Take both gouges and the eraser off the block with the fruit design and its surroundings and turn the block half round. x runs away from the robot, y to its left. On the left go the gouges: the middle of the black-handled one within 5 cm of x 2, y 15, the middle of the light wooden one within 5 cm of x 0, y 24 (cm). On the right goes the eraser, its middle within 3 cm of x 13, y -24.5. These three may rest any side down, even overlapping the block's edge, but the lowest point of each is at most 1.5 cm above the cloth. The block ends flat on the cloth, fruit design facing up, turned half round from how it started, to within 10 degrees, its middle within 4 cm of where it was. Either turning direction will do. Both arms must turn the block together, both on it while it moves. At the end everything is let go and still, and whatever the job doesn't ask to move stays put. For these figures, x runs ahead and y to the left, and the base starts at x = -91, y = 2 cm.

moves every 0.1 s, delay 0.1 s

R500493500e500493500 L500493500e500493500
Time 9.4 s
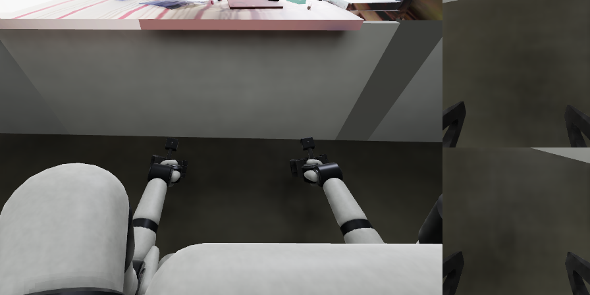C545 R587656383513568572597477503089e577601267 L449657385489568573597522495089e457601268

R502485500e500486500 L502486500e500486500
R502480500e500480500 L502481500e500480500
R502478500e500478500 L502478500e500478500
R502477500e501478500 L501478500e500478500
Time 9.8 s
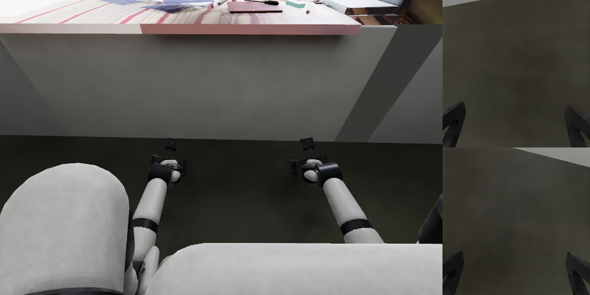C545 R584655383513568573597477503089e574600266 L445657384489568573597522495089e453600268

R501478500e500478500 L500478500e500478500
R502478500e500478500 L501478500e500478500
R502477500e501478500 L501478500e500478500
R501478500e501478500 L501478500e500478500
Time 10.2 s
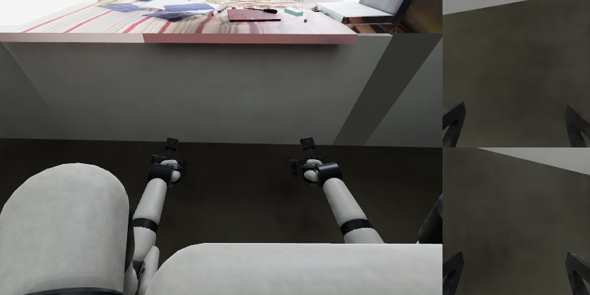C546 R586656381513568573597477504089e576601265 L448657382488568573597522495089e456601266

R501478500e500478500 L501478500e500478500
R502477500e500477500 L501477500e500478500
R502477500e501477500 L500477500e500477500
R502477500e501477500 L500477500e500478500
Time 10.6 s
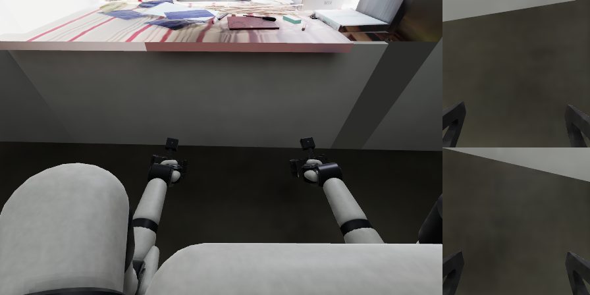C546 R584658375513568572597477503089e574603259 L446659377489568573597522495089e454603260

R502477500e501478500 L501478500e500478500
R502478500e500478500 L501478500e500478500
R502478500e500478500 L501478500e500478500
R502477500e501478500 L500477500e500478500
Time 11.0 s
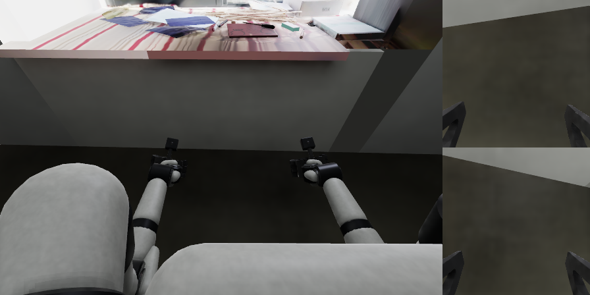C545 R588659384514568572597477503089e577603268 L449660386489568573597522494089e457604270

R501477500e501478500 L500477500e500478500
R502478500e500478500 L500478500e500478500
R502478500e500477500 L501478500e500477500
R501477500e501477500 L501478500e500478500
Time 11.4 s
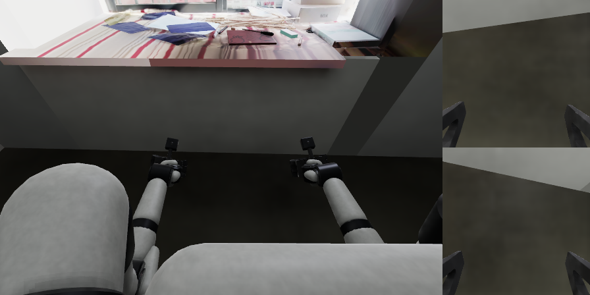C545 R589655382513568573597477503089e579600266 L451656383489568573597522495089e459600267

R502477500e501478500 L500477500e500478500
R502477500e500478500 L500478500e500478500
R502477500e500478500 L500478500e500478500
R502478500e501477500 L500478499e500478500
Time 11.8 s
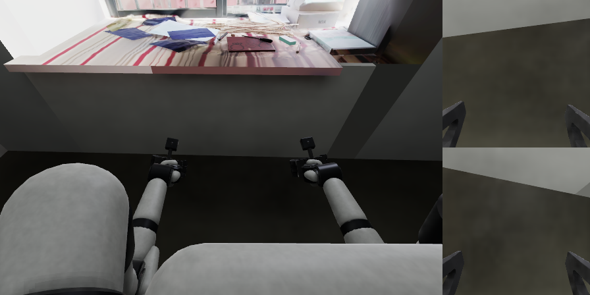C545 R588656384513568573597477503089e578601268 L450657385489568573597522495089e458601269

R502478500e501477500 L501477500e500478500
R502477500e500478500 L501478500e500478500
R502477500e500478500 L500478500e500478500
R501478500e501478500 L500478500e500478500
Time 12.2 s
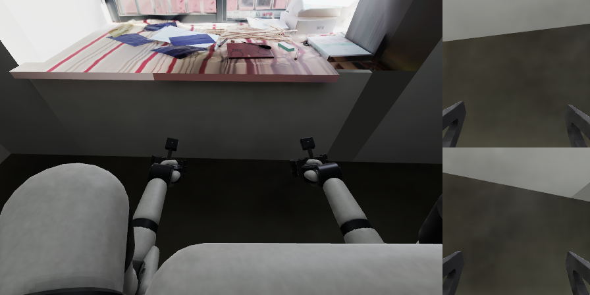C545 R588657383513568573597477504089e579601266 L450658383488568573597522496089e459602267

R501478500e501478500 L500478500e500478500
R502478500e501478500 L500478500e500478500
R502477500e500477500 L500478500e500477500
R502477500e500477500 L500478500e500477500
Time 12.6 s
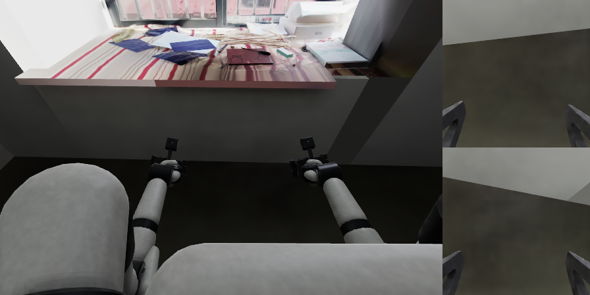C546 R582656383513568573597477503089e572601267 L444657384489568573597522495089e452601268

R502477500e501477500 L500477500e500478500
R502478500e500478500 L500478499e500478500
R502478500e500478500 L501478500e500478500
R501478500e501478500 L500478500e500478500
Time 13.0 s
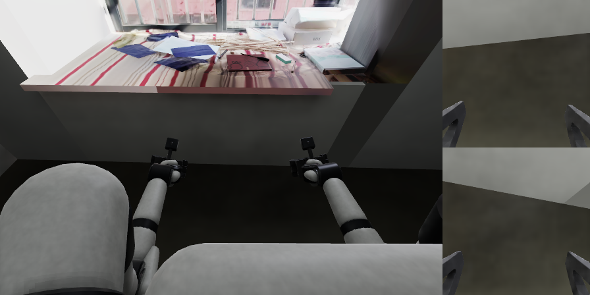C546 R585658382513568573597477504089e575603266 L446659383488568573597522495089e455603267

R502478500e501478500 L500478500e500478500
R502477500e501478500 L500478500e500478500
R502477500e500477500 L500478500e500478500
R502477500e500477500 L500478500e500478500
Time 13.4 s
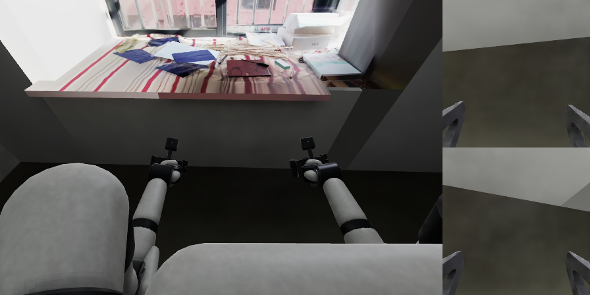C545 R587656385513568573597477503089e577601268 L449657386489568573597522495089e457601270

R502478499e501477500 L501478500e500478500
R502478500e501478500 L501478500e500478500
R502478500e500478500 L500477500e500478500
R502477500e500478500 L500477500e500478500
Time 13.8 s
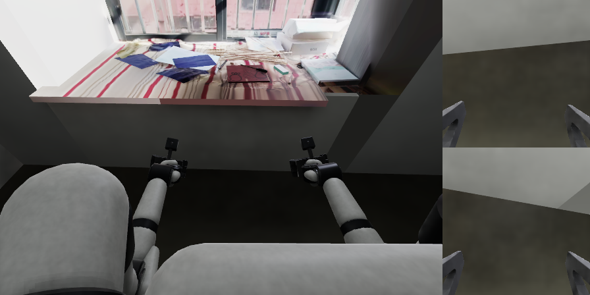C545 R580660380514568573597477503089e570605264 L442661382489568573597522495089e449605265

R502477500e501477500 L500478500e500478500
R502478500e501477500 L500478500e500478500
R502478500e500478500 L501478500e500478500
R502477500e500478500 L501478500e500478500
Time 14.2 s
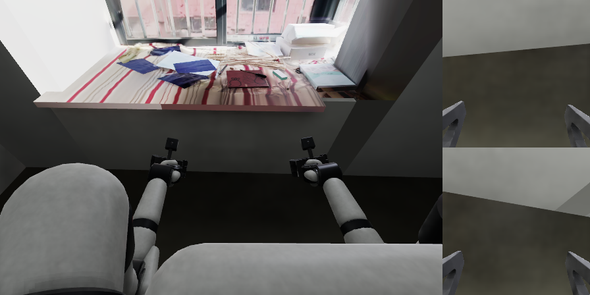C545 R585657381513568573597477503089e575602265 L447658382488568573597522495089e455602266

R502478500e501478500 L500478500e500478500
R502478499e501477500 L500478500e500478500
R502477500e500477500 L500478500e500477500
R502477500e500477500 L501477500e500478500
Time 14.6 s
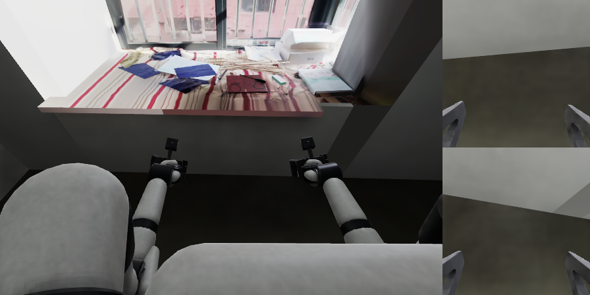C546 R586657382514568572597477503089e575602266 L448658384489568573597522494089e455602268

R501477500e500478500 L500478499e500478500
R501478500e501478500 L500478500e500478500
R502478500e501478500 L500478500e500478500
R502478500e501479500 L500479500e500479500
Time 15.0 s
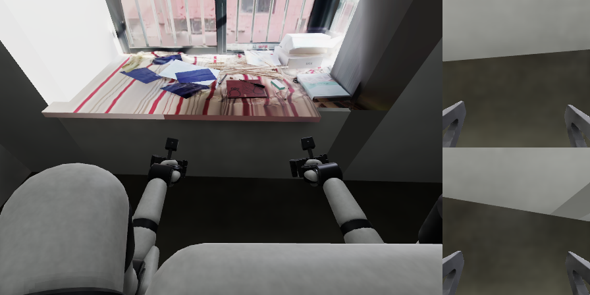C545 R584656384513568573597477504089e575601267 L446657384488568573597522496089e455601268

R502485500e500485500 L500486500e500485500
R502492500e500492500 L500493500e500492500
R502497499e500497500 L500497500e500497500
R502499499e501498500 L500498500e500498500
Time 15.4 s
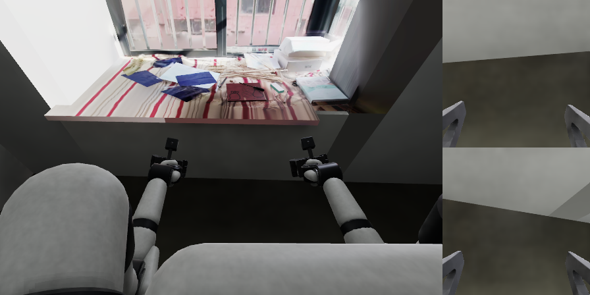C546 R585658382513568573597477504089e575603265 L446659382488568573597522495089e455603266

R502499499e501498500 Le500498500
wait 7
R499490496496491497471 L503491495496507503460
R497482492493482493471 L506483490492514505460
R499477490491477491484 L506476488491519507465
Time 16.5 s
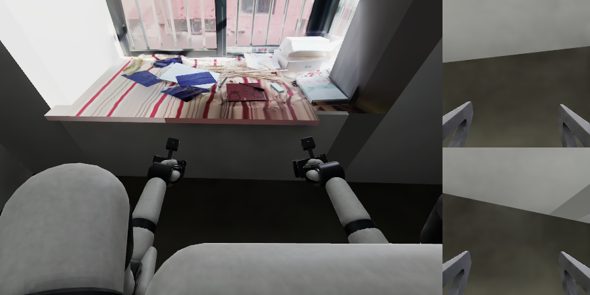C546 R585657380512569571597476507076e577602265 L447659381490569571597523492076e454603266

R500476490491477490500 L503475489491519508485
R501476489491477490500 L504475488491520508500
R501477489491478490500 L505475488490520508500
R502477489491478490500 L503474488490520508500
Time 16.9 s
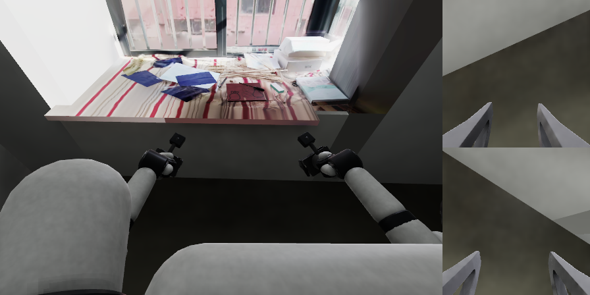C546 R583648375496578562584469545059e596591264 L451649375503579561587528459040e438594265

R501477489491477490500 L503473489491519508500
R502475490491477490500 L502473490491519509500
R502474491492477490500 L504474489490519508500
R501473492492477490500 L502472489491519508500
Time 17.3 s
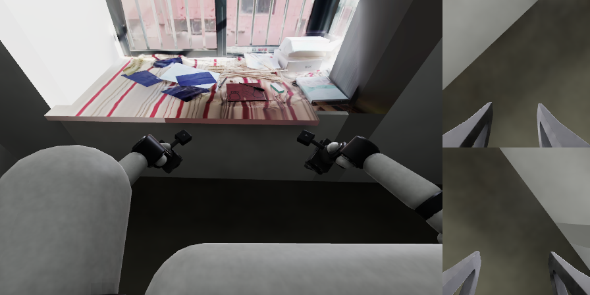C546 R582640370488587548561468573059e608576266 L455641370510588547569528433040e426580269

R500475490492477490500 L500470490492519509500
R500475490492477491500 L502472490491520509500
R500474491492477491500 L504471491491520508500
R501474491492477490500 L504470492492519507500
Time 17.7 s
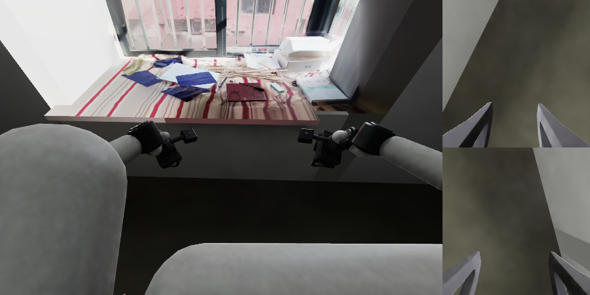C546 R581632366486593534535472590059e614562269 L457634364511594532548523415040e419565274

R500475490492477490500 L503470492492519508500
R499475490491477491500 L505472490491519508500
R499476489491477491500 L505472490491519507500
R500476490491478491500 L504473491492518507500
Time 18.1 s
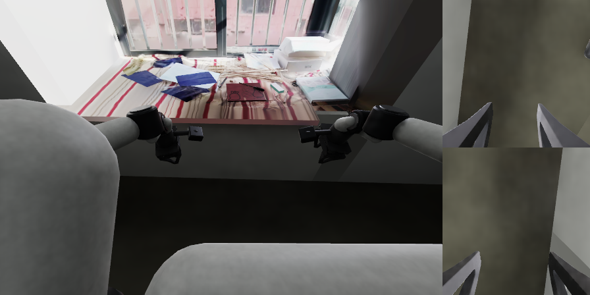C546 R580622361489598516497484599059e616550271 L461623359508599514517513402040e418550278

R503478489491479490500 L502476491492517507500
R502482491492481492500 L501481492493514506500
R502484493494484493500 L500483495495511505500
R503492496497492495500 L499490498498505503500
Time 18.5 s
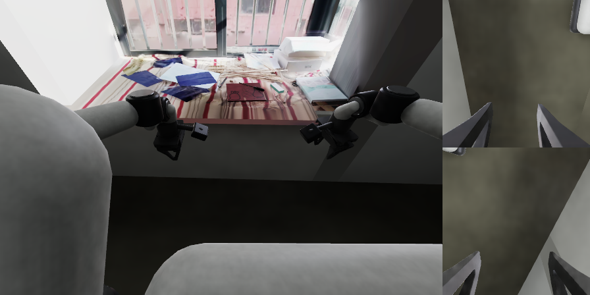C546 R580613357497600503468497595059e616545273 L463615355502600502493503400040e418543279

R501498498499497498500 L499496500
hold
R501502499
hold
hold
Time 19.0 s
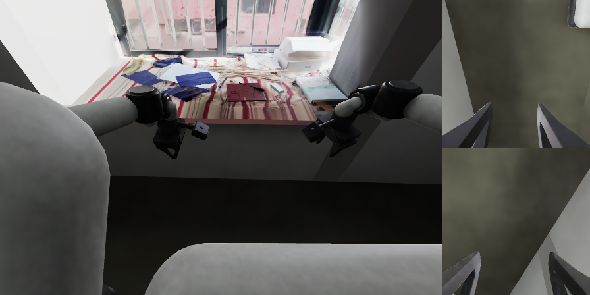C546 R580612357500600501464498593059e616543273 L463613355501600501490502400040e418541280

hold
hold
hold
hold
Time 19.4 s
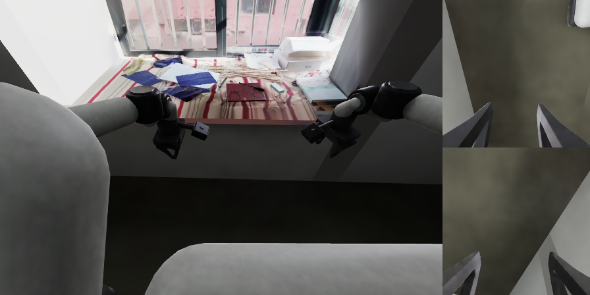C546 R580612356500600501463499593059e616544273 L463613355500600501490501400040e418541280

B505499500
B510499500
B515498500
B518498500
B519497500
B519497500
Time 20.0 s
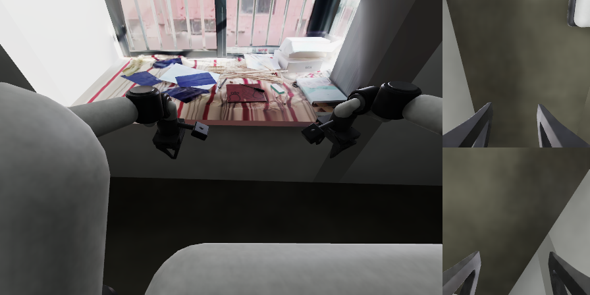C546 R580615359500600501463499593059e615546275 L463616357500600501490501400040e418543283

B519497500
B519497500
B519497500
B520497500
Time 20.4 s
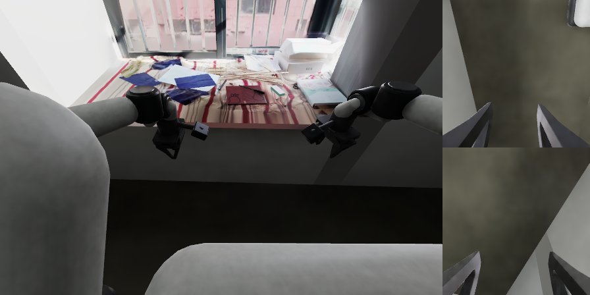C546 R578616351500600501463499593059e613547267 L461617349500600501490501400040e416544274

B520497500
B520497500
B519497500
B519497500
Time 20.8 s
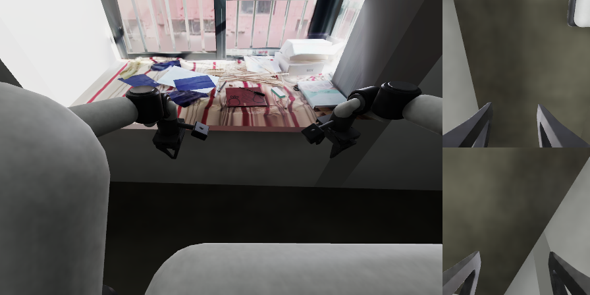C546 R578615357500600501463499593059e613547274 L461616355500600501491501400040e416544280

B519497500
B519497500
B519497500
B519497500
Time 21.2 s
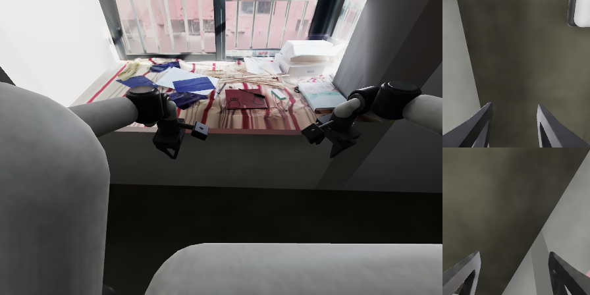C546 R582612357500600501463499593059e618544274 L465613355500600501491501400040e421541280

B519497500
B519497500
B519497500
B519497500
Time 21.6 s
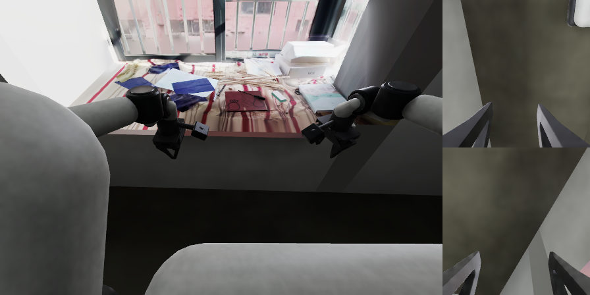C546 R578611355500600501464499593059e613543271 L461613354500600501489501401040e415540280

B519497500
B519497500
B519497500
B519497500
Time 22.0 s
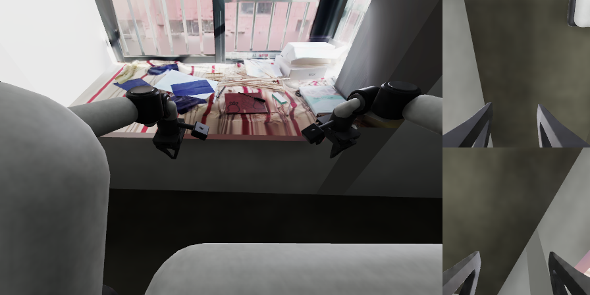C545 R577612355500600501464499593059e612543271 L460613354500600501490501401040e415541279

B519497500
B519497500
B520497500
B520497500
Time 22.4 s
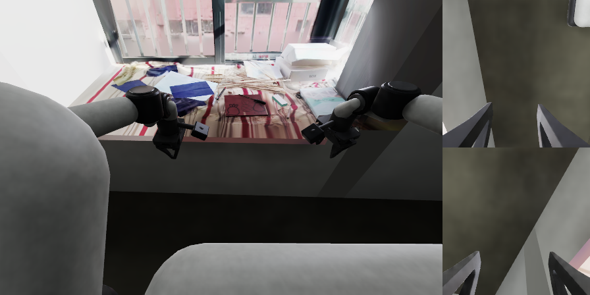C546 R581614355500600501463499593059e616545272 L464615354500600501490501400040e419543279

B520497500
B519497500
B519497500
B519497500
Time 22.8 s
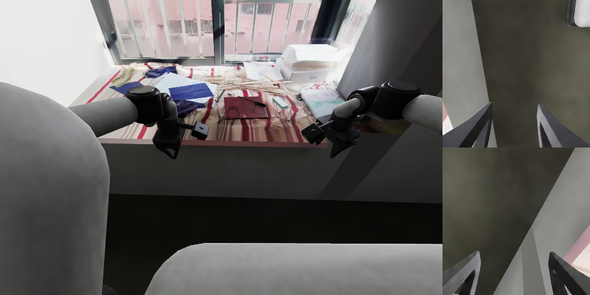C546 R582612357500600501464499593059e617543273 L465613356500600501490501401040e419541281

B519497500
B519497500
B519497500
B519497500
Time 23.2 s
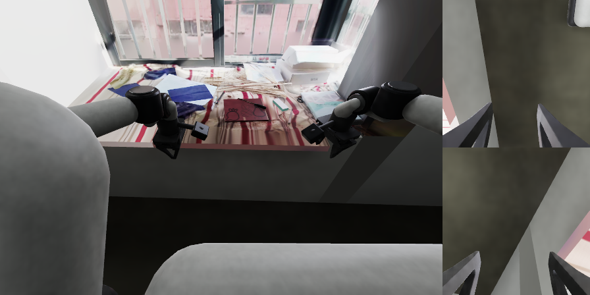C546 R582613355500600501464499593059e617544272 L464614354500600501490501401040e419542279

B519497500
B519497500
B519497500
B519497500
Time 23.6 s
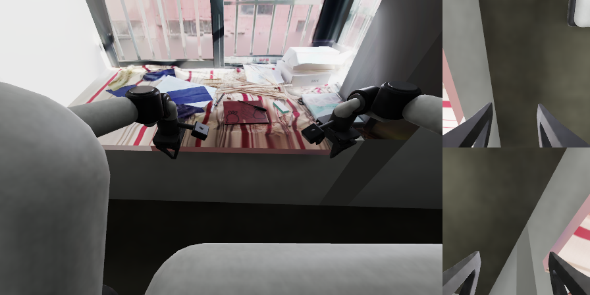C546 R580611357500600501464499593059e615542273 L463612356500600501490501401040e417540282

B519497500
B519497500
B519497500
B519497500
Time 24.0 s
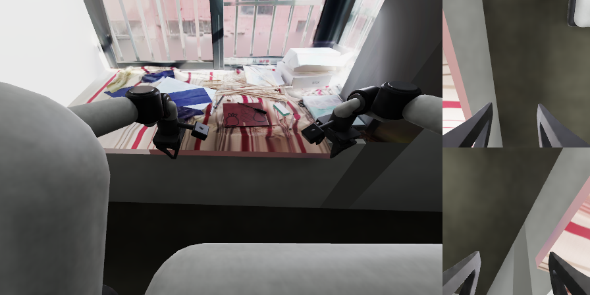C544 R584611358500600501464499593059e619543275 L467612357500600501490501401040e422540282

B519497500
B519497500
B520497500
B520497500
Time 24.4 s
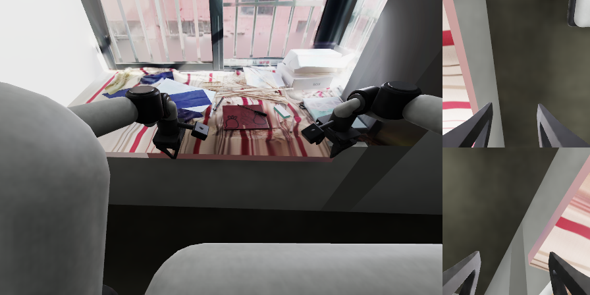C545 R579611357500600501463499593059e614542273 L462612355500600501491501400040e417539280

B520497500
B519497500
B519497500
B519497500
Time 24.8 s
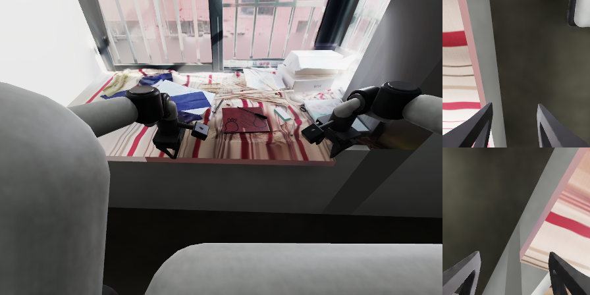C546 R580613356500600501463499593059e615544273 L462614354500600501491501400040e418542279

B519497500
B519497500
B519497500
B519497500
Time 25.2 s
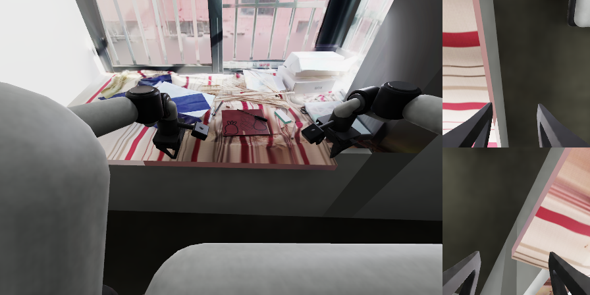C545 R580611357500600501464499593059e615542273 L463612356500600501490501401040e417540282

B519497500
B519497500
B519497500
B519497500
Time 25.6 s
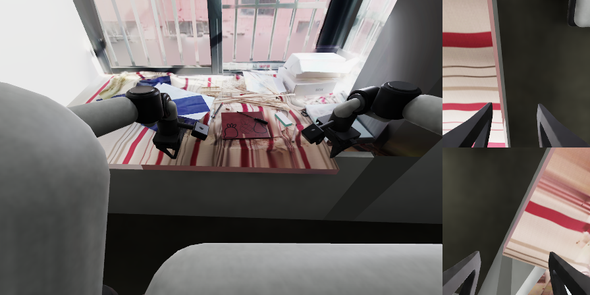C546 R582612357500600501464499593059e617543274 L465613356500600501490501401040e420540282

B519497500
B519496500
B519496500
B520497500
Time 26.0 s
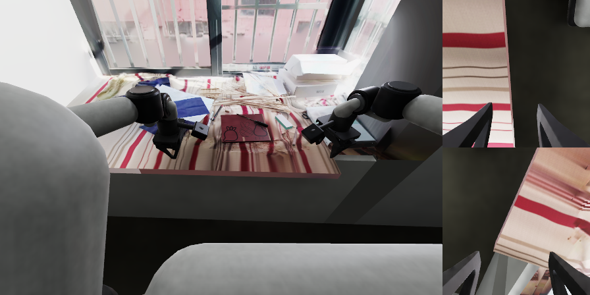C545 R581612355500600501464499593059e616543271 L464613354500600501490501401040e419541280

B520497500
B520497500
B519497500
B519497500
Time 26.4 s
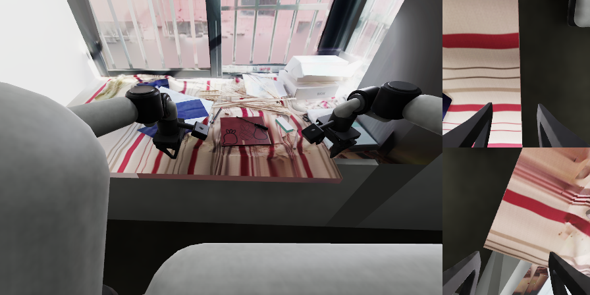C545 R580608364500600501463499593059e615539281 L463609362500600501491501400040e418536287

B519497500
B519497500
B519497500
B519497500
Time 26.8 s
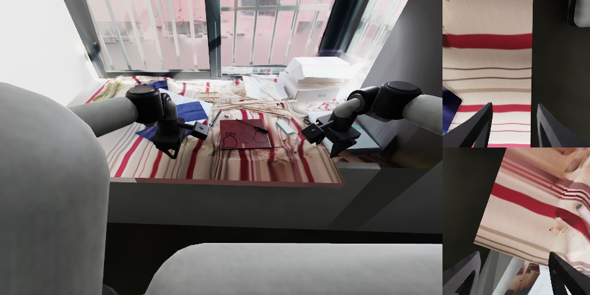C545 R586612356500600501463499593059e622543272 L469613354500600501491501400040e424541279

B519497500
B519497500
B519497500
B519497500
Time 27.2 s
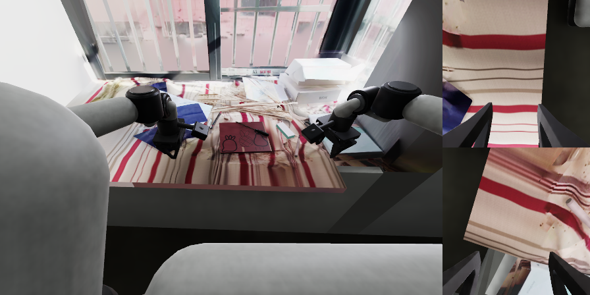C545 R581610356500600501463499593059e616541273 L463611355500600501490501400040e418539280

B519497500
B519497500
B519497500
B519497500
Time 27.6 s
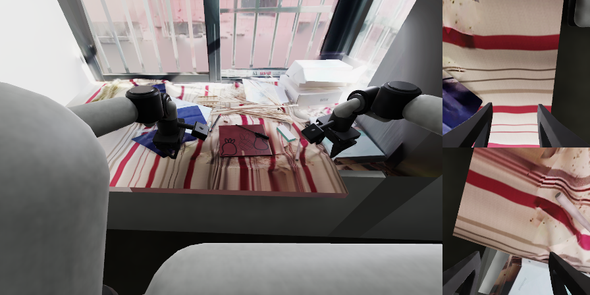C545 R582613356500600501464499593059e617544272 L465614355500600501490501401040e419542280

B519497500
B519497500
B520497500
B519497500
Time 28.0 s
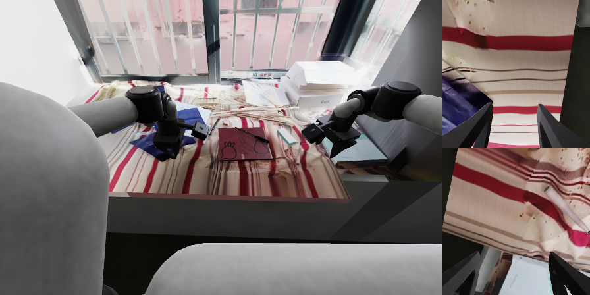C546 R582613358500600501462499592059e619544276 L465614354500600501492501400040e422542279

B520497500
B519497500
B519497500
B519497500
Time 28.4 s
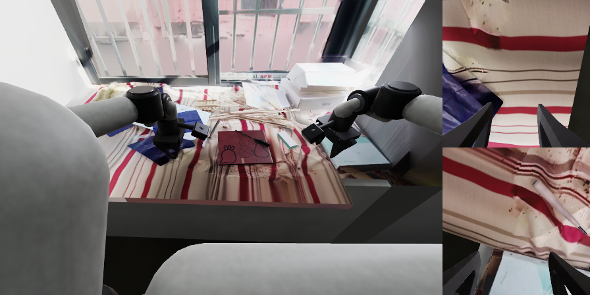C546 R580609354500600501463499593059e615541271 L463610353500600501490501400040e418538278

B519497500
B520497500
B520497500
B519497500
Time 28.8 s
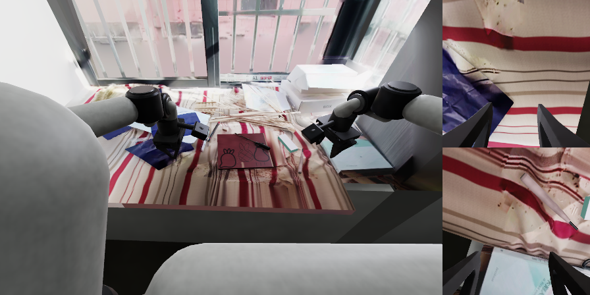C545 R579613357500600501464499593059e614544274 L462614356500600501490501401040e416542282

B519497500
B519497500
B519497500
B519497500
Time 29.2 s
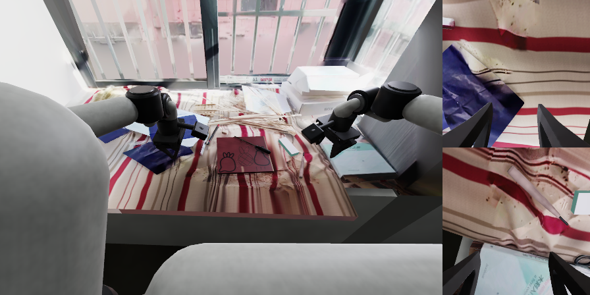C545 R579611358500600501463499593059e615543275 L462612356500600501491501400040e417540281

B519497500
B519497500
B519497500
B519497500
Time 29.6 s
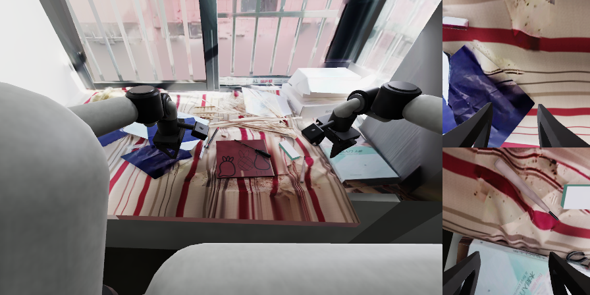C545 R581612359500600501464499593059e616543275 L464613358500600501489501401040e418541284

B519496500
B519496500
B519497500
B520497500
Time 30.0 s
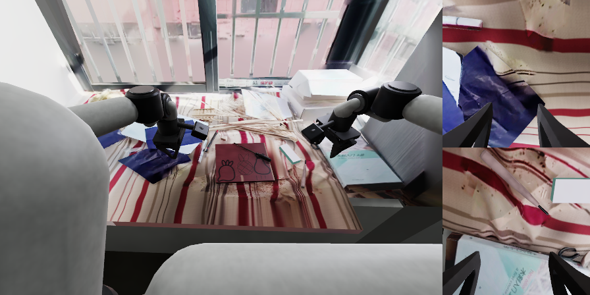C545 R581612359500600501462499593059e617543276 L463613356500600501492501400040e419540280

B520497500
B520497500
B519497500
B519497500
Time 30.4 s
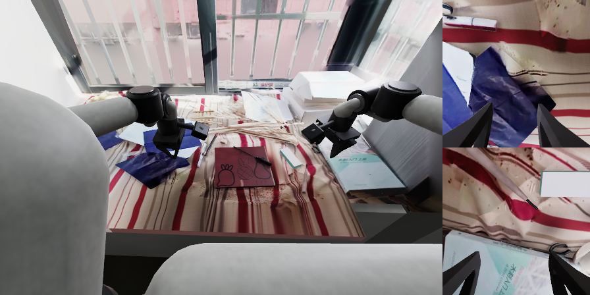C546 R582612354500600501463499593059e617543271 L465613352500600501491501400040e420541277

B519497500
B519497500
B519497500
B519497500
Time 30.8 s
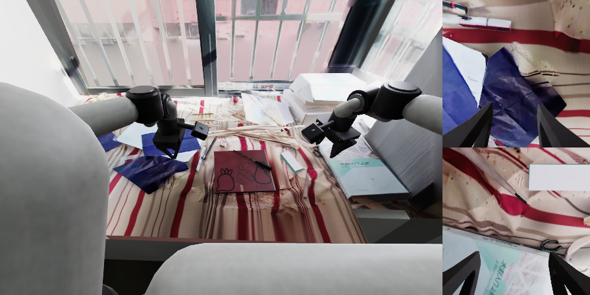C546 R580611355500600501464499593059e615542271 L463612354500600501490501401040e418540279

B519497500
B519497500
B519497500
B519497500
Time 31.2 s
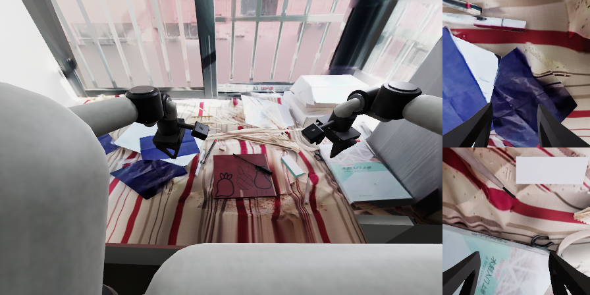C546 R583615359500600501463499593059e618547276 L466616358500600501490501400040e421544283

B519497500
B519497500
B519497500
B514497500
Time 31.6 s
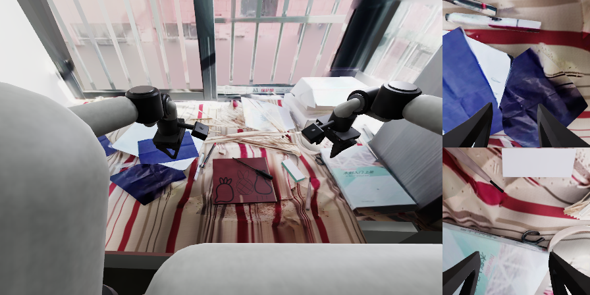C546 R581614357500600501464499593059e616546273 L464615357500600501490501401040e419543282

B510498500
B505498500
hold
hold
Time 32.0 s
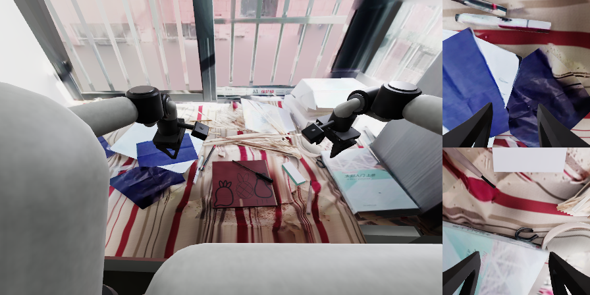C545 R581617354500600501463499593059e617548271 L464618352500600501491501400040e419546276

hold
R505499504 L511501496500507500500
R510499508 L523502494500514500500
R517499513 L538504489499521500500
R520499517 L547503489499525499500
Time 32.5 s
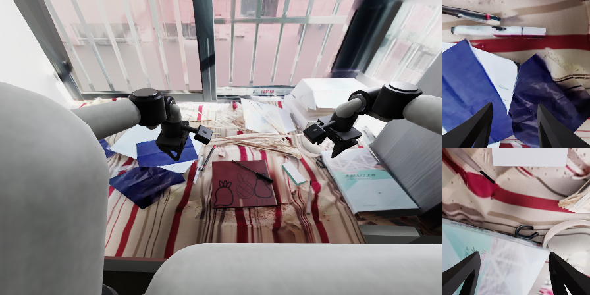C546 R587613357500600500463500593059e619544273 L472614353499600501479501402040e423541281

R525500520 L550503488500527499500
R526499522e492498514 L548504488500527500500
R523498520e491496514 L548504487500527500500e515502516
R517496518 L549503489500527499500e518501518
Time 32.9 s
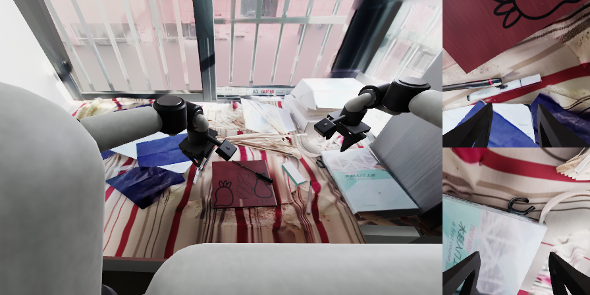C546 R596614363500600499464501593059e617545276 L488616349500600501449500414040e426544284

R510498514 L547502492501526499500
R509499512 L548503492501526499500
R506498507 L548504489500527500500
R502496504e497491505 L548505487499527500500
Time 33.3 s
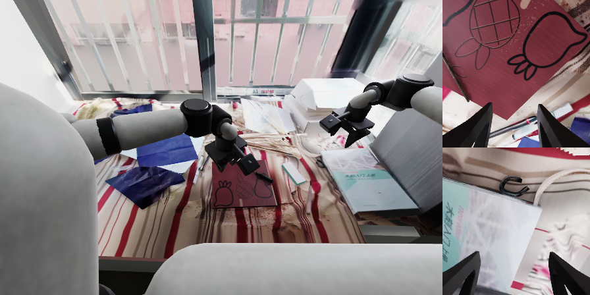C546 R603614369500600500464500593059e615546280 L509619343501600501418501443040e435547292

R500497502e498488504 L548504489500526500500e530500521
R500496502 L548504488500526500500e533497521
R499497502 L549502489501527499500
R498499500 L551501490501527498500
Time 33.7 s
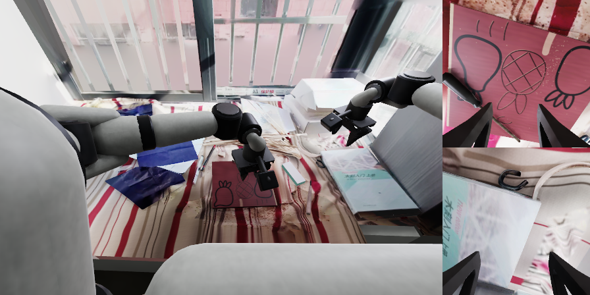C546 R603613369501600500464501593059e614544281 L526622337499600499403498477040e447549300

L550503489501527499500
L550504487500527499500e546499516
Re498492503 L550504486499527499500e549497514
Re497491503 L551502488500527499500
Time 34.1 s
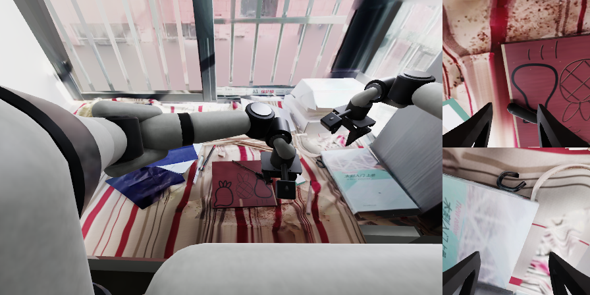C546 R603613370501600500464500593059e614544281 L542624334499600500400499510040e461551305

R502497501 L553501487501519499500
R501496503 L554502484500510498500
R501498501 L545503485499504498500
L535504488e532499499
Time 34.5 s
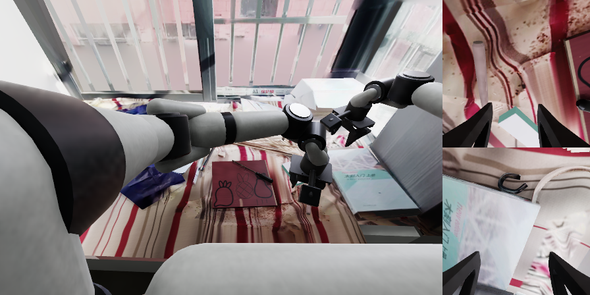C546 R603614369501600500463500593059e614542281 L564626329500600501406500535040e481552308

L524503491e525495499
L519501494
L513497497
Re498494502 L507498498
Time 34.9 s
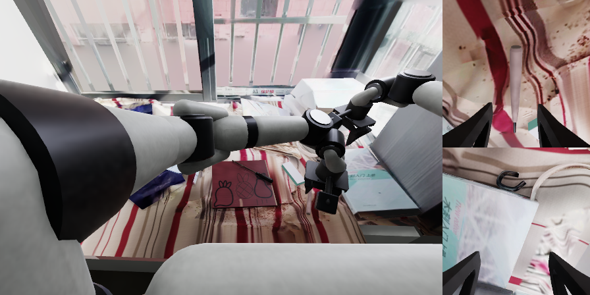C546 R603613370501600500463500593059e614541282 L571628326499600501407499537040e490552307

Re498494502 L502499499
R500497501
R499497502 L502499499
R499497501 L502499499
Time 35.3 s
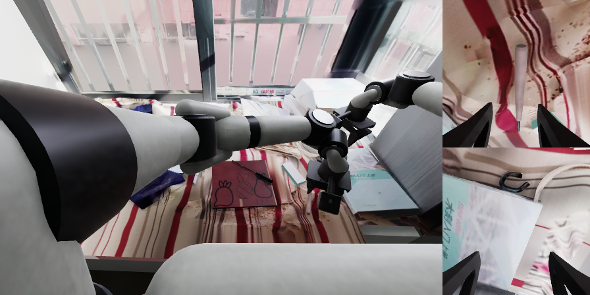C546 R603614369501600500464501593059e613540282 L572627326499600501407499537040e490552307

R499498500 L502499499
hold
hold
hold
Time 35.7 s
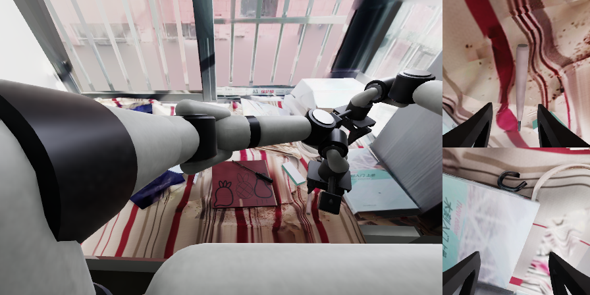C546 R603613370501600500463500593059e613540282 L572627326500600501407499537040e491552307

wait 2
L498502499
L497504498
L495506498
L493507499
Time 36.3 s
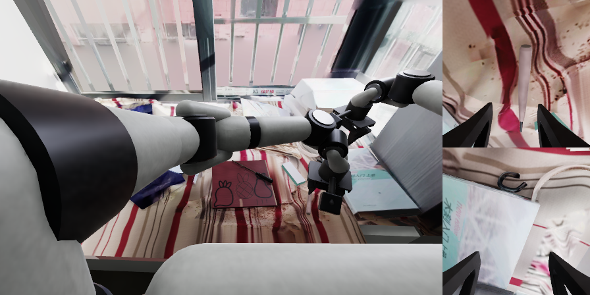C546 R603613369501600500463500593059e613540282 L573628326501600500407500536040e491552307

L493506498
L495505499
L496506499
L496508499
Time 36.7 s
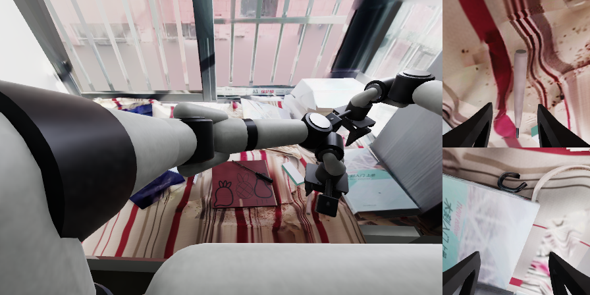C546 R603613369501600500463500593059e613540282 L572630325501600500407501536040e489553307

L495509499
L495509499
L496509500
L496509500
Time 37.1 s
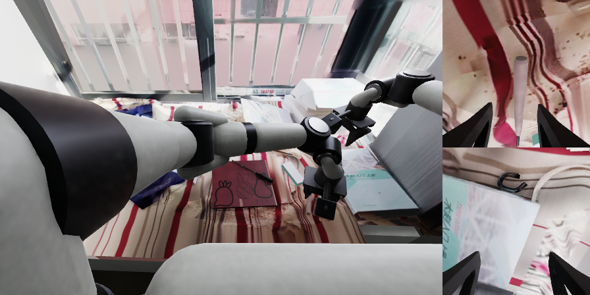C546 R603613369501600500463500593059e613540282 L571632325501600500407501537040e489555306

L497508500
L499506499
L499506499
L499505498
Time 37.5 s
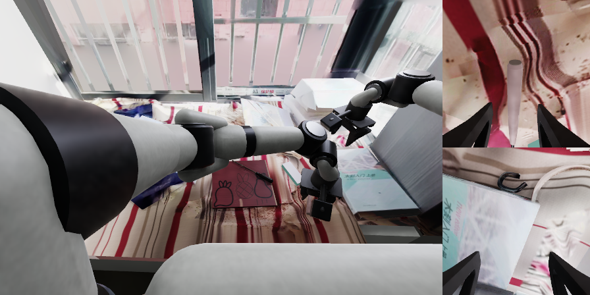C546 R603613369501600500463500593059e613540282 L570636326501600500406500535040e490556306

L499505498
L499505499
L499506499
L499505498
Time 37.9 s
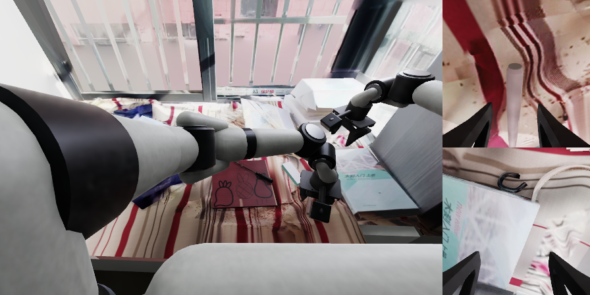C546 R603613369501600500463500593059e613540282 L570637326501600500406500535040e490557306

L499505498
L499505498
L499506498
L499506498
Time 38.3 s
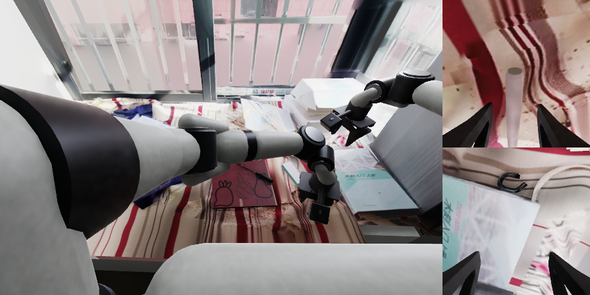C546 R603613369501600500463500593059e613540282 L570639326501600500406500535040e491557305

L500500500
L500500500
L499500500
L498499499
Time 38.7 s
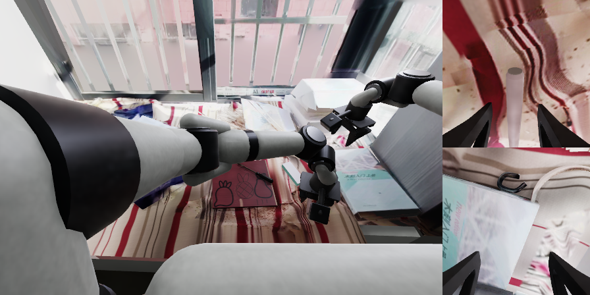C546 R603613369501600500463500593059e613540282 L571639325500600501407500537040e491557305

L498499499
L498498500
L498497500
L498498500501500500460
L498499501501500500460
L496500501500500501474
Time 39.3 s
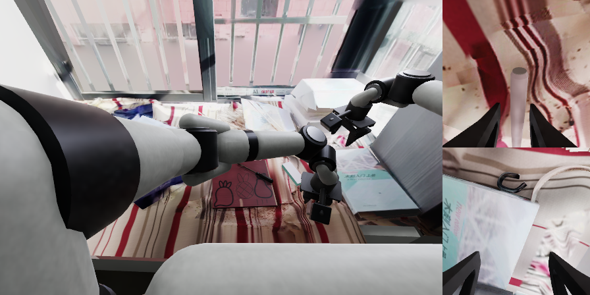C546 R603613369501600500463500593059e613540282 L571639325501600500407501536019e491557305

L496500501500500501489
L497500501500500501489
L497500501500500501489
L498500501
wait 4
L499487500
L499475500
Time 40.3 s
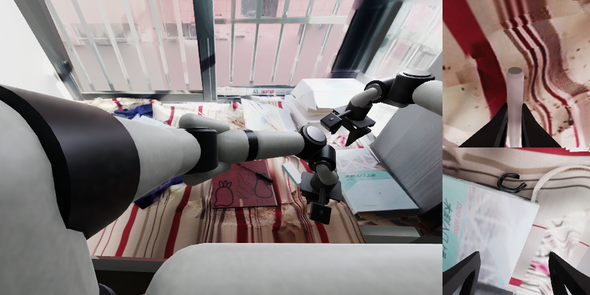C546 R603613369501600500463500593059e613540282 L571638325501600500407501536012e490557306

L487465499
L475462498
L448478497502494501490
L430493497501488501490
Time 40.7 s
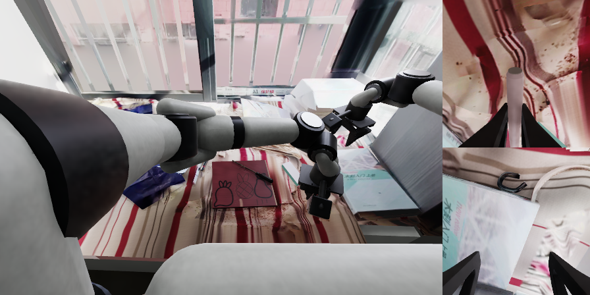C546 R603613369501600500463500593059e613540282 L567627323502600499407502538012e483552308

L421503493500485502490
L422503492500484501490
Re497495503 L426500491500484500490
Re497494503 L426500491500483500490
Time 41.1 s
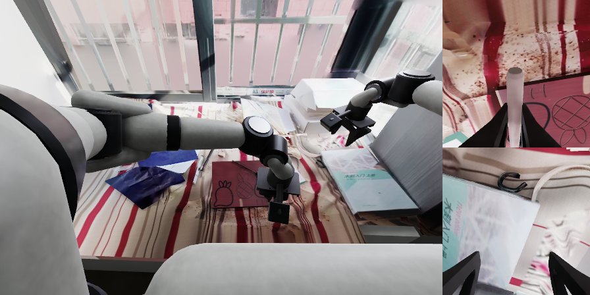C546 R603613369501600500463500593059e613540282 L535626320500600500401500517012e452545302

R501498502 L426501492500483500490
R500498502 L427500491501484500490
L427499492501484500490
L427499491501484500490
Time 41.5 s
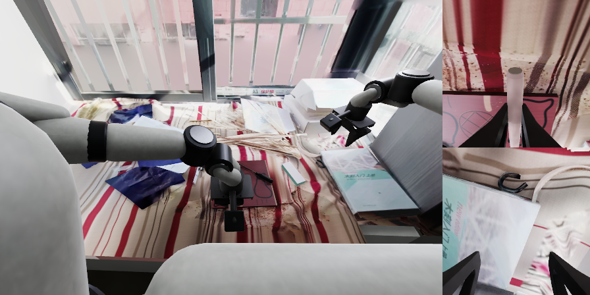C546 R603614369501600500463500593059e613539282 L506627316500600500400500495012e432534287

L426499492501483500490
L427499490500483500490
L433500490500488500490
L438501491501491500490
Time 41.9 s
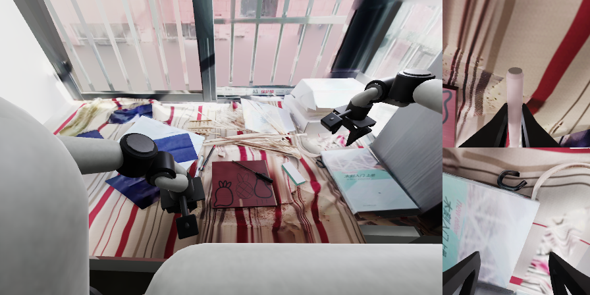C546 R603613370501600500464500593059e613539282 L476627313500600500404500473012e421524269

R491503495499490500500 L452507493501495501490
R484506492499480500500 L464513495
R481509491500475500500 L486517496
R482509491500475499500 L498520496
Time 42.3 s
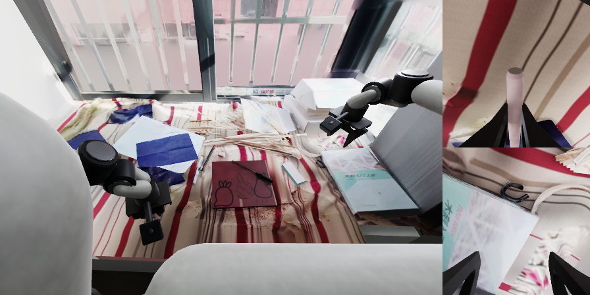C546 R600614368500600500451500587059e613539283 L459630312499600502406499467012e418519261

R483510489499476499500 L504518496
R482510490500476499500 L506514498
R482510491500476499500 L505510499
R482510490500476499500 L504508499
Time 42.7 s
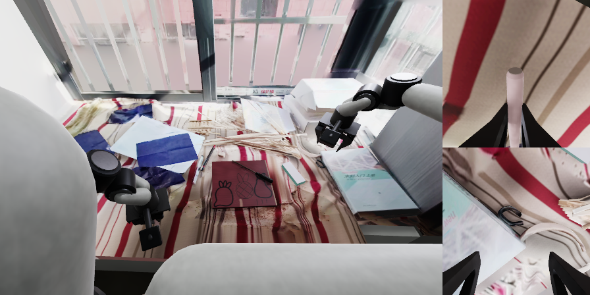C546 R592617365500600500424500565059e612541284 L457636311499600501406499467012e418522263

R481509491500476500500 L505506499500501499524
R482508492500475500500 L505504499500501498524
R482508492500476500500 L505502498500501498520
R481506494501476500500 L504500499
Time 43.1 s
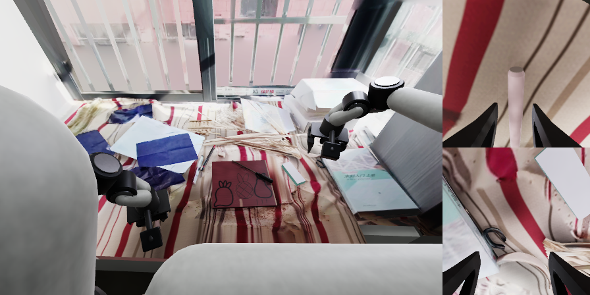C546 R583622360500600499404500529059e609544287 L457638311499600501406500467032e418523264

R481506493501476499500 L504494499
R480507493501476500500 L504488499
R478507493501475500500 L503481499
R479507493501476500500 L501476500
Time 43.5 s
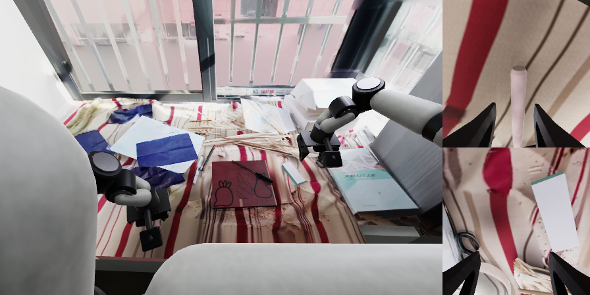C546 R577624357501600499400501499059e606548289 L457637311500600501405501468034e418523263

R478507492501479500500 L500476500
R479507492501482501500e492510504 L500477500
R483506493500490500500e496498503 L500481500
R487504495500496499500 L500484500
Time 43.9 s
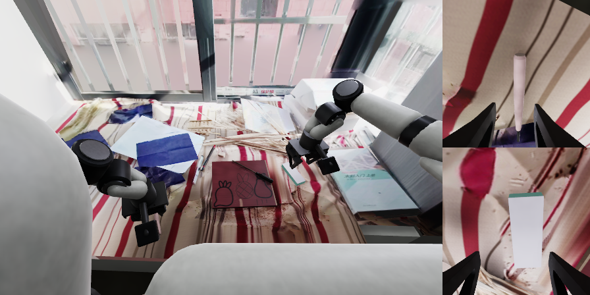C546 R568628353500600499405500468059e603555291 L458628310501600501405501467034e418517259

R493500501 L500491500
R499499503 L501495500
L502498500
L502498500
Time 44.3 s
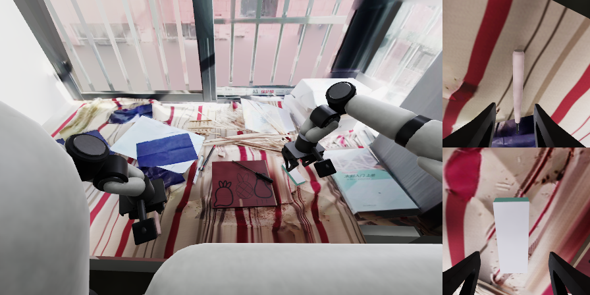C546 R565629352499600499406499466059e602554291 L457625310500600501406501467034e418516258

L502497500
L502498500
L501498501
hold
hold
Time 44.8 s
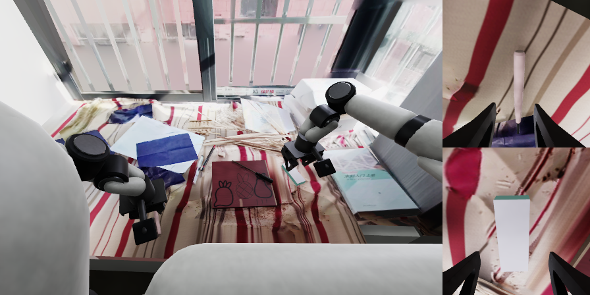C546 R565629352500600500406500466059e602555291 L458625310500600501405501467034e418516258

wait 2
R500502500
R501505499500499500500
R501507499
R500507499500498501500e499498501
R498502500e499492502
R500501501
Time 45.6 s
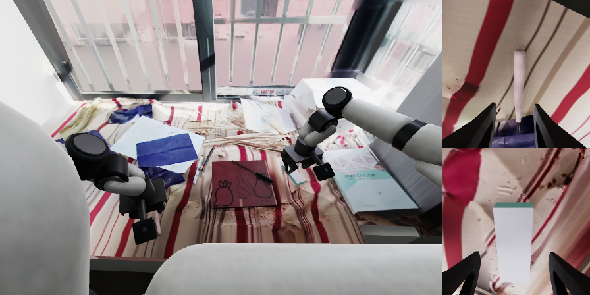C546 R565632352500600500407500464059e602556291 L458625310500600501405501468034e418516258

R502502503500499500500
R502506502
R499507499499498501500e498495502
R499505499e499488503
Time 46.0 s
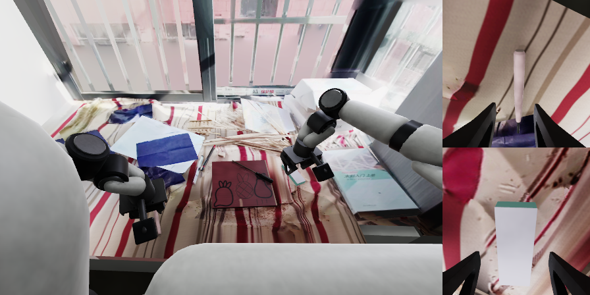C546 R565634352501600501408501462059e601556291 L458625310500600501405501468034e418516258

R502503501
R503502505
R502504502
R501505501e498492502
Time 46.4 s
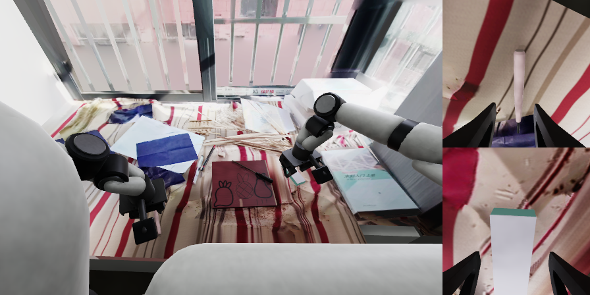C546 R565636352502600500408502460059e601554292 L458625310500600501405501468034e418516258

R500504502e498490503
R501502502
R501501504
R500503502
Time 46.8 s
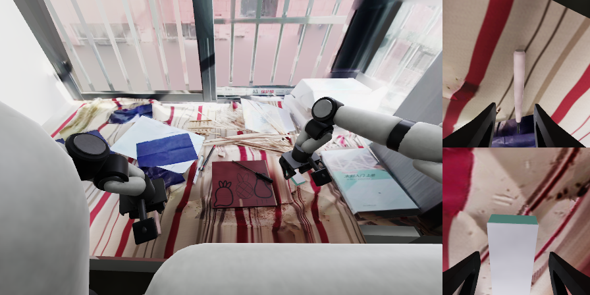C546 R565639352501600500408501461059e600553293 L458625310500600501405501468034e418516258

R500504501
R500505500e497493503
R500500500500500500500
R500500500500500500500
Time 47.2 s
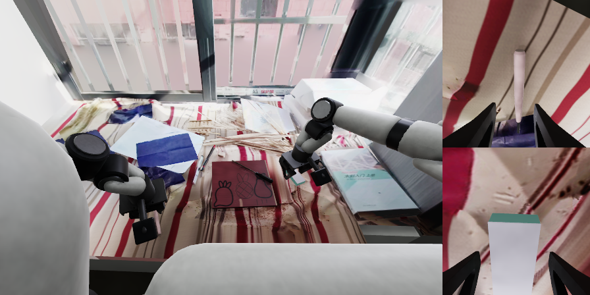C546 R565639352500600500408501461059e599552293 L458625310500600501405501468034e418516258

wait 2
R500500499
R500498499e501500500
R500499499500500500461
R500499499499500500461
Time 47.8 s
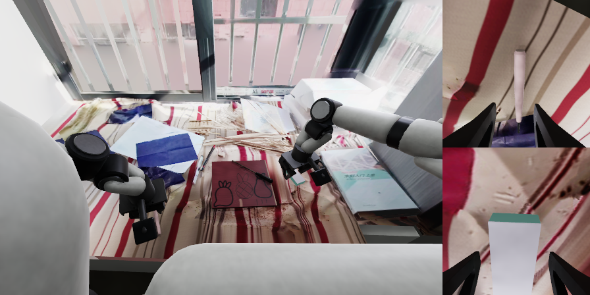C546 R565639352500600501408500460052e599551294 L458625310500600501405501468034e418516258

R501500500499500500475
R502499500500501500489
R503499500500501500490
R502499500500500500490
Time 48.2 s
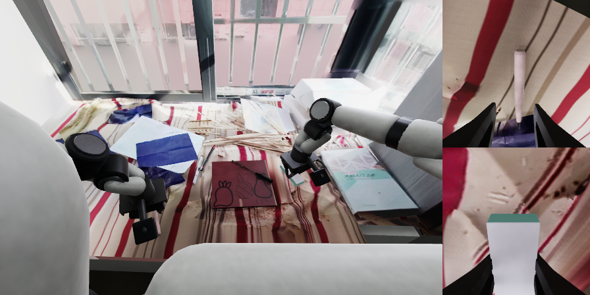C546 R564639352500600500408500460031e599551294 L458625310500600501405501468034e418516258

R502499500
R502499500
R502499500
R502499500
R502499500
R502499500
R502499500
R502499501
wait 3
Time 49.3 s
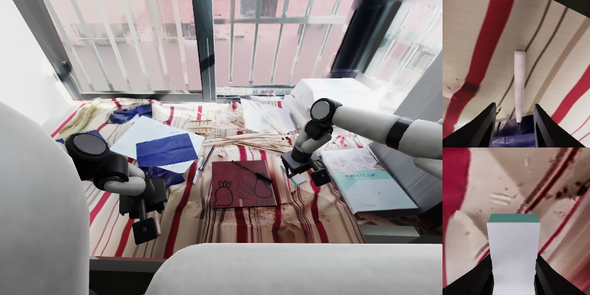C546 R565639352500600500408500460031e599551293 L458625310500600501405501468034e418516258

R500488500500502500490
R501477499500503500490
R515476490500510500490
R525481481500517500490
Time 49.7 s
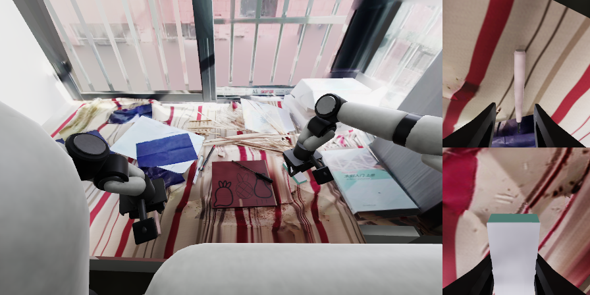C546 R566635351500600500406500465031e602548292 L458625310500600501405501468034e418516258

R533495477500519499490
R532502479500516499490
R519506485500511500490
R509510488499508501490
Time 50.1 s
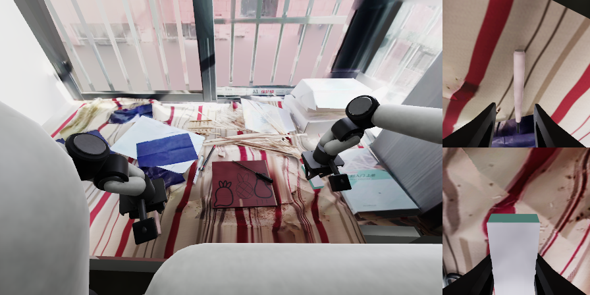C546 R579633344501600501401501487031e610540284 L458625310500600501405501468034e418516258

R500512493499504501490
R496511496
R496508499
R496507500
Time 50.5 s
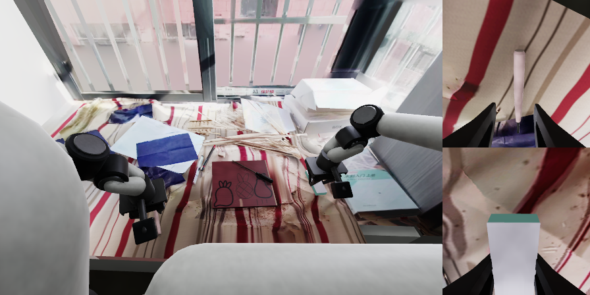C546 R580637341501600500400501492031e612541282 L458625310500600501405501468034e418516258

R497504501500501501524
R496502501500501501524
R495499501500500501518 L510500504500497501509
R495497501 L521500509500495500509
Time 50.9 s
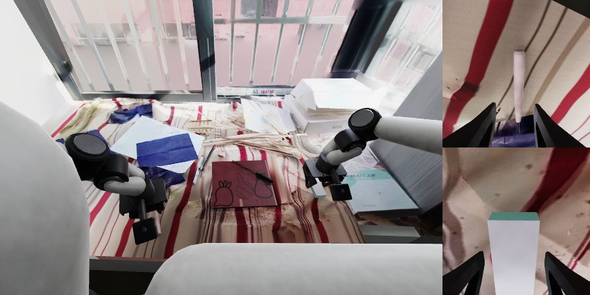C546 R581639341502600500400502492053e611542282 L458625310500600501406500467035e419516258

R496489501 L538500516500493499505
R496483501 L545501519500491499500
R496472502 L557503522499490499500
R499468500 L564504523499488499500
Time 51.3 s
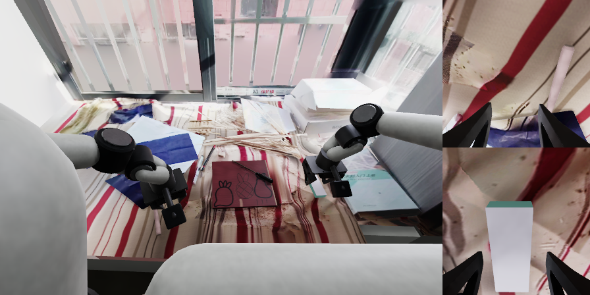C546 R580635342501600500400501492054e612540282 L471624318499600502411500455041e421521267

R508465512500509501500 L569504526499487499500
R518464525500519500500 L569505524499487499500
R530471538501525499500 L568505525499487499500
R531475547502525500500 L568505524499488498500e537542541
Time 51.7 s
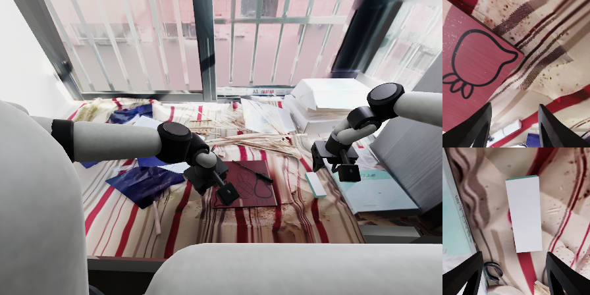C546 R586623347501600499400501509054e611533282 L496625330499600502422500438041e429533284

R525481544501522501500 L568505524499488498500e543541538
R520485538500519502500 L568506522498487499500
R512489529500515502500 L559504520499489499500
R508491524500512501500 L553501518500491499500
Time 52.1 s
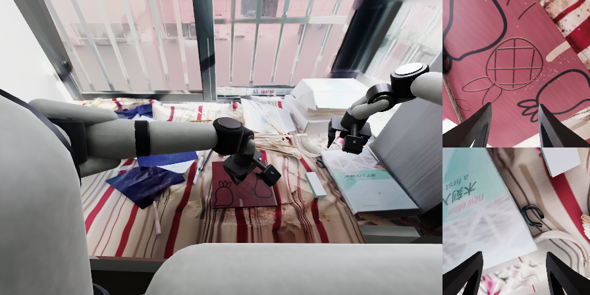C546 R600616363502600500408502540054e606533289 L521627340499600501435500424041e446547299

R504492518500508501500 L539502513500496500500
R502492515501506502500 L530503509
R498495508501503501500 L523501506
R498497503 L518501506
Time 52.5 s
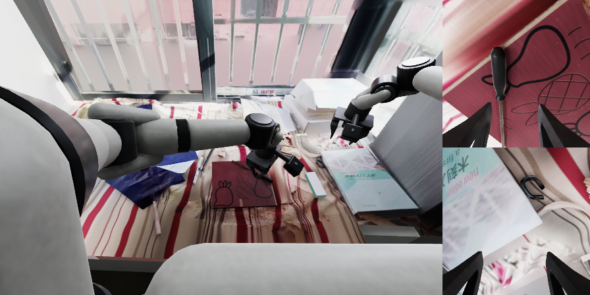C546 R603614369500600500414500551054e602535294 L535627346499600501440500420041e459552304

R497498501 L511501502
R496498502 L505501499
R496498502 L501502498
R497498502 L500502499
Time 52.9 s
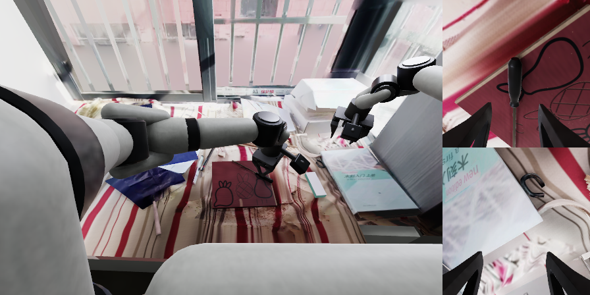C546 R604614369501600500414500551055e601535294 L538627347500600501440501420041e463552305

R497498501
R497499501
hold
hold
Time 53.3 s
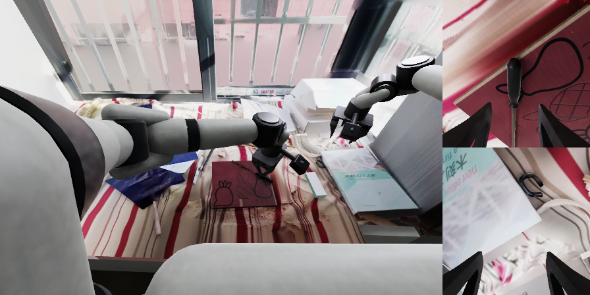C546 R603613370501600500414500551055e601534294 L538627347500600501440500420041e463553305

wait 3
L502506499500499500500
L503514498
L504517498500498499500
L502517498
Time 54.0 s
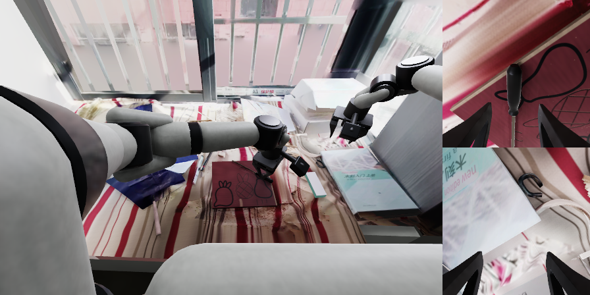C546 R603614370501600500414500551055e601534294 L539631347499600500441500420041e464555305

L501513500
L501510501
L501507501
L502505500
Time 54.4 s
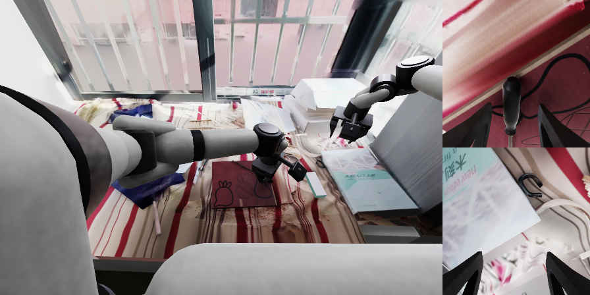C546 R603614370501600500414500551055e601534294 L539636347499600500442499419041e465558304

L502502500501500500464
L501500501501500500464
L501499501501500499478
L500499502501500499493
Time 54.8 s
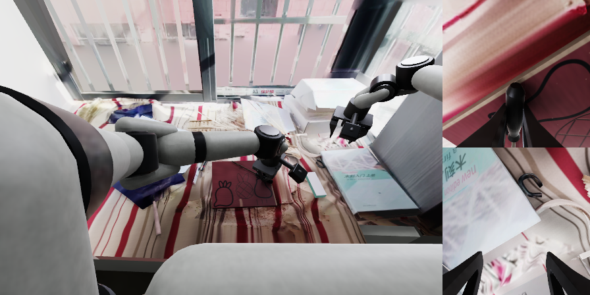C546 R603614370501600500414500551055e601534294 L539637346499600500442499419014e466558304

L500499502501500499493
L500500501500500500493
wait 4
L499487500
L499475500
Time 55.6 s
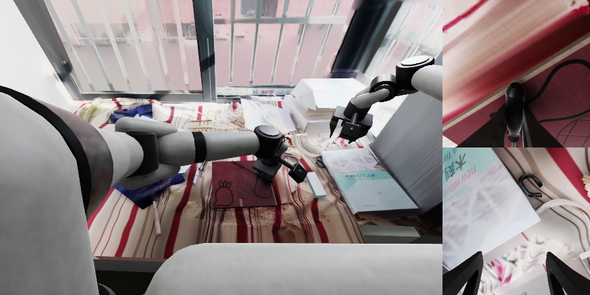C546 R603614370501600500414500551055e601534294 L540637347500600500441500419014e465558304

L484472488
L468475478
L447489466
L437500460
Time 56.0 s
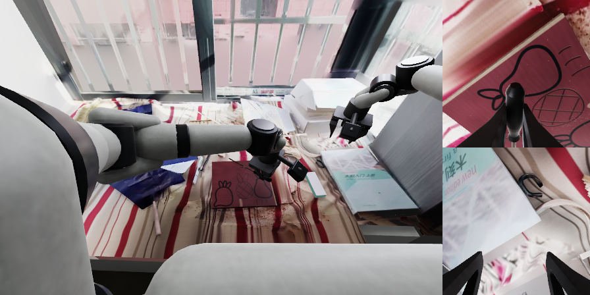C546 R603614370501600500414500551055e601534294 L536628342502600501440502420014e458553303

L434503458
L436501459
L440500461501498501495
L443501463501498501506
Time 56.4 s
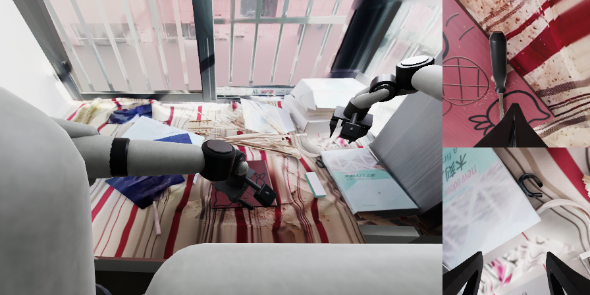C546 R603614370501600500414500551055e601534294 L509630322500600500441500419000e435545290

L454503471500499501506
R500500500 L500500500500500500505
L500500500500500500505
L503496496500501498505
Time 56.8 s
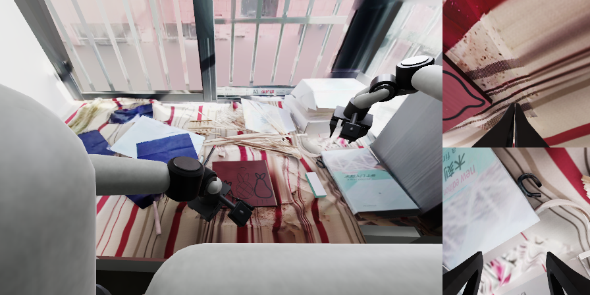C546 R603614370500600500414500551055e601534294 L498631315500600500441500419001e426539281

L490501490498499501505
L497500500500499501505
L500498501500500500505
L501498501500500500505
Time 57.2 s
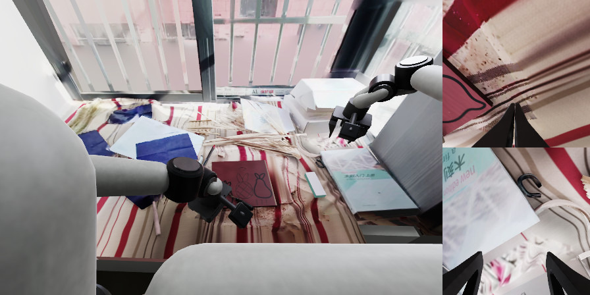C546 R602614370500600500414500551055e601534294 L496631313500600499441499419001e426539281

L512497505501501500540
L523495509501502500540
L539492513501503500528
L545491515501503500509
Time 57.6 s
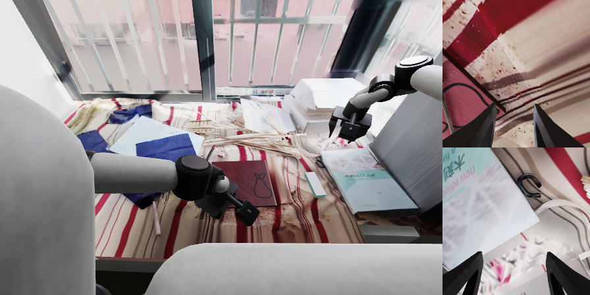C546 R602614370500600500414500551055e601534294 L502631315500600500440500420036e429541284

L543491513501503500500
L536492511
L525494509
L520495508
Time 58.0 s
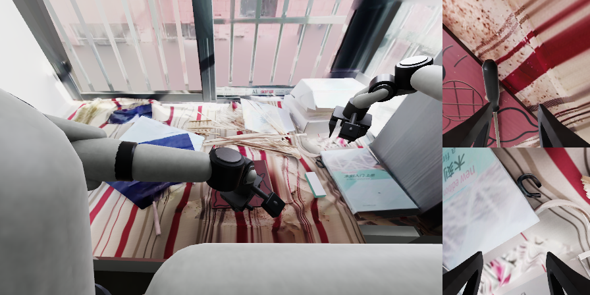C546 R602614370500600500414500551055e601534294 L517629319500600500438500421041e439547293

L510496504
L504497502
L500498500
L499498500
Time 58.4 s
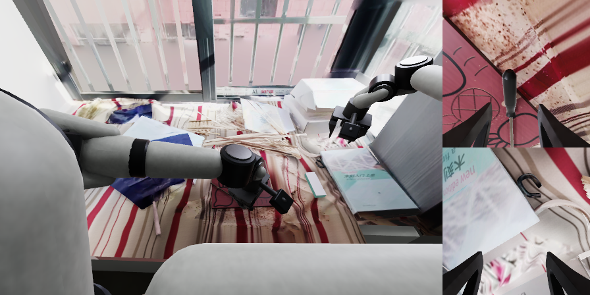C546 R602614370500600500414500551055e601534294 L521628320500600500438500421041e442548296

L499498500
L500498500
L500498500
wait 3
L498506503500499500500
L496514505500496500500
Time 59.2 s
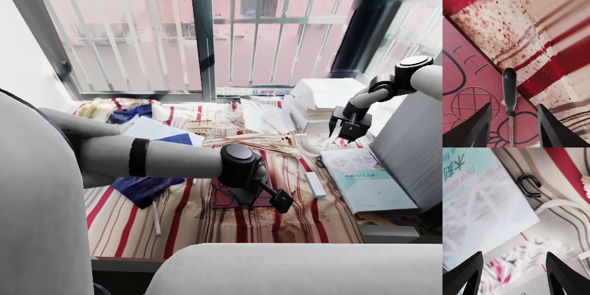C546 R602614370500600500414500551055e601534294 L521628321499600501438500421041e442548296

L497518505500495500500
L500518501500495499500
L503514500
L502512499
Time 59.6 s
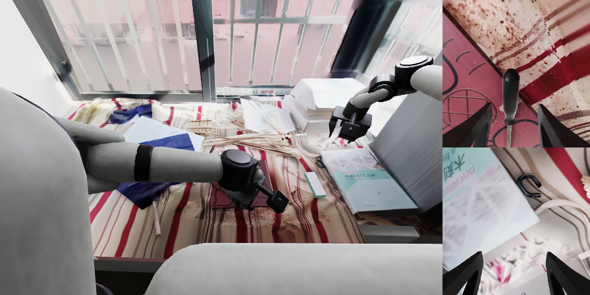C546 R602614370500600500414500551055e601534294 L519634322499600500443500418041e443551296

L501509499
L502507499
L501504499500500499465
L502502499500500499465
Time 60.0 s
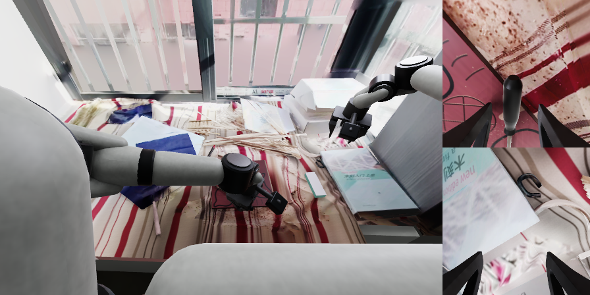C546 R602614370500600500414500551055e601534294 L519636323499600501444500417035e444553295

L501502499500501499478
L501502499500501499493
L501501499500500499493
L500501499500500499493
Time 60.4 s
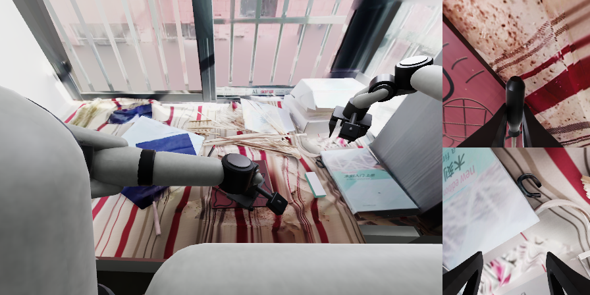C546 R602614370500600500414500551055e601534294 L520637323499600501443500418013e444553295

hold
L500501498
hold
hold
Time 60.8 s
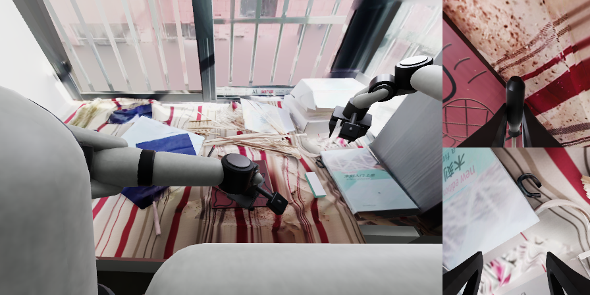C546 R602614370500600500414500551055e601534294 L520637323500600501443501418013e443553295

L500489499
L500476499
L481474492
L461476488
L441491482
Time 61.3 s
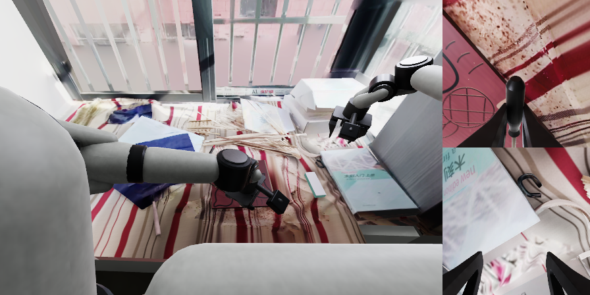C546 R602614370500600500414500551055e601534294 L519631321502600501442502418013e441550294

L436500478
L445505480
L456506487
L475508493
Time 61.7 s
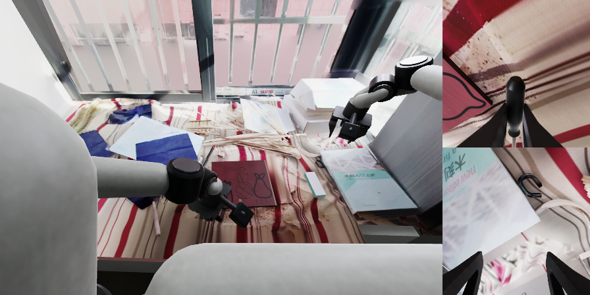C546 R602614370500600500414500551055e601534294 L496631312500600500443500418013e426539280

L487512495e499494497
L495513498e503499504
L498510500
L503504505
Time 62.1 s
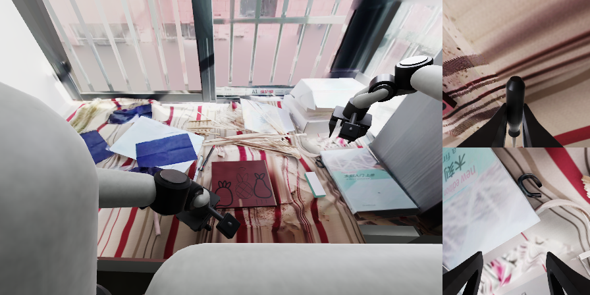C546 R602614370500600500414500551055e601534294 L489637309499600500444499417013e424537277

L502504503
R492501499500503500485 L501503501500500500524
R485502499499505499485 L501501502500500500524
R474504497498507499492 L502498502501500500518
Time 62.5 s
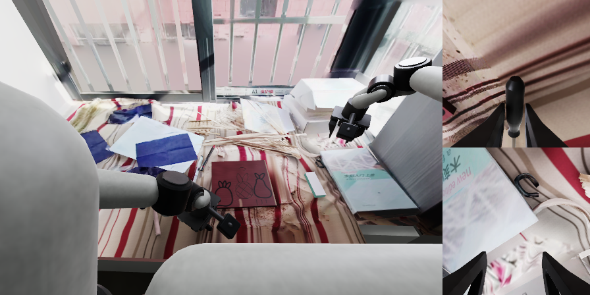C546 R602614370500600501415500553048e601534294 L489639309499600500444499417018e424538278

R468503499498509499500 L501496502
R454506496497513498500 L501489502501500500505
R445508496497517498500 L501483503501500500505
R432509494497518498500 L503475504501497500500
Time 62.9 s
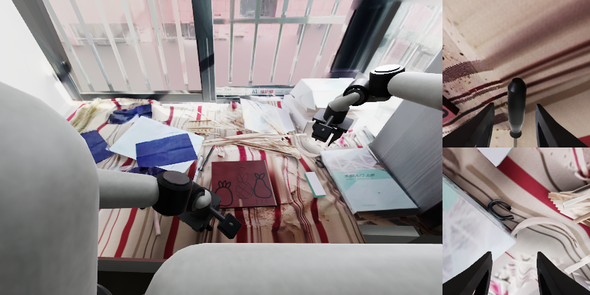C546 R587617369503600497427504568038e601533293 L490637309500600501443501418038e424538278

R428510495496520498500 L503471505501493500500
R424511494496520498500 L518476512504487497500e507496511
R424512493496519498500 L531483518505481496500e515513523
R426512492495518499500 L544491520506480495500
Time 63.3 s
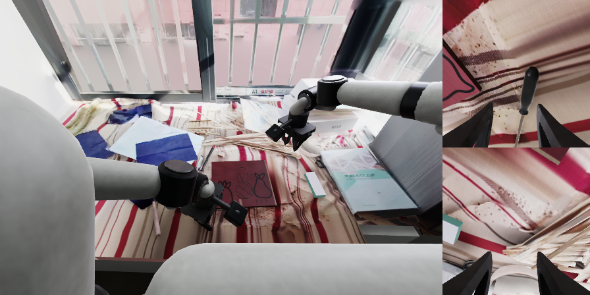C546 R560622369505600492452509587038e594535297 L494629312502600504456504410039e425537279

R426512492495518499500 L549496519506480494500
R438514492496515499500 L544504510503483494500
R450513493497511500500 L537506508502486495500
R470514495498505500500 L524509507502490497500
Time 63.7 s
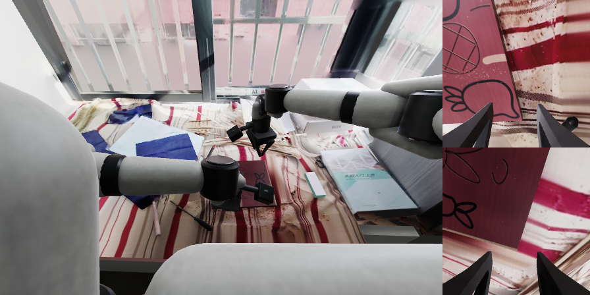C546 R533626367504599487474514596038e580542304 L510628320506599513483514402039e435552289

R484517497 L516513503501494497500
R495516500 L506513500501497499500
R499514501 L501511501
R499506502 L501504501
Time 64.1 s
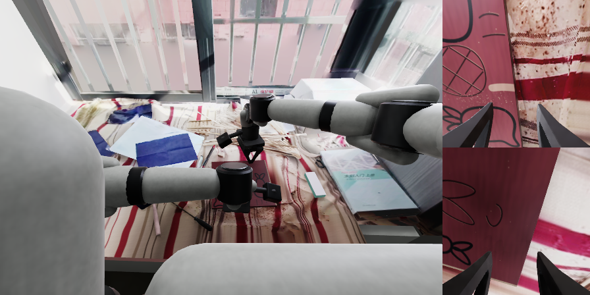C546 R528633365504599484477517596038e574546306 L515633321508599515491516402039e439561290

R498501502 Le501495503
R497498502 L501498502e501494503
R497498503 L501497502
R498498503 L501496503
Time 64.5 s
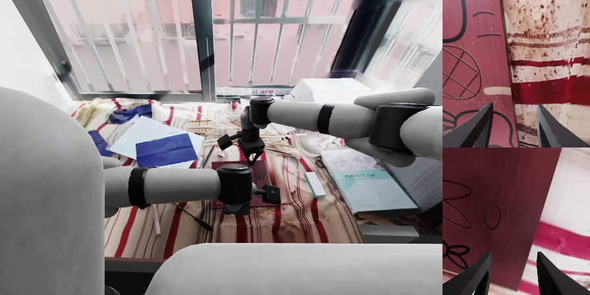C546 R528635364505599484478517596038e573547306 L515635321508599515492516402039e440561290

R498498503 L501497502
R499498502 L501497501
L501498500
hold
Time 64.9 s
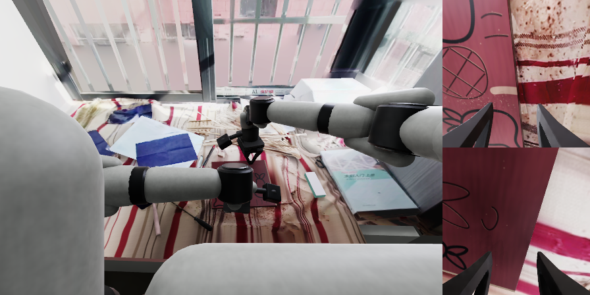C546 R528634365504599484477516596038e573547306 L515634322508598516492517402039e440561290

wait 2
R499502501 L500501500
R498505502500498500500 L501504499
R497506502 L501505499
R498505500 L501505498
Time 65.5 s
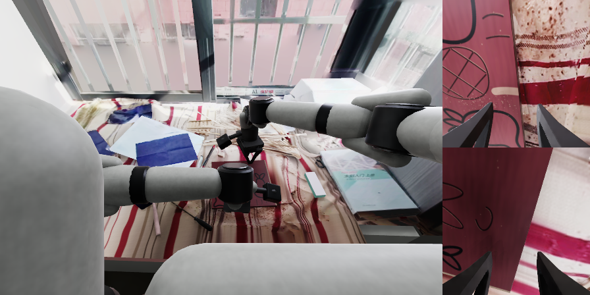C546 R527635366504599485476516596038e572548306 L515635322508598516492517402039e440561290

R499504499 L501505498
R500503499 L500506498
R500504499 L500506498
R499504499 L500505499
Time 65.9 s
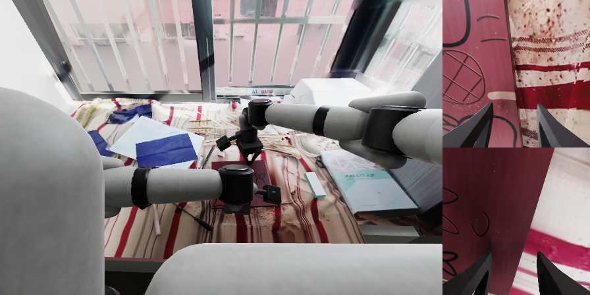C546 R527637366504599485476516596038e571549306 L516636322508598516492516402039e441562290

R499504499 L500505499
R499504499 L500505500
R500504500 L500505499
R500505499 L500505499
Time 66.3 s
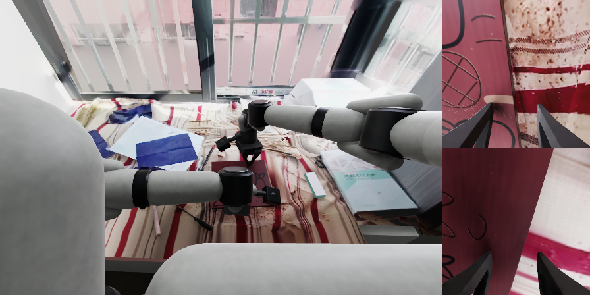C546 R527638367504599485475515596039e571550306 L516638322508598516492516402039e441563290

R500500500 L500500500
R500500500
R501500499
hold
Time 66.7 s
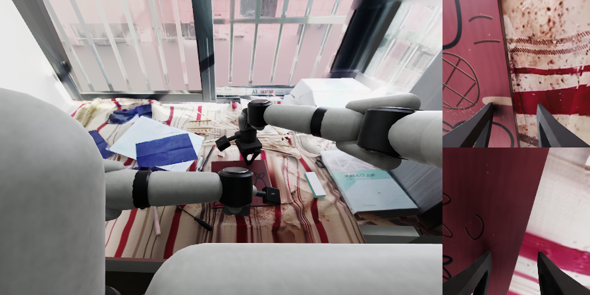C546 R527638367504599486475515596040e570550306 L516638322508598516492517402039e441563290

R500500498
R500500496498500499494 L499501501
R501501494496500499494 L498502502501500499500
R501501494494500498490 L497503502503500499492
R501502493493500498494 L496504501504500500492
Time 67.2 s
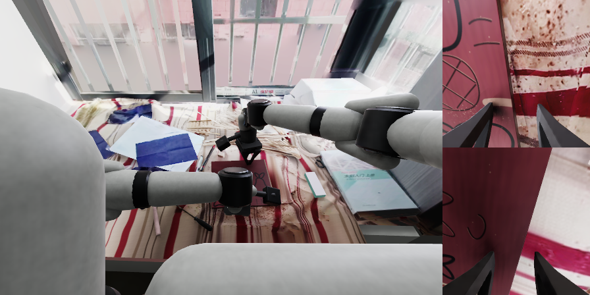C546 R527638367505598483476518595032e569550307 L516638322509598517491518402038e441563290

R500502493493500498493 L496503501503499501492
R499502493493499498500 L496503500503499501500
R497502491494499499500 L497502503
R495502490496499501500 L496501505502499500500
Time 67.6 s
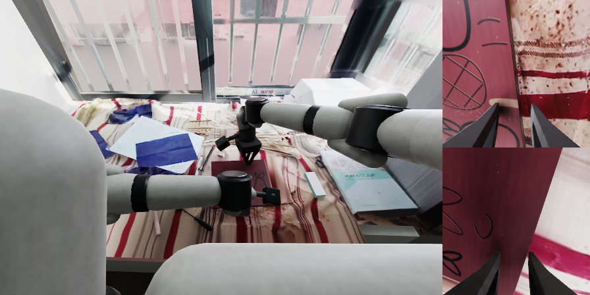C546 R527638366507597476476525594024e566549307 L516638323509597522491523403028e440564289

R494502490497499501500e496495500 L496499509
R494503490497499501500e495494501 L496498511503499500500
R492499491497498501500 L496494514504498500500
R493497492497499502500 L498490514505498500500
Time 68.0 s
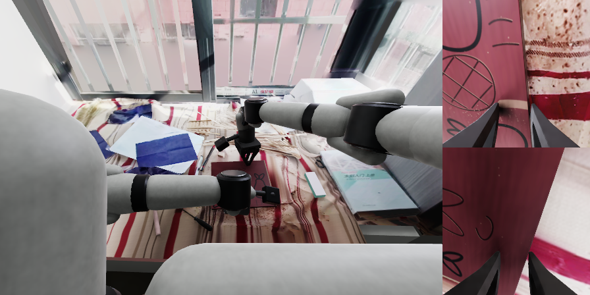C546 R526638365507596474476527593024e565548308 L516638324510597523491524403028e440564289

R495493491497501502500 L496485515505501500500
R497491489497503502500 L495482516506505500500e493477504
R500492486496507501500 L491481518506511500500
R502495483496509501500e509491499 L490481520507515500500
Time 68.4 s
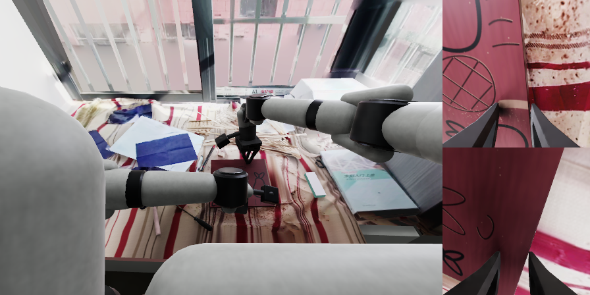C546 R527635364505596474479526594024e567546307 L515636324511597522486524404028e438560289

R505499479496511501500 L487484520507518500500
R506500477495512501500 L487485520507521500500
R504501475495512502500 L487487520507522500500
R504501473495512502500 L486488520507521501500
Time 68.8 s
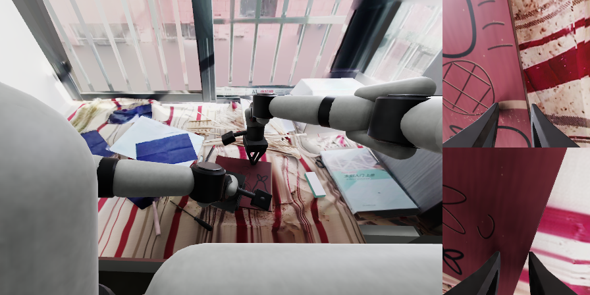C546 R532633361500596474496526596024e573544306 L512634324519596519460525412029e432547287

R501501471494512502500 L488489520506521500500
R500501471494512503500 L491489520505521499500
R498502471494512503500 L492489521505521499495
R496501471495512503500 L495488522505521498495
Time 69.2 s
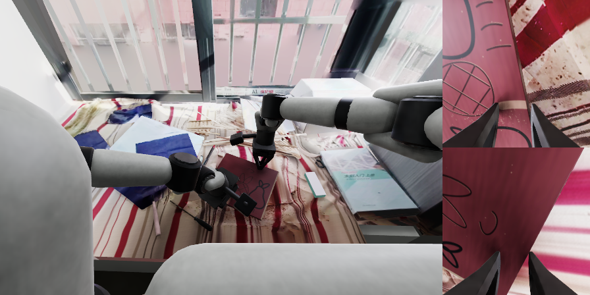C546 R537633355494596473515528595024e580543304 L506635326524596512435526429028e429539284

R494499473496512504500 L498487523505522497500
R491498473495512505500 L501488522505522497500
R489498472495511506500 L504489521504522496500
R490498472496511506500 L508490520503522495500
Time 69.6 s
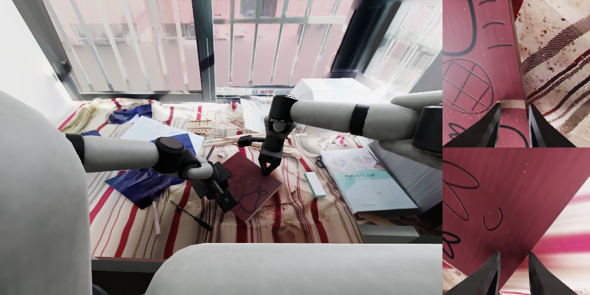C546 R540633349488596474534528590024e587545301 L501635331528596505417527452025e429536285

R489498473497511506500 L512489519503522494500
R489498474497511505500 L515489518503523493500
R487498473497511505500 L517490518503523493500
R486498473497512506500 L519491518502523493500
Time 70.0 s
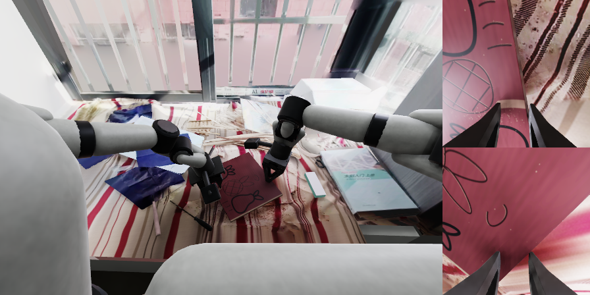C546 R542633343481596478550529582024e595551296 L499634337530595497406529480025e433538289

R485498475498510506500 L521492514501521493495
R485499476498508505500e508524486 L523493511500519493495
R483500480498505505500e503515491 L522496505499514493500
R483498487498503506500 L523497503499510493500
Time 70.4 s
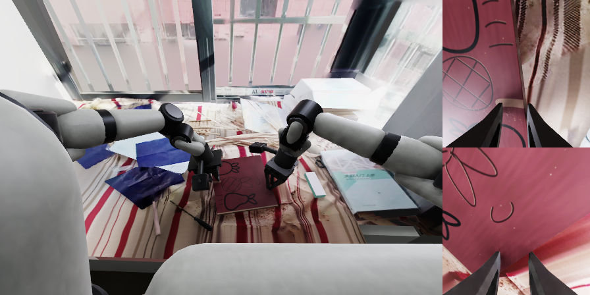C546 R542634336477595482562529573024e600561290 L498634344530595491405530505022e439541295

R484498493499501505500 L522498499499505494500
R484498495499499504500 L521499497499502494500
R485499495499498504500e498490505 L517500497499501495500
R485500497499499504500e498486506 L515501498499501496500
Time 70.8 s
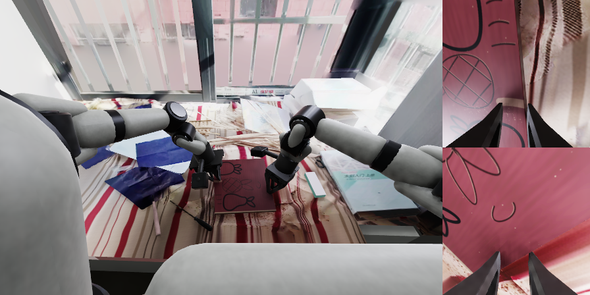C546 R542636334476595482565530570024e600564288 L499635345530595489405531510022e442544297

R488498498500499503500 L515500499500501496500
R491498499 L514499500500501496500
R489497498499499503500 L513498499500500496500
R490497497499499503500e498493503 L514496499500500496500
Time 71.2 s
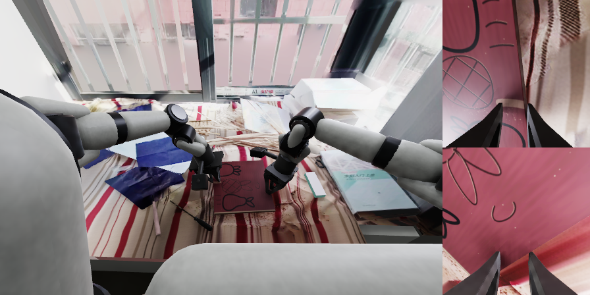C546 R542637334475595482565530570024e600561289 L499637345529595489405530511022e442545298

R490496496499499503500e499493503 L514495498499501496500
R489496497499498503500 L513496498499501496500
R489496497499498503500 L513496498500501496500
R489496497499498503500 L513496498500501496500
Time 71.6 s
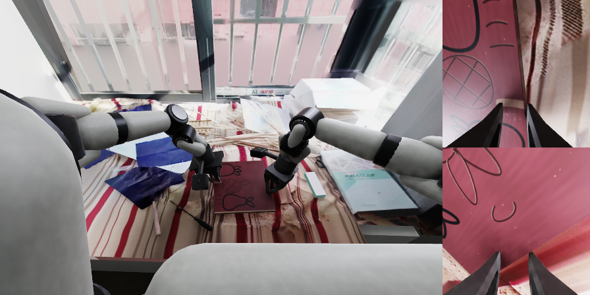C546 R542637334475595482565530570024e600559290 L499637345530595489405531510022e443545298

R488496497500498503500 L512496498499501496500
R488496497500499504500 L512495498499500496500
R488496497500499504500 L513496498499500496500
R488496496499498503500 L513496498500500496500
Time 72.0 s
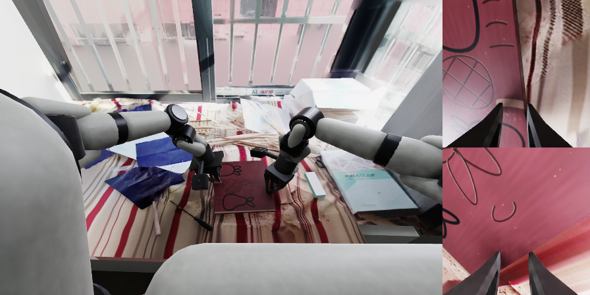C546 R542637334475595482565530570024e600559290 L499637345530595489406531511022e443545298

R488496496499498503500 L512496498499501496500
R488496496499498503500 L512496497499501497500
R491498497499499502500 L508498499500500498500
R495500497499500501500 L504500501500499499500
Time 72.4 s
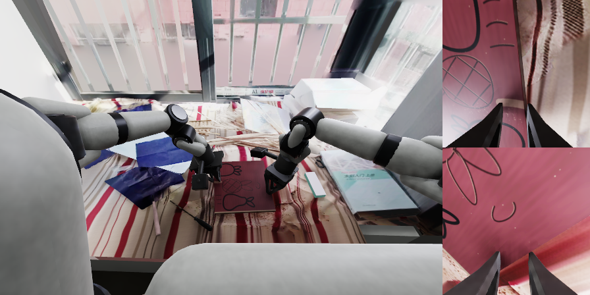C546 R542637335475595482565530570024e600559290 L499637346530595489406531510022e443545298

R499500497 L499500502
R502500496498500500500e500485504 L495501502500499501500
R505498497e501481504 L493499502
R509495499 L491497501
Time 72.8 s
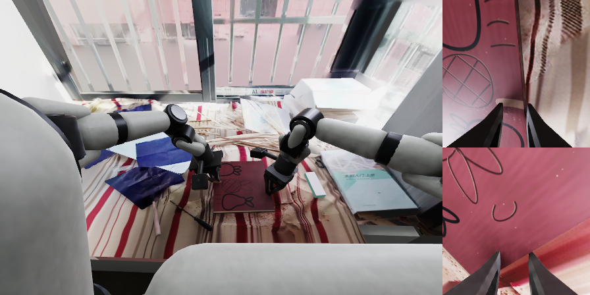C546 R542637334475595481565531570024e600557291 L499637346530595489406531510021e442545298

R509489499500499499500 L490488502500494501500
R509484496499497498500 L490481501500489501500
R502484502500489498516e495470509 L492482498500482504519
R499486511501483497516e485464515 L496487492499477505519
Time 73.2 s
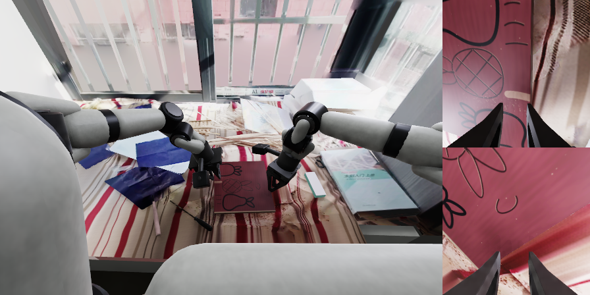C546 R543633335475595482564531571024e601552291 L499634345533594490406534503021e440542296

R495490524504481497509 L501494485498475505513
R489492529505481498500 L501497486499474505500
R488498525503480497500 L502498486499474504500
R489500522502481497500 L503499485498475504500
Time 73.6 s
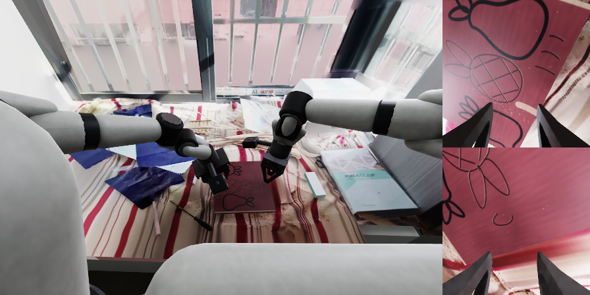C546 R540630343483596479541526587039e592540298 L503630340531595501411529466039e433536290

R489499524503481497500 L503500485498475504500
R489498525503481497500 L505499484498475504500
R489500524503481497500 L506500483497475504500
R489500523503481497500 L506501483497475504500
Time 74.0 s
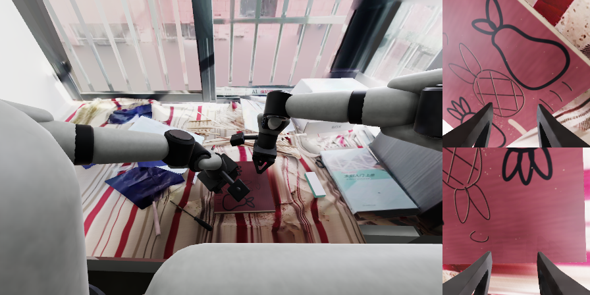C546 R534630353492598480516521596039e582537303 L507630333526596509428526436039e431535287

R490501522503481497500 L507502482497475503500
R491501522503481497500 L512502479497475502500
R493504519502483497500 L513501480498475502500
R495507516501486497500 L514502480498476502500
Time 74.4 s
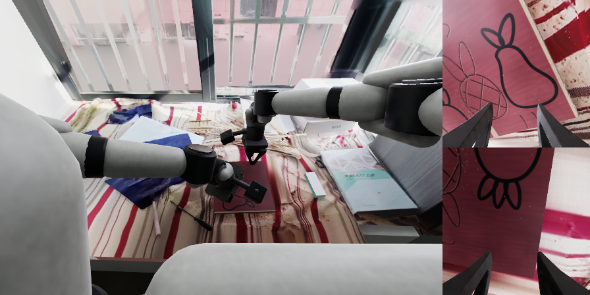C546 R529630363499599484489516598039e572537306 L510630327517598514456520413039e433541288

R498510510501491498500 L514505482497476502500
R500513504500495498500 L514508484497476501500
R502511502 L510511489499484500500
R503509501 L506515491498492500500
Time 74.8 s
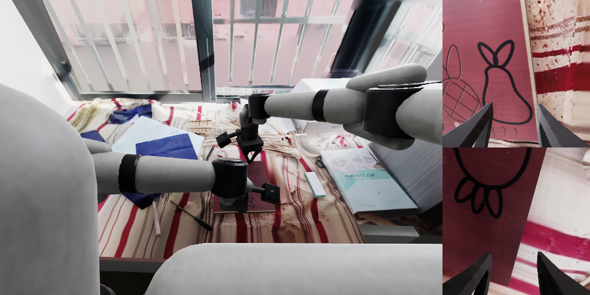C546 R527634366504599485477515596039e567539307 L514632321509598516484518403039e438553291

R503506500 L500513497499497501500
R504505501 L497510502
R504504501 L497507502
R503504501 L497506502
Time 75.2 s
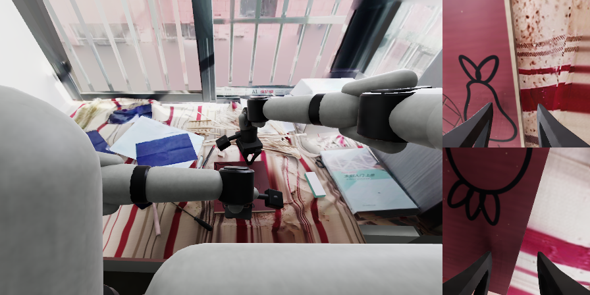C546 R527637366504599484477516596039e566541307 L516636318509599515491516402039e441560291

R503502501 L499504502
R504501502 L498502503
R504500502 L498501503
R504500502 L497501502
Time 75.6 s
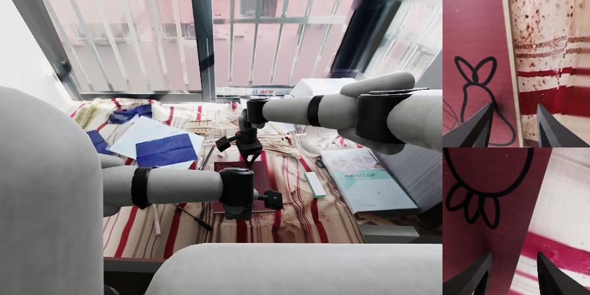C546 R527638366504599484477517596039e565542307 L516637318509599515491515402039e441561291

R504500501 L497501502
R504500501 L497501503
R504500501 L497501502
R503499501
R502499501
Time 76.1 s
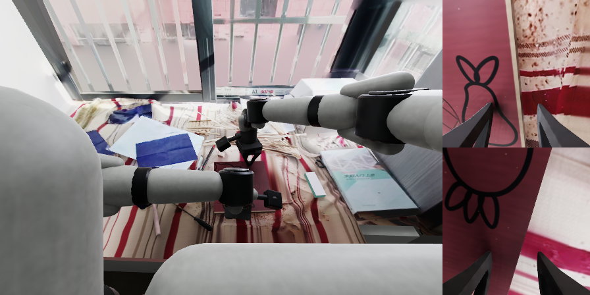C546 R527638366504599484477516596039e565542307 L516638319509598515491516402039e441561291

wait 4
R501500498499500500496 L499501501501499500496
R501501495497499499500 L498502502502499500500
R501502494496499499491 L497503501504499500490
R500501494495499499494 L497503502505500500493
R497501494494499499493 L497502501504500500493
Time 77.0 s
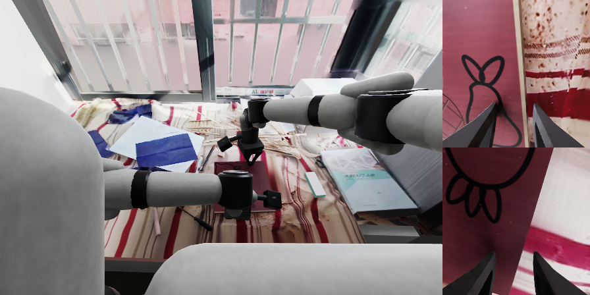C546 R529638365506598482478519596031e565542307 L516638320509597520491521403031e440562290

R495502493494499499500 L496502500504500501500
R493502492496498500500 L496501503503499501500
R491502490497498502500 L497500506
R490502489497498502500 L497498509502499500500
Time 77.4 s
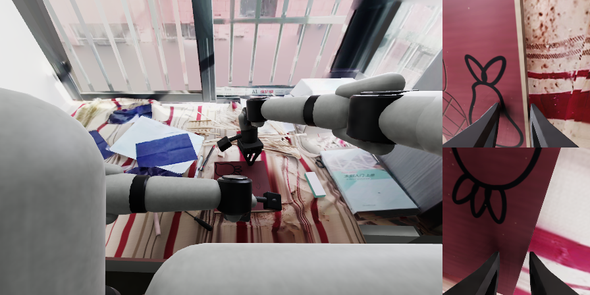C546 R529638365507597477478524595025e563543308 L516638321510596525491526404027e440563289

R489502489497498502500 L497497512503498500500
R489500490497498503500 L497493515504498500500
R487497489497498503500 L498489519506498500500e501490506
R489493487496500503500 L496485520506502500500e498481507
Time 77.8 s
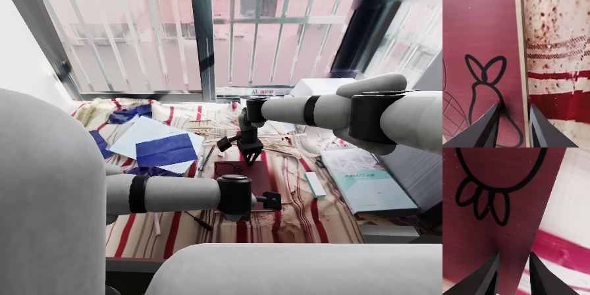C546 R528638364507597477477524594026e563542308 L516638321510596525492525404027e439562289

R490491486496502503500 L494480522507506501500
R494493482495506503500 L491478523507512501500
R497496479494508503500 L490478525508516500500
R501499476494510503500 L487480526508521500500
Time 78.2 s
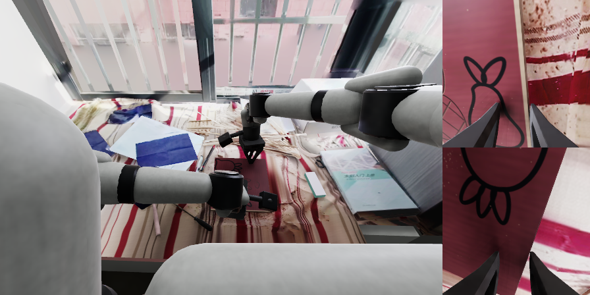C546 R529634364503597477485524596026e567540307 L514636321513596523480525405027e437554289

R502502474494512502500 L487482527508523500500
R501503471493513503500 L486484527508523500500
R499502470493512503500 L488484527507524499500
R496501469494512504500 L490485526506524499500
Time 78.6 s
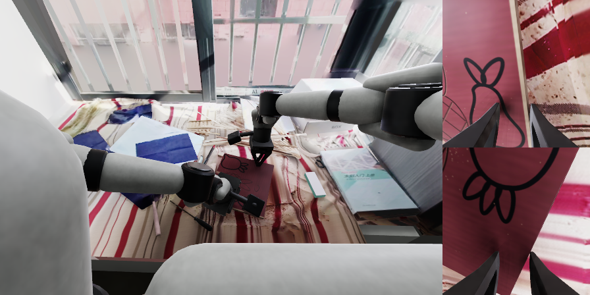C546 R536633359497597475506525597026e574539306 L508635323522596518451527417027e431539286

R492501469494512504500 L492485526506524499500
R490500468494512505500 L496486524505524498495
R489500470495512506500 L500486523505525497495
R487498471496512507500 L503486524505524496500
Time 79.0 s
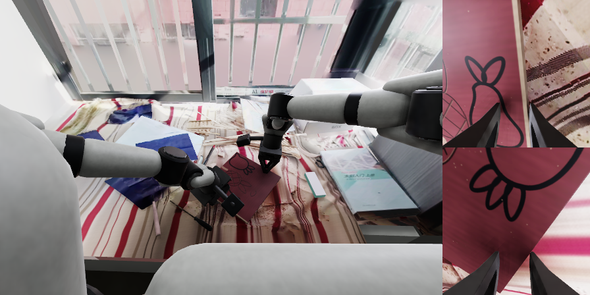C546 R541633352492596474526527593026e582539303 L502635328527596511426528438025e429533284

R485498471496512507500 L507487523504524496500
R486497472496512507495 L512488523503525495500
R486496474497512507495 L516488522502526494500
R484496475498512507500 L518488522502525494500
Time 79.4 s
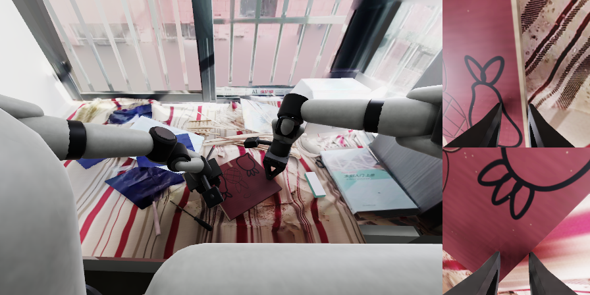C546 R543633345483596477545528585023e591541299 L497635335530595502410529466024e432533288

R482497474498512507500e519523487 L521491519502525493500
R482497476498511507500e516524487 L523492516501523493500
R482498478498510507500 L525494512500521493500
R482499483498507506500 L526495508500516494500
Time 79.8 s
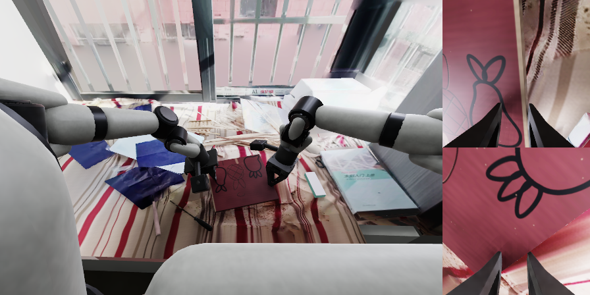C546 R543633338476595481559530575022e599548294 L496634344531595494405531496024e439537294

R482499488499504505500 L526496504499512494500
R482499492499501505500 L523498500499507495500
R482498496500499505500e497494503 L521499499499503495500
R484498498500498504500e496491505 L519499498500501495500
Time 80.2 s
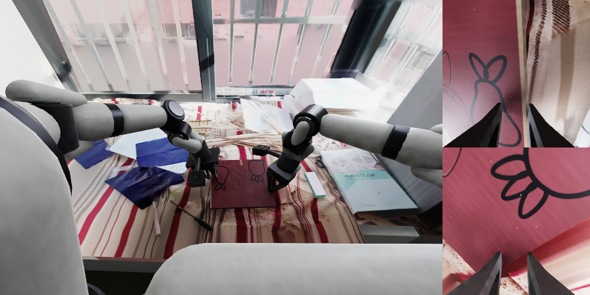C546 R543635334474595481565531570022e601553291 L496635347531595490405531507024e443540298

R486499500500498503500 L518499498500501496500
R487499500500499503500 L515499499500502497500
R488500498500499503500 L513500500500502497500
R488499498500499503500 L513498500500501497500
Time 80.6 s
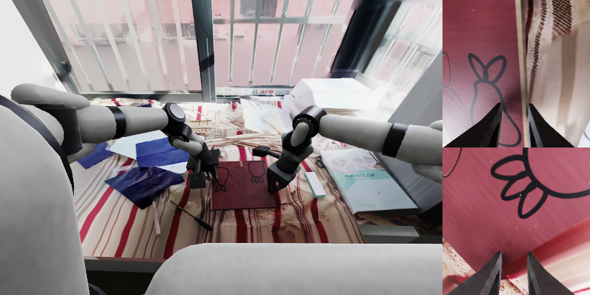C546 R543636335475595481565531569022e600551292 L497637347531595490405532507024e444541298

R488498498500499503500 L513496499500501497500
R488498498500498503500 L513495499
R488498498500498503500 L513495499
R488497499500499503500 L513495499500501497500
R487497498500499504500 L513495499
R488497498500499503500 L513495499
R488497498500498503500 L513495498
R493499498500499502500 L508497500500500498500
R496501498499499501500 L504499501500500500500
R500501498499500500500 L499500502
R503501497 L495500503500500501500
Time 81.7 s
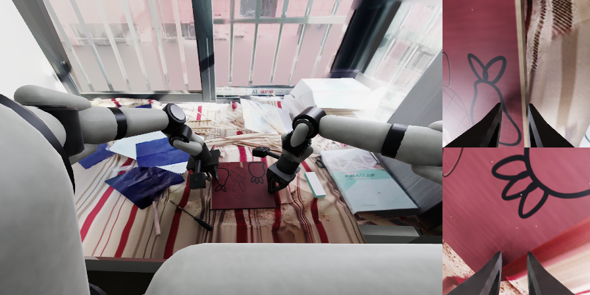C546 R543637334475595481565531569022e600551292 L497637347531595490405532507023e444542299

R507499498500500499500 L493498502
R508497498e502486500 L492496502
R510487498501497497500e503478500 L490487503501496503500
R510477500502495497500 L488480504501493506500
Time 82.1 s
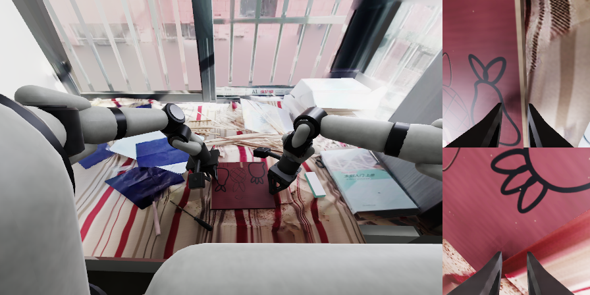C546 R544637334475595481565531570021e601550292 L497637347532594489406533507023e444542299

R517468513506489495529 L483470510503488511528
R523467522509484491529 L479467514503485514528
R528467531511482490517 L474465516502483516517
R526466536512481491500 L472465518502483516500
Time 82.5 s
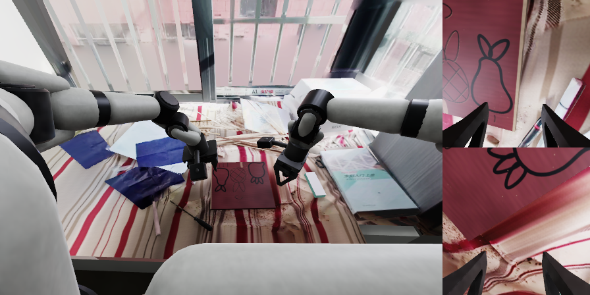C546 R551625340486598486554519582048e601537292 L492626349521598495402520490048e441531296

R524472531510485492500 L476471514502486514500
R522478525508489493500 L480476511502488511500
R517485516505492495500 L484482507501491509500
R514490511503494495500 L485485506501492507500
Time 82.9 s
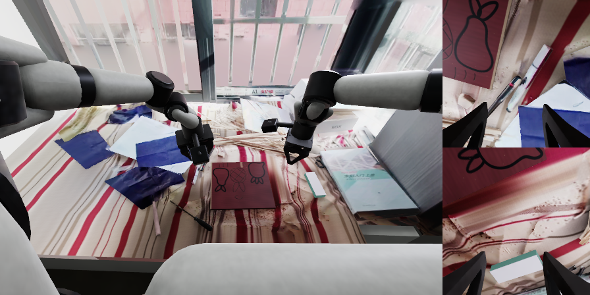C546 R558615352497600498536503593049e599525292 L485616354506600499404505473049e440522293

R510495506502497497500 L490491504501495505500
R506498502 L493496502500498503500
R503500498 L495499500
R503500498 L495499500
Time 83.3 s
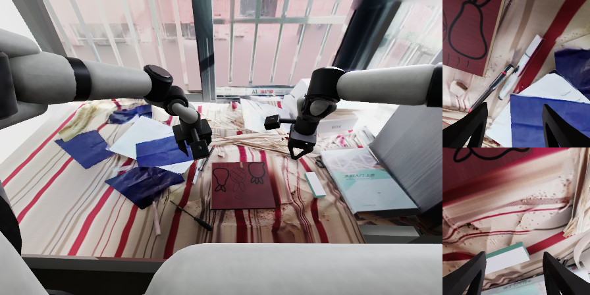C546 R561613354500600501533499594049e599523291 L483614355502600501405502468049e440520292

R503500498 L495498500
R503501498 L496498500
R502500499 L497499500
L498499501
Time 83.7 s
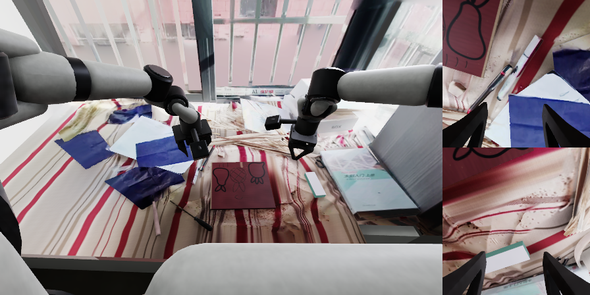C546 R561613354500600500533500594049e599523291 L483614355501600500405501468049e440520292

L498498501
L498498501
hold
hold
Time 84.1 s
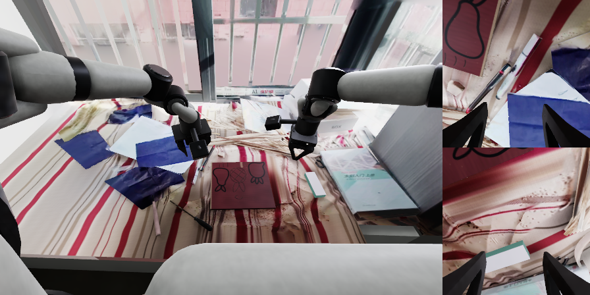C546 R561613354500600500533500594049e599523291 L482614355500600500405500467049e440520292

hold
hold
hold
hold
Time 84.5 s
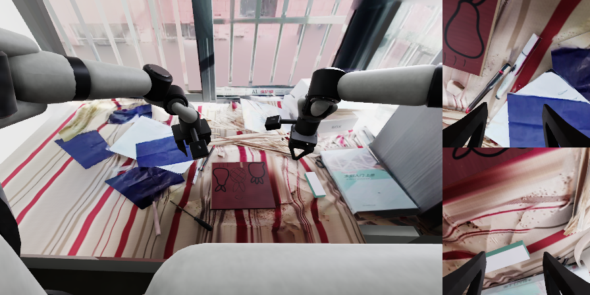C546 R561613354500600500533499594049e599523291 L482614355500600500405500467049e440520292

hold
hold
hold
hold
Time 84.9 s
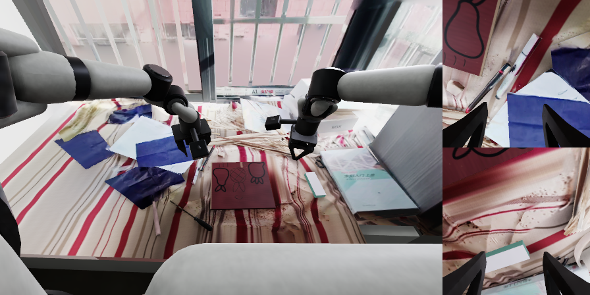C546 R561613354500600500533499594049e599523291 L482614355500600500405500467049e440520292

hold
hold
hold
hold
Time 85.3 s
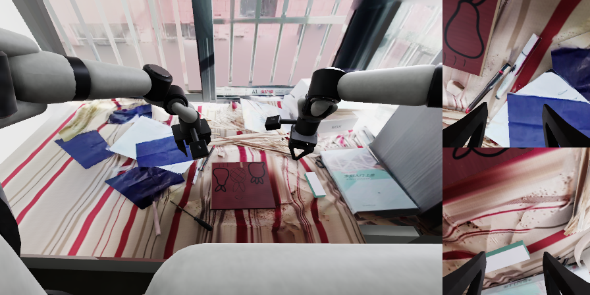C546 R561613354500600500533500594049e599523291 L482614355500600500405500467049e440520292

done
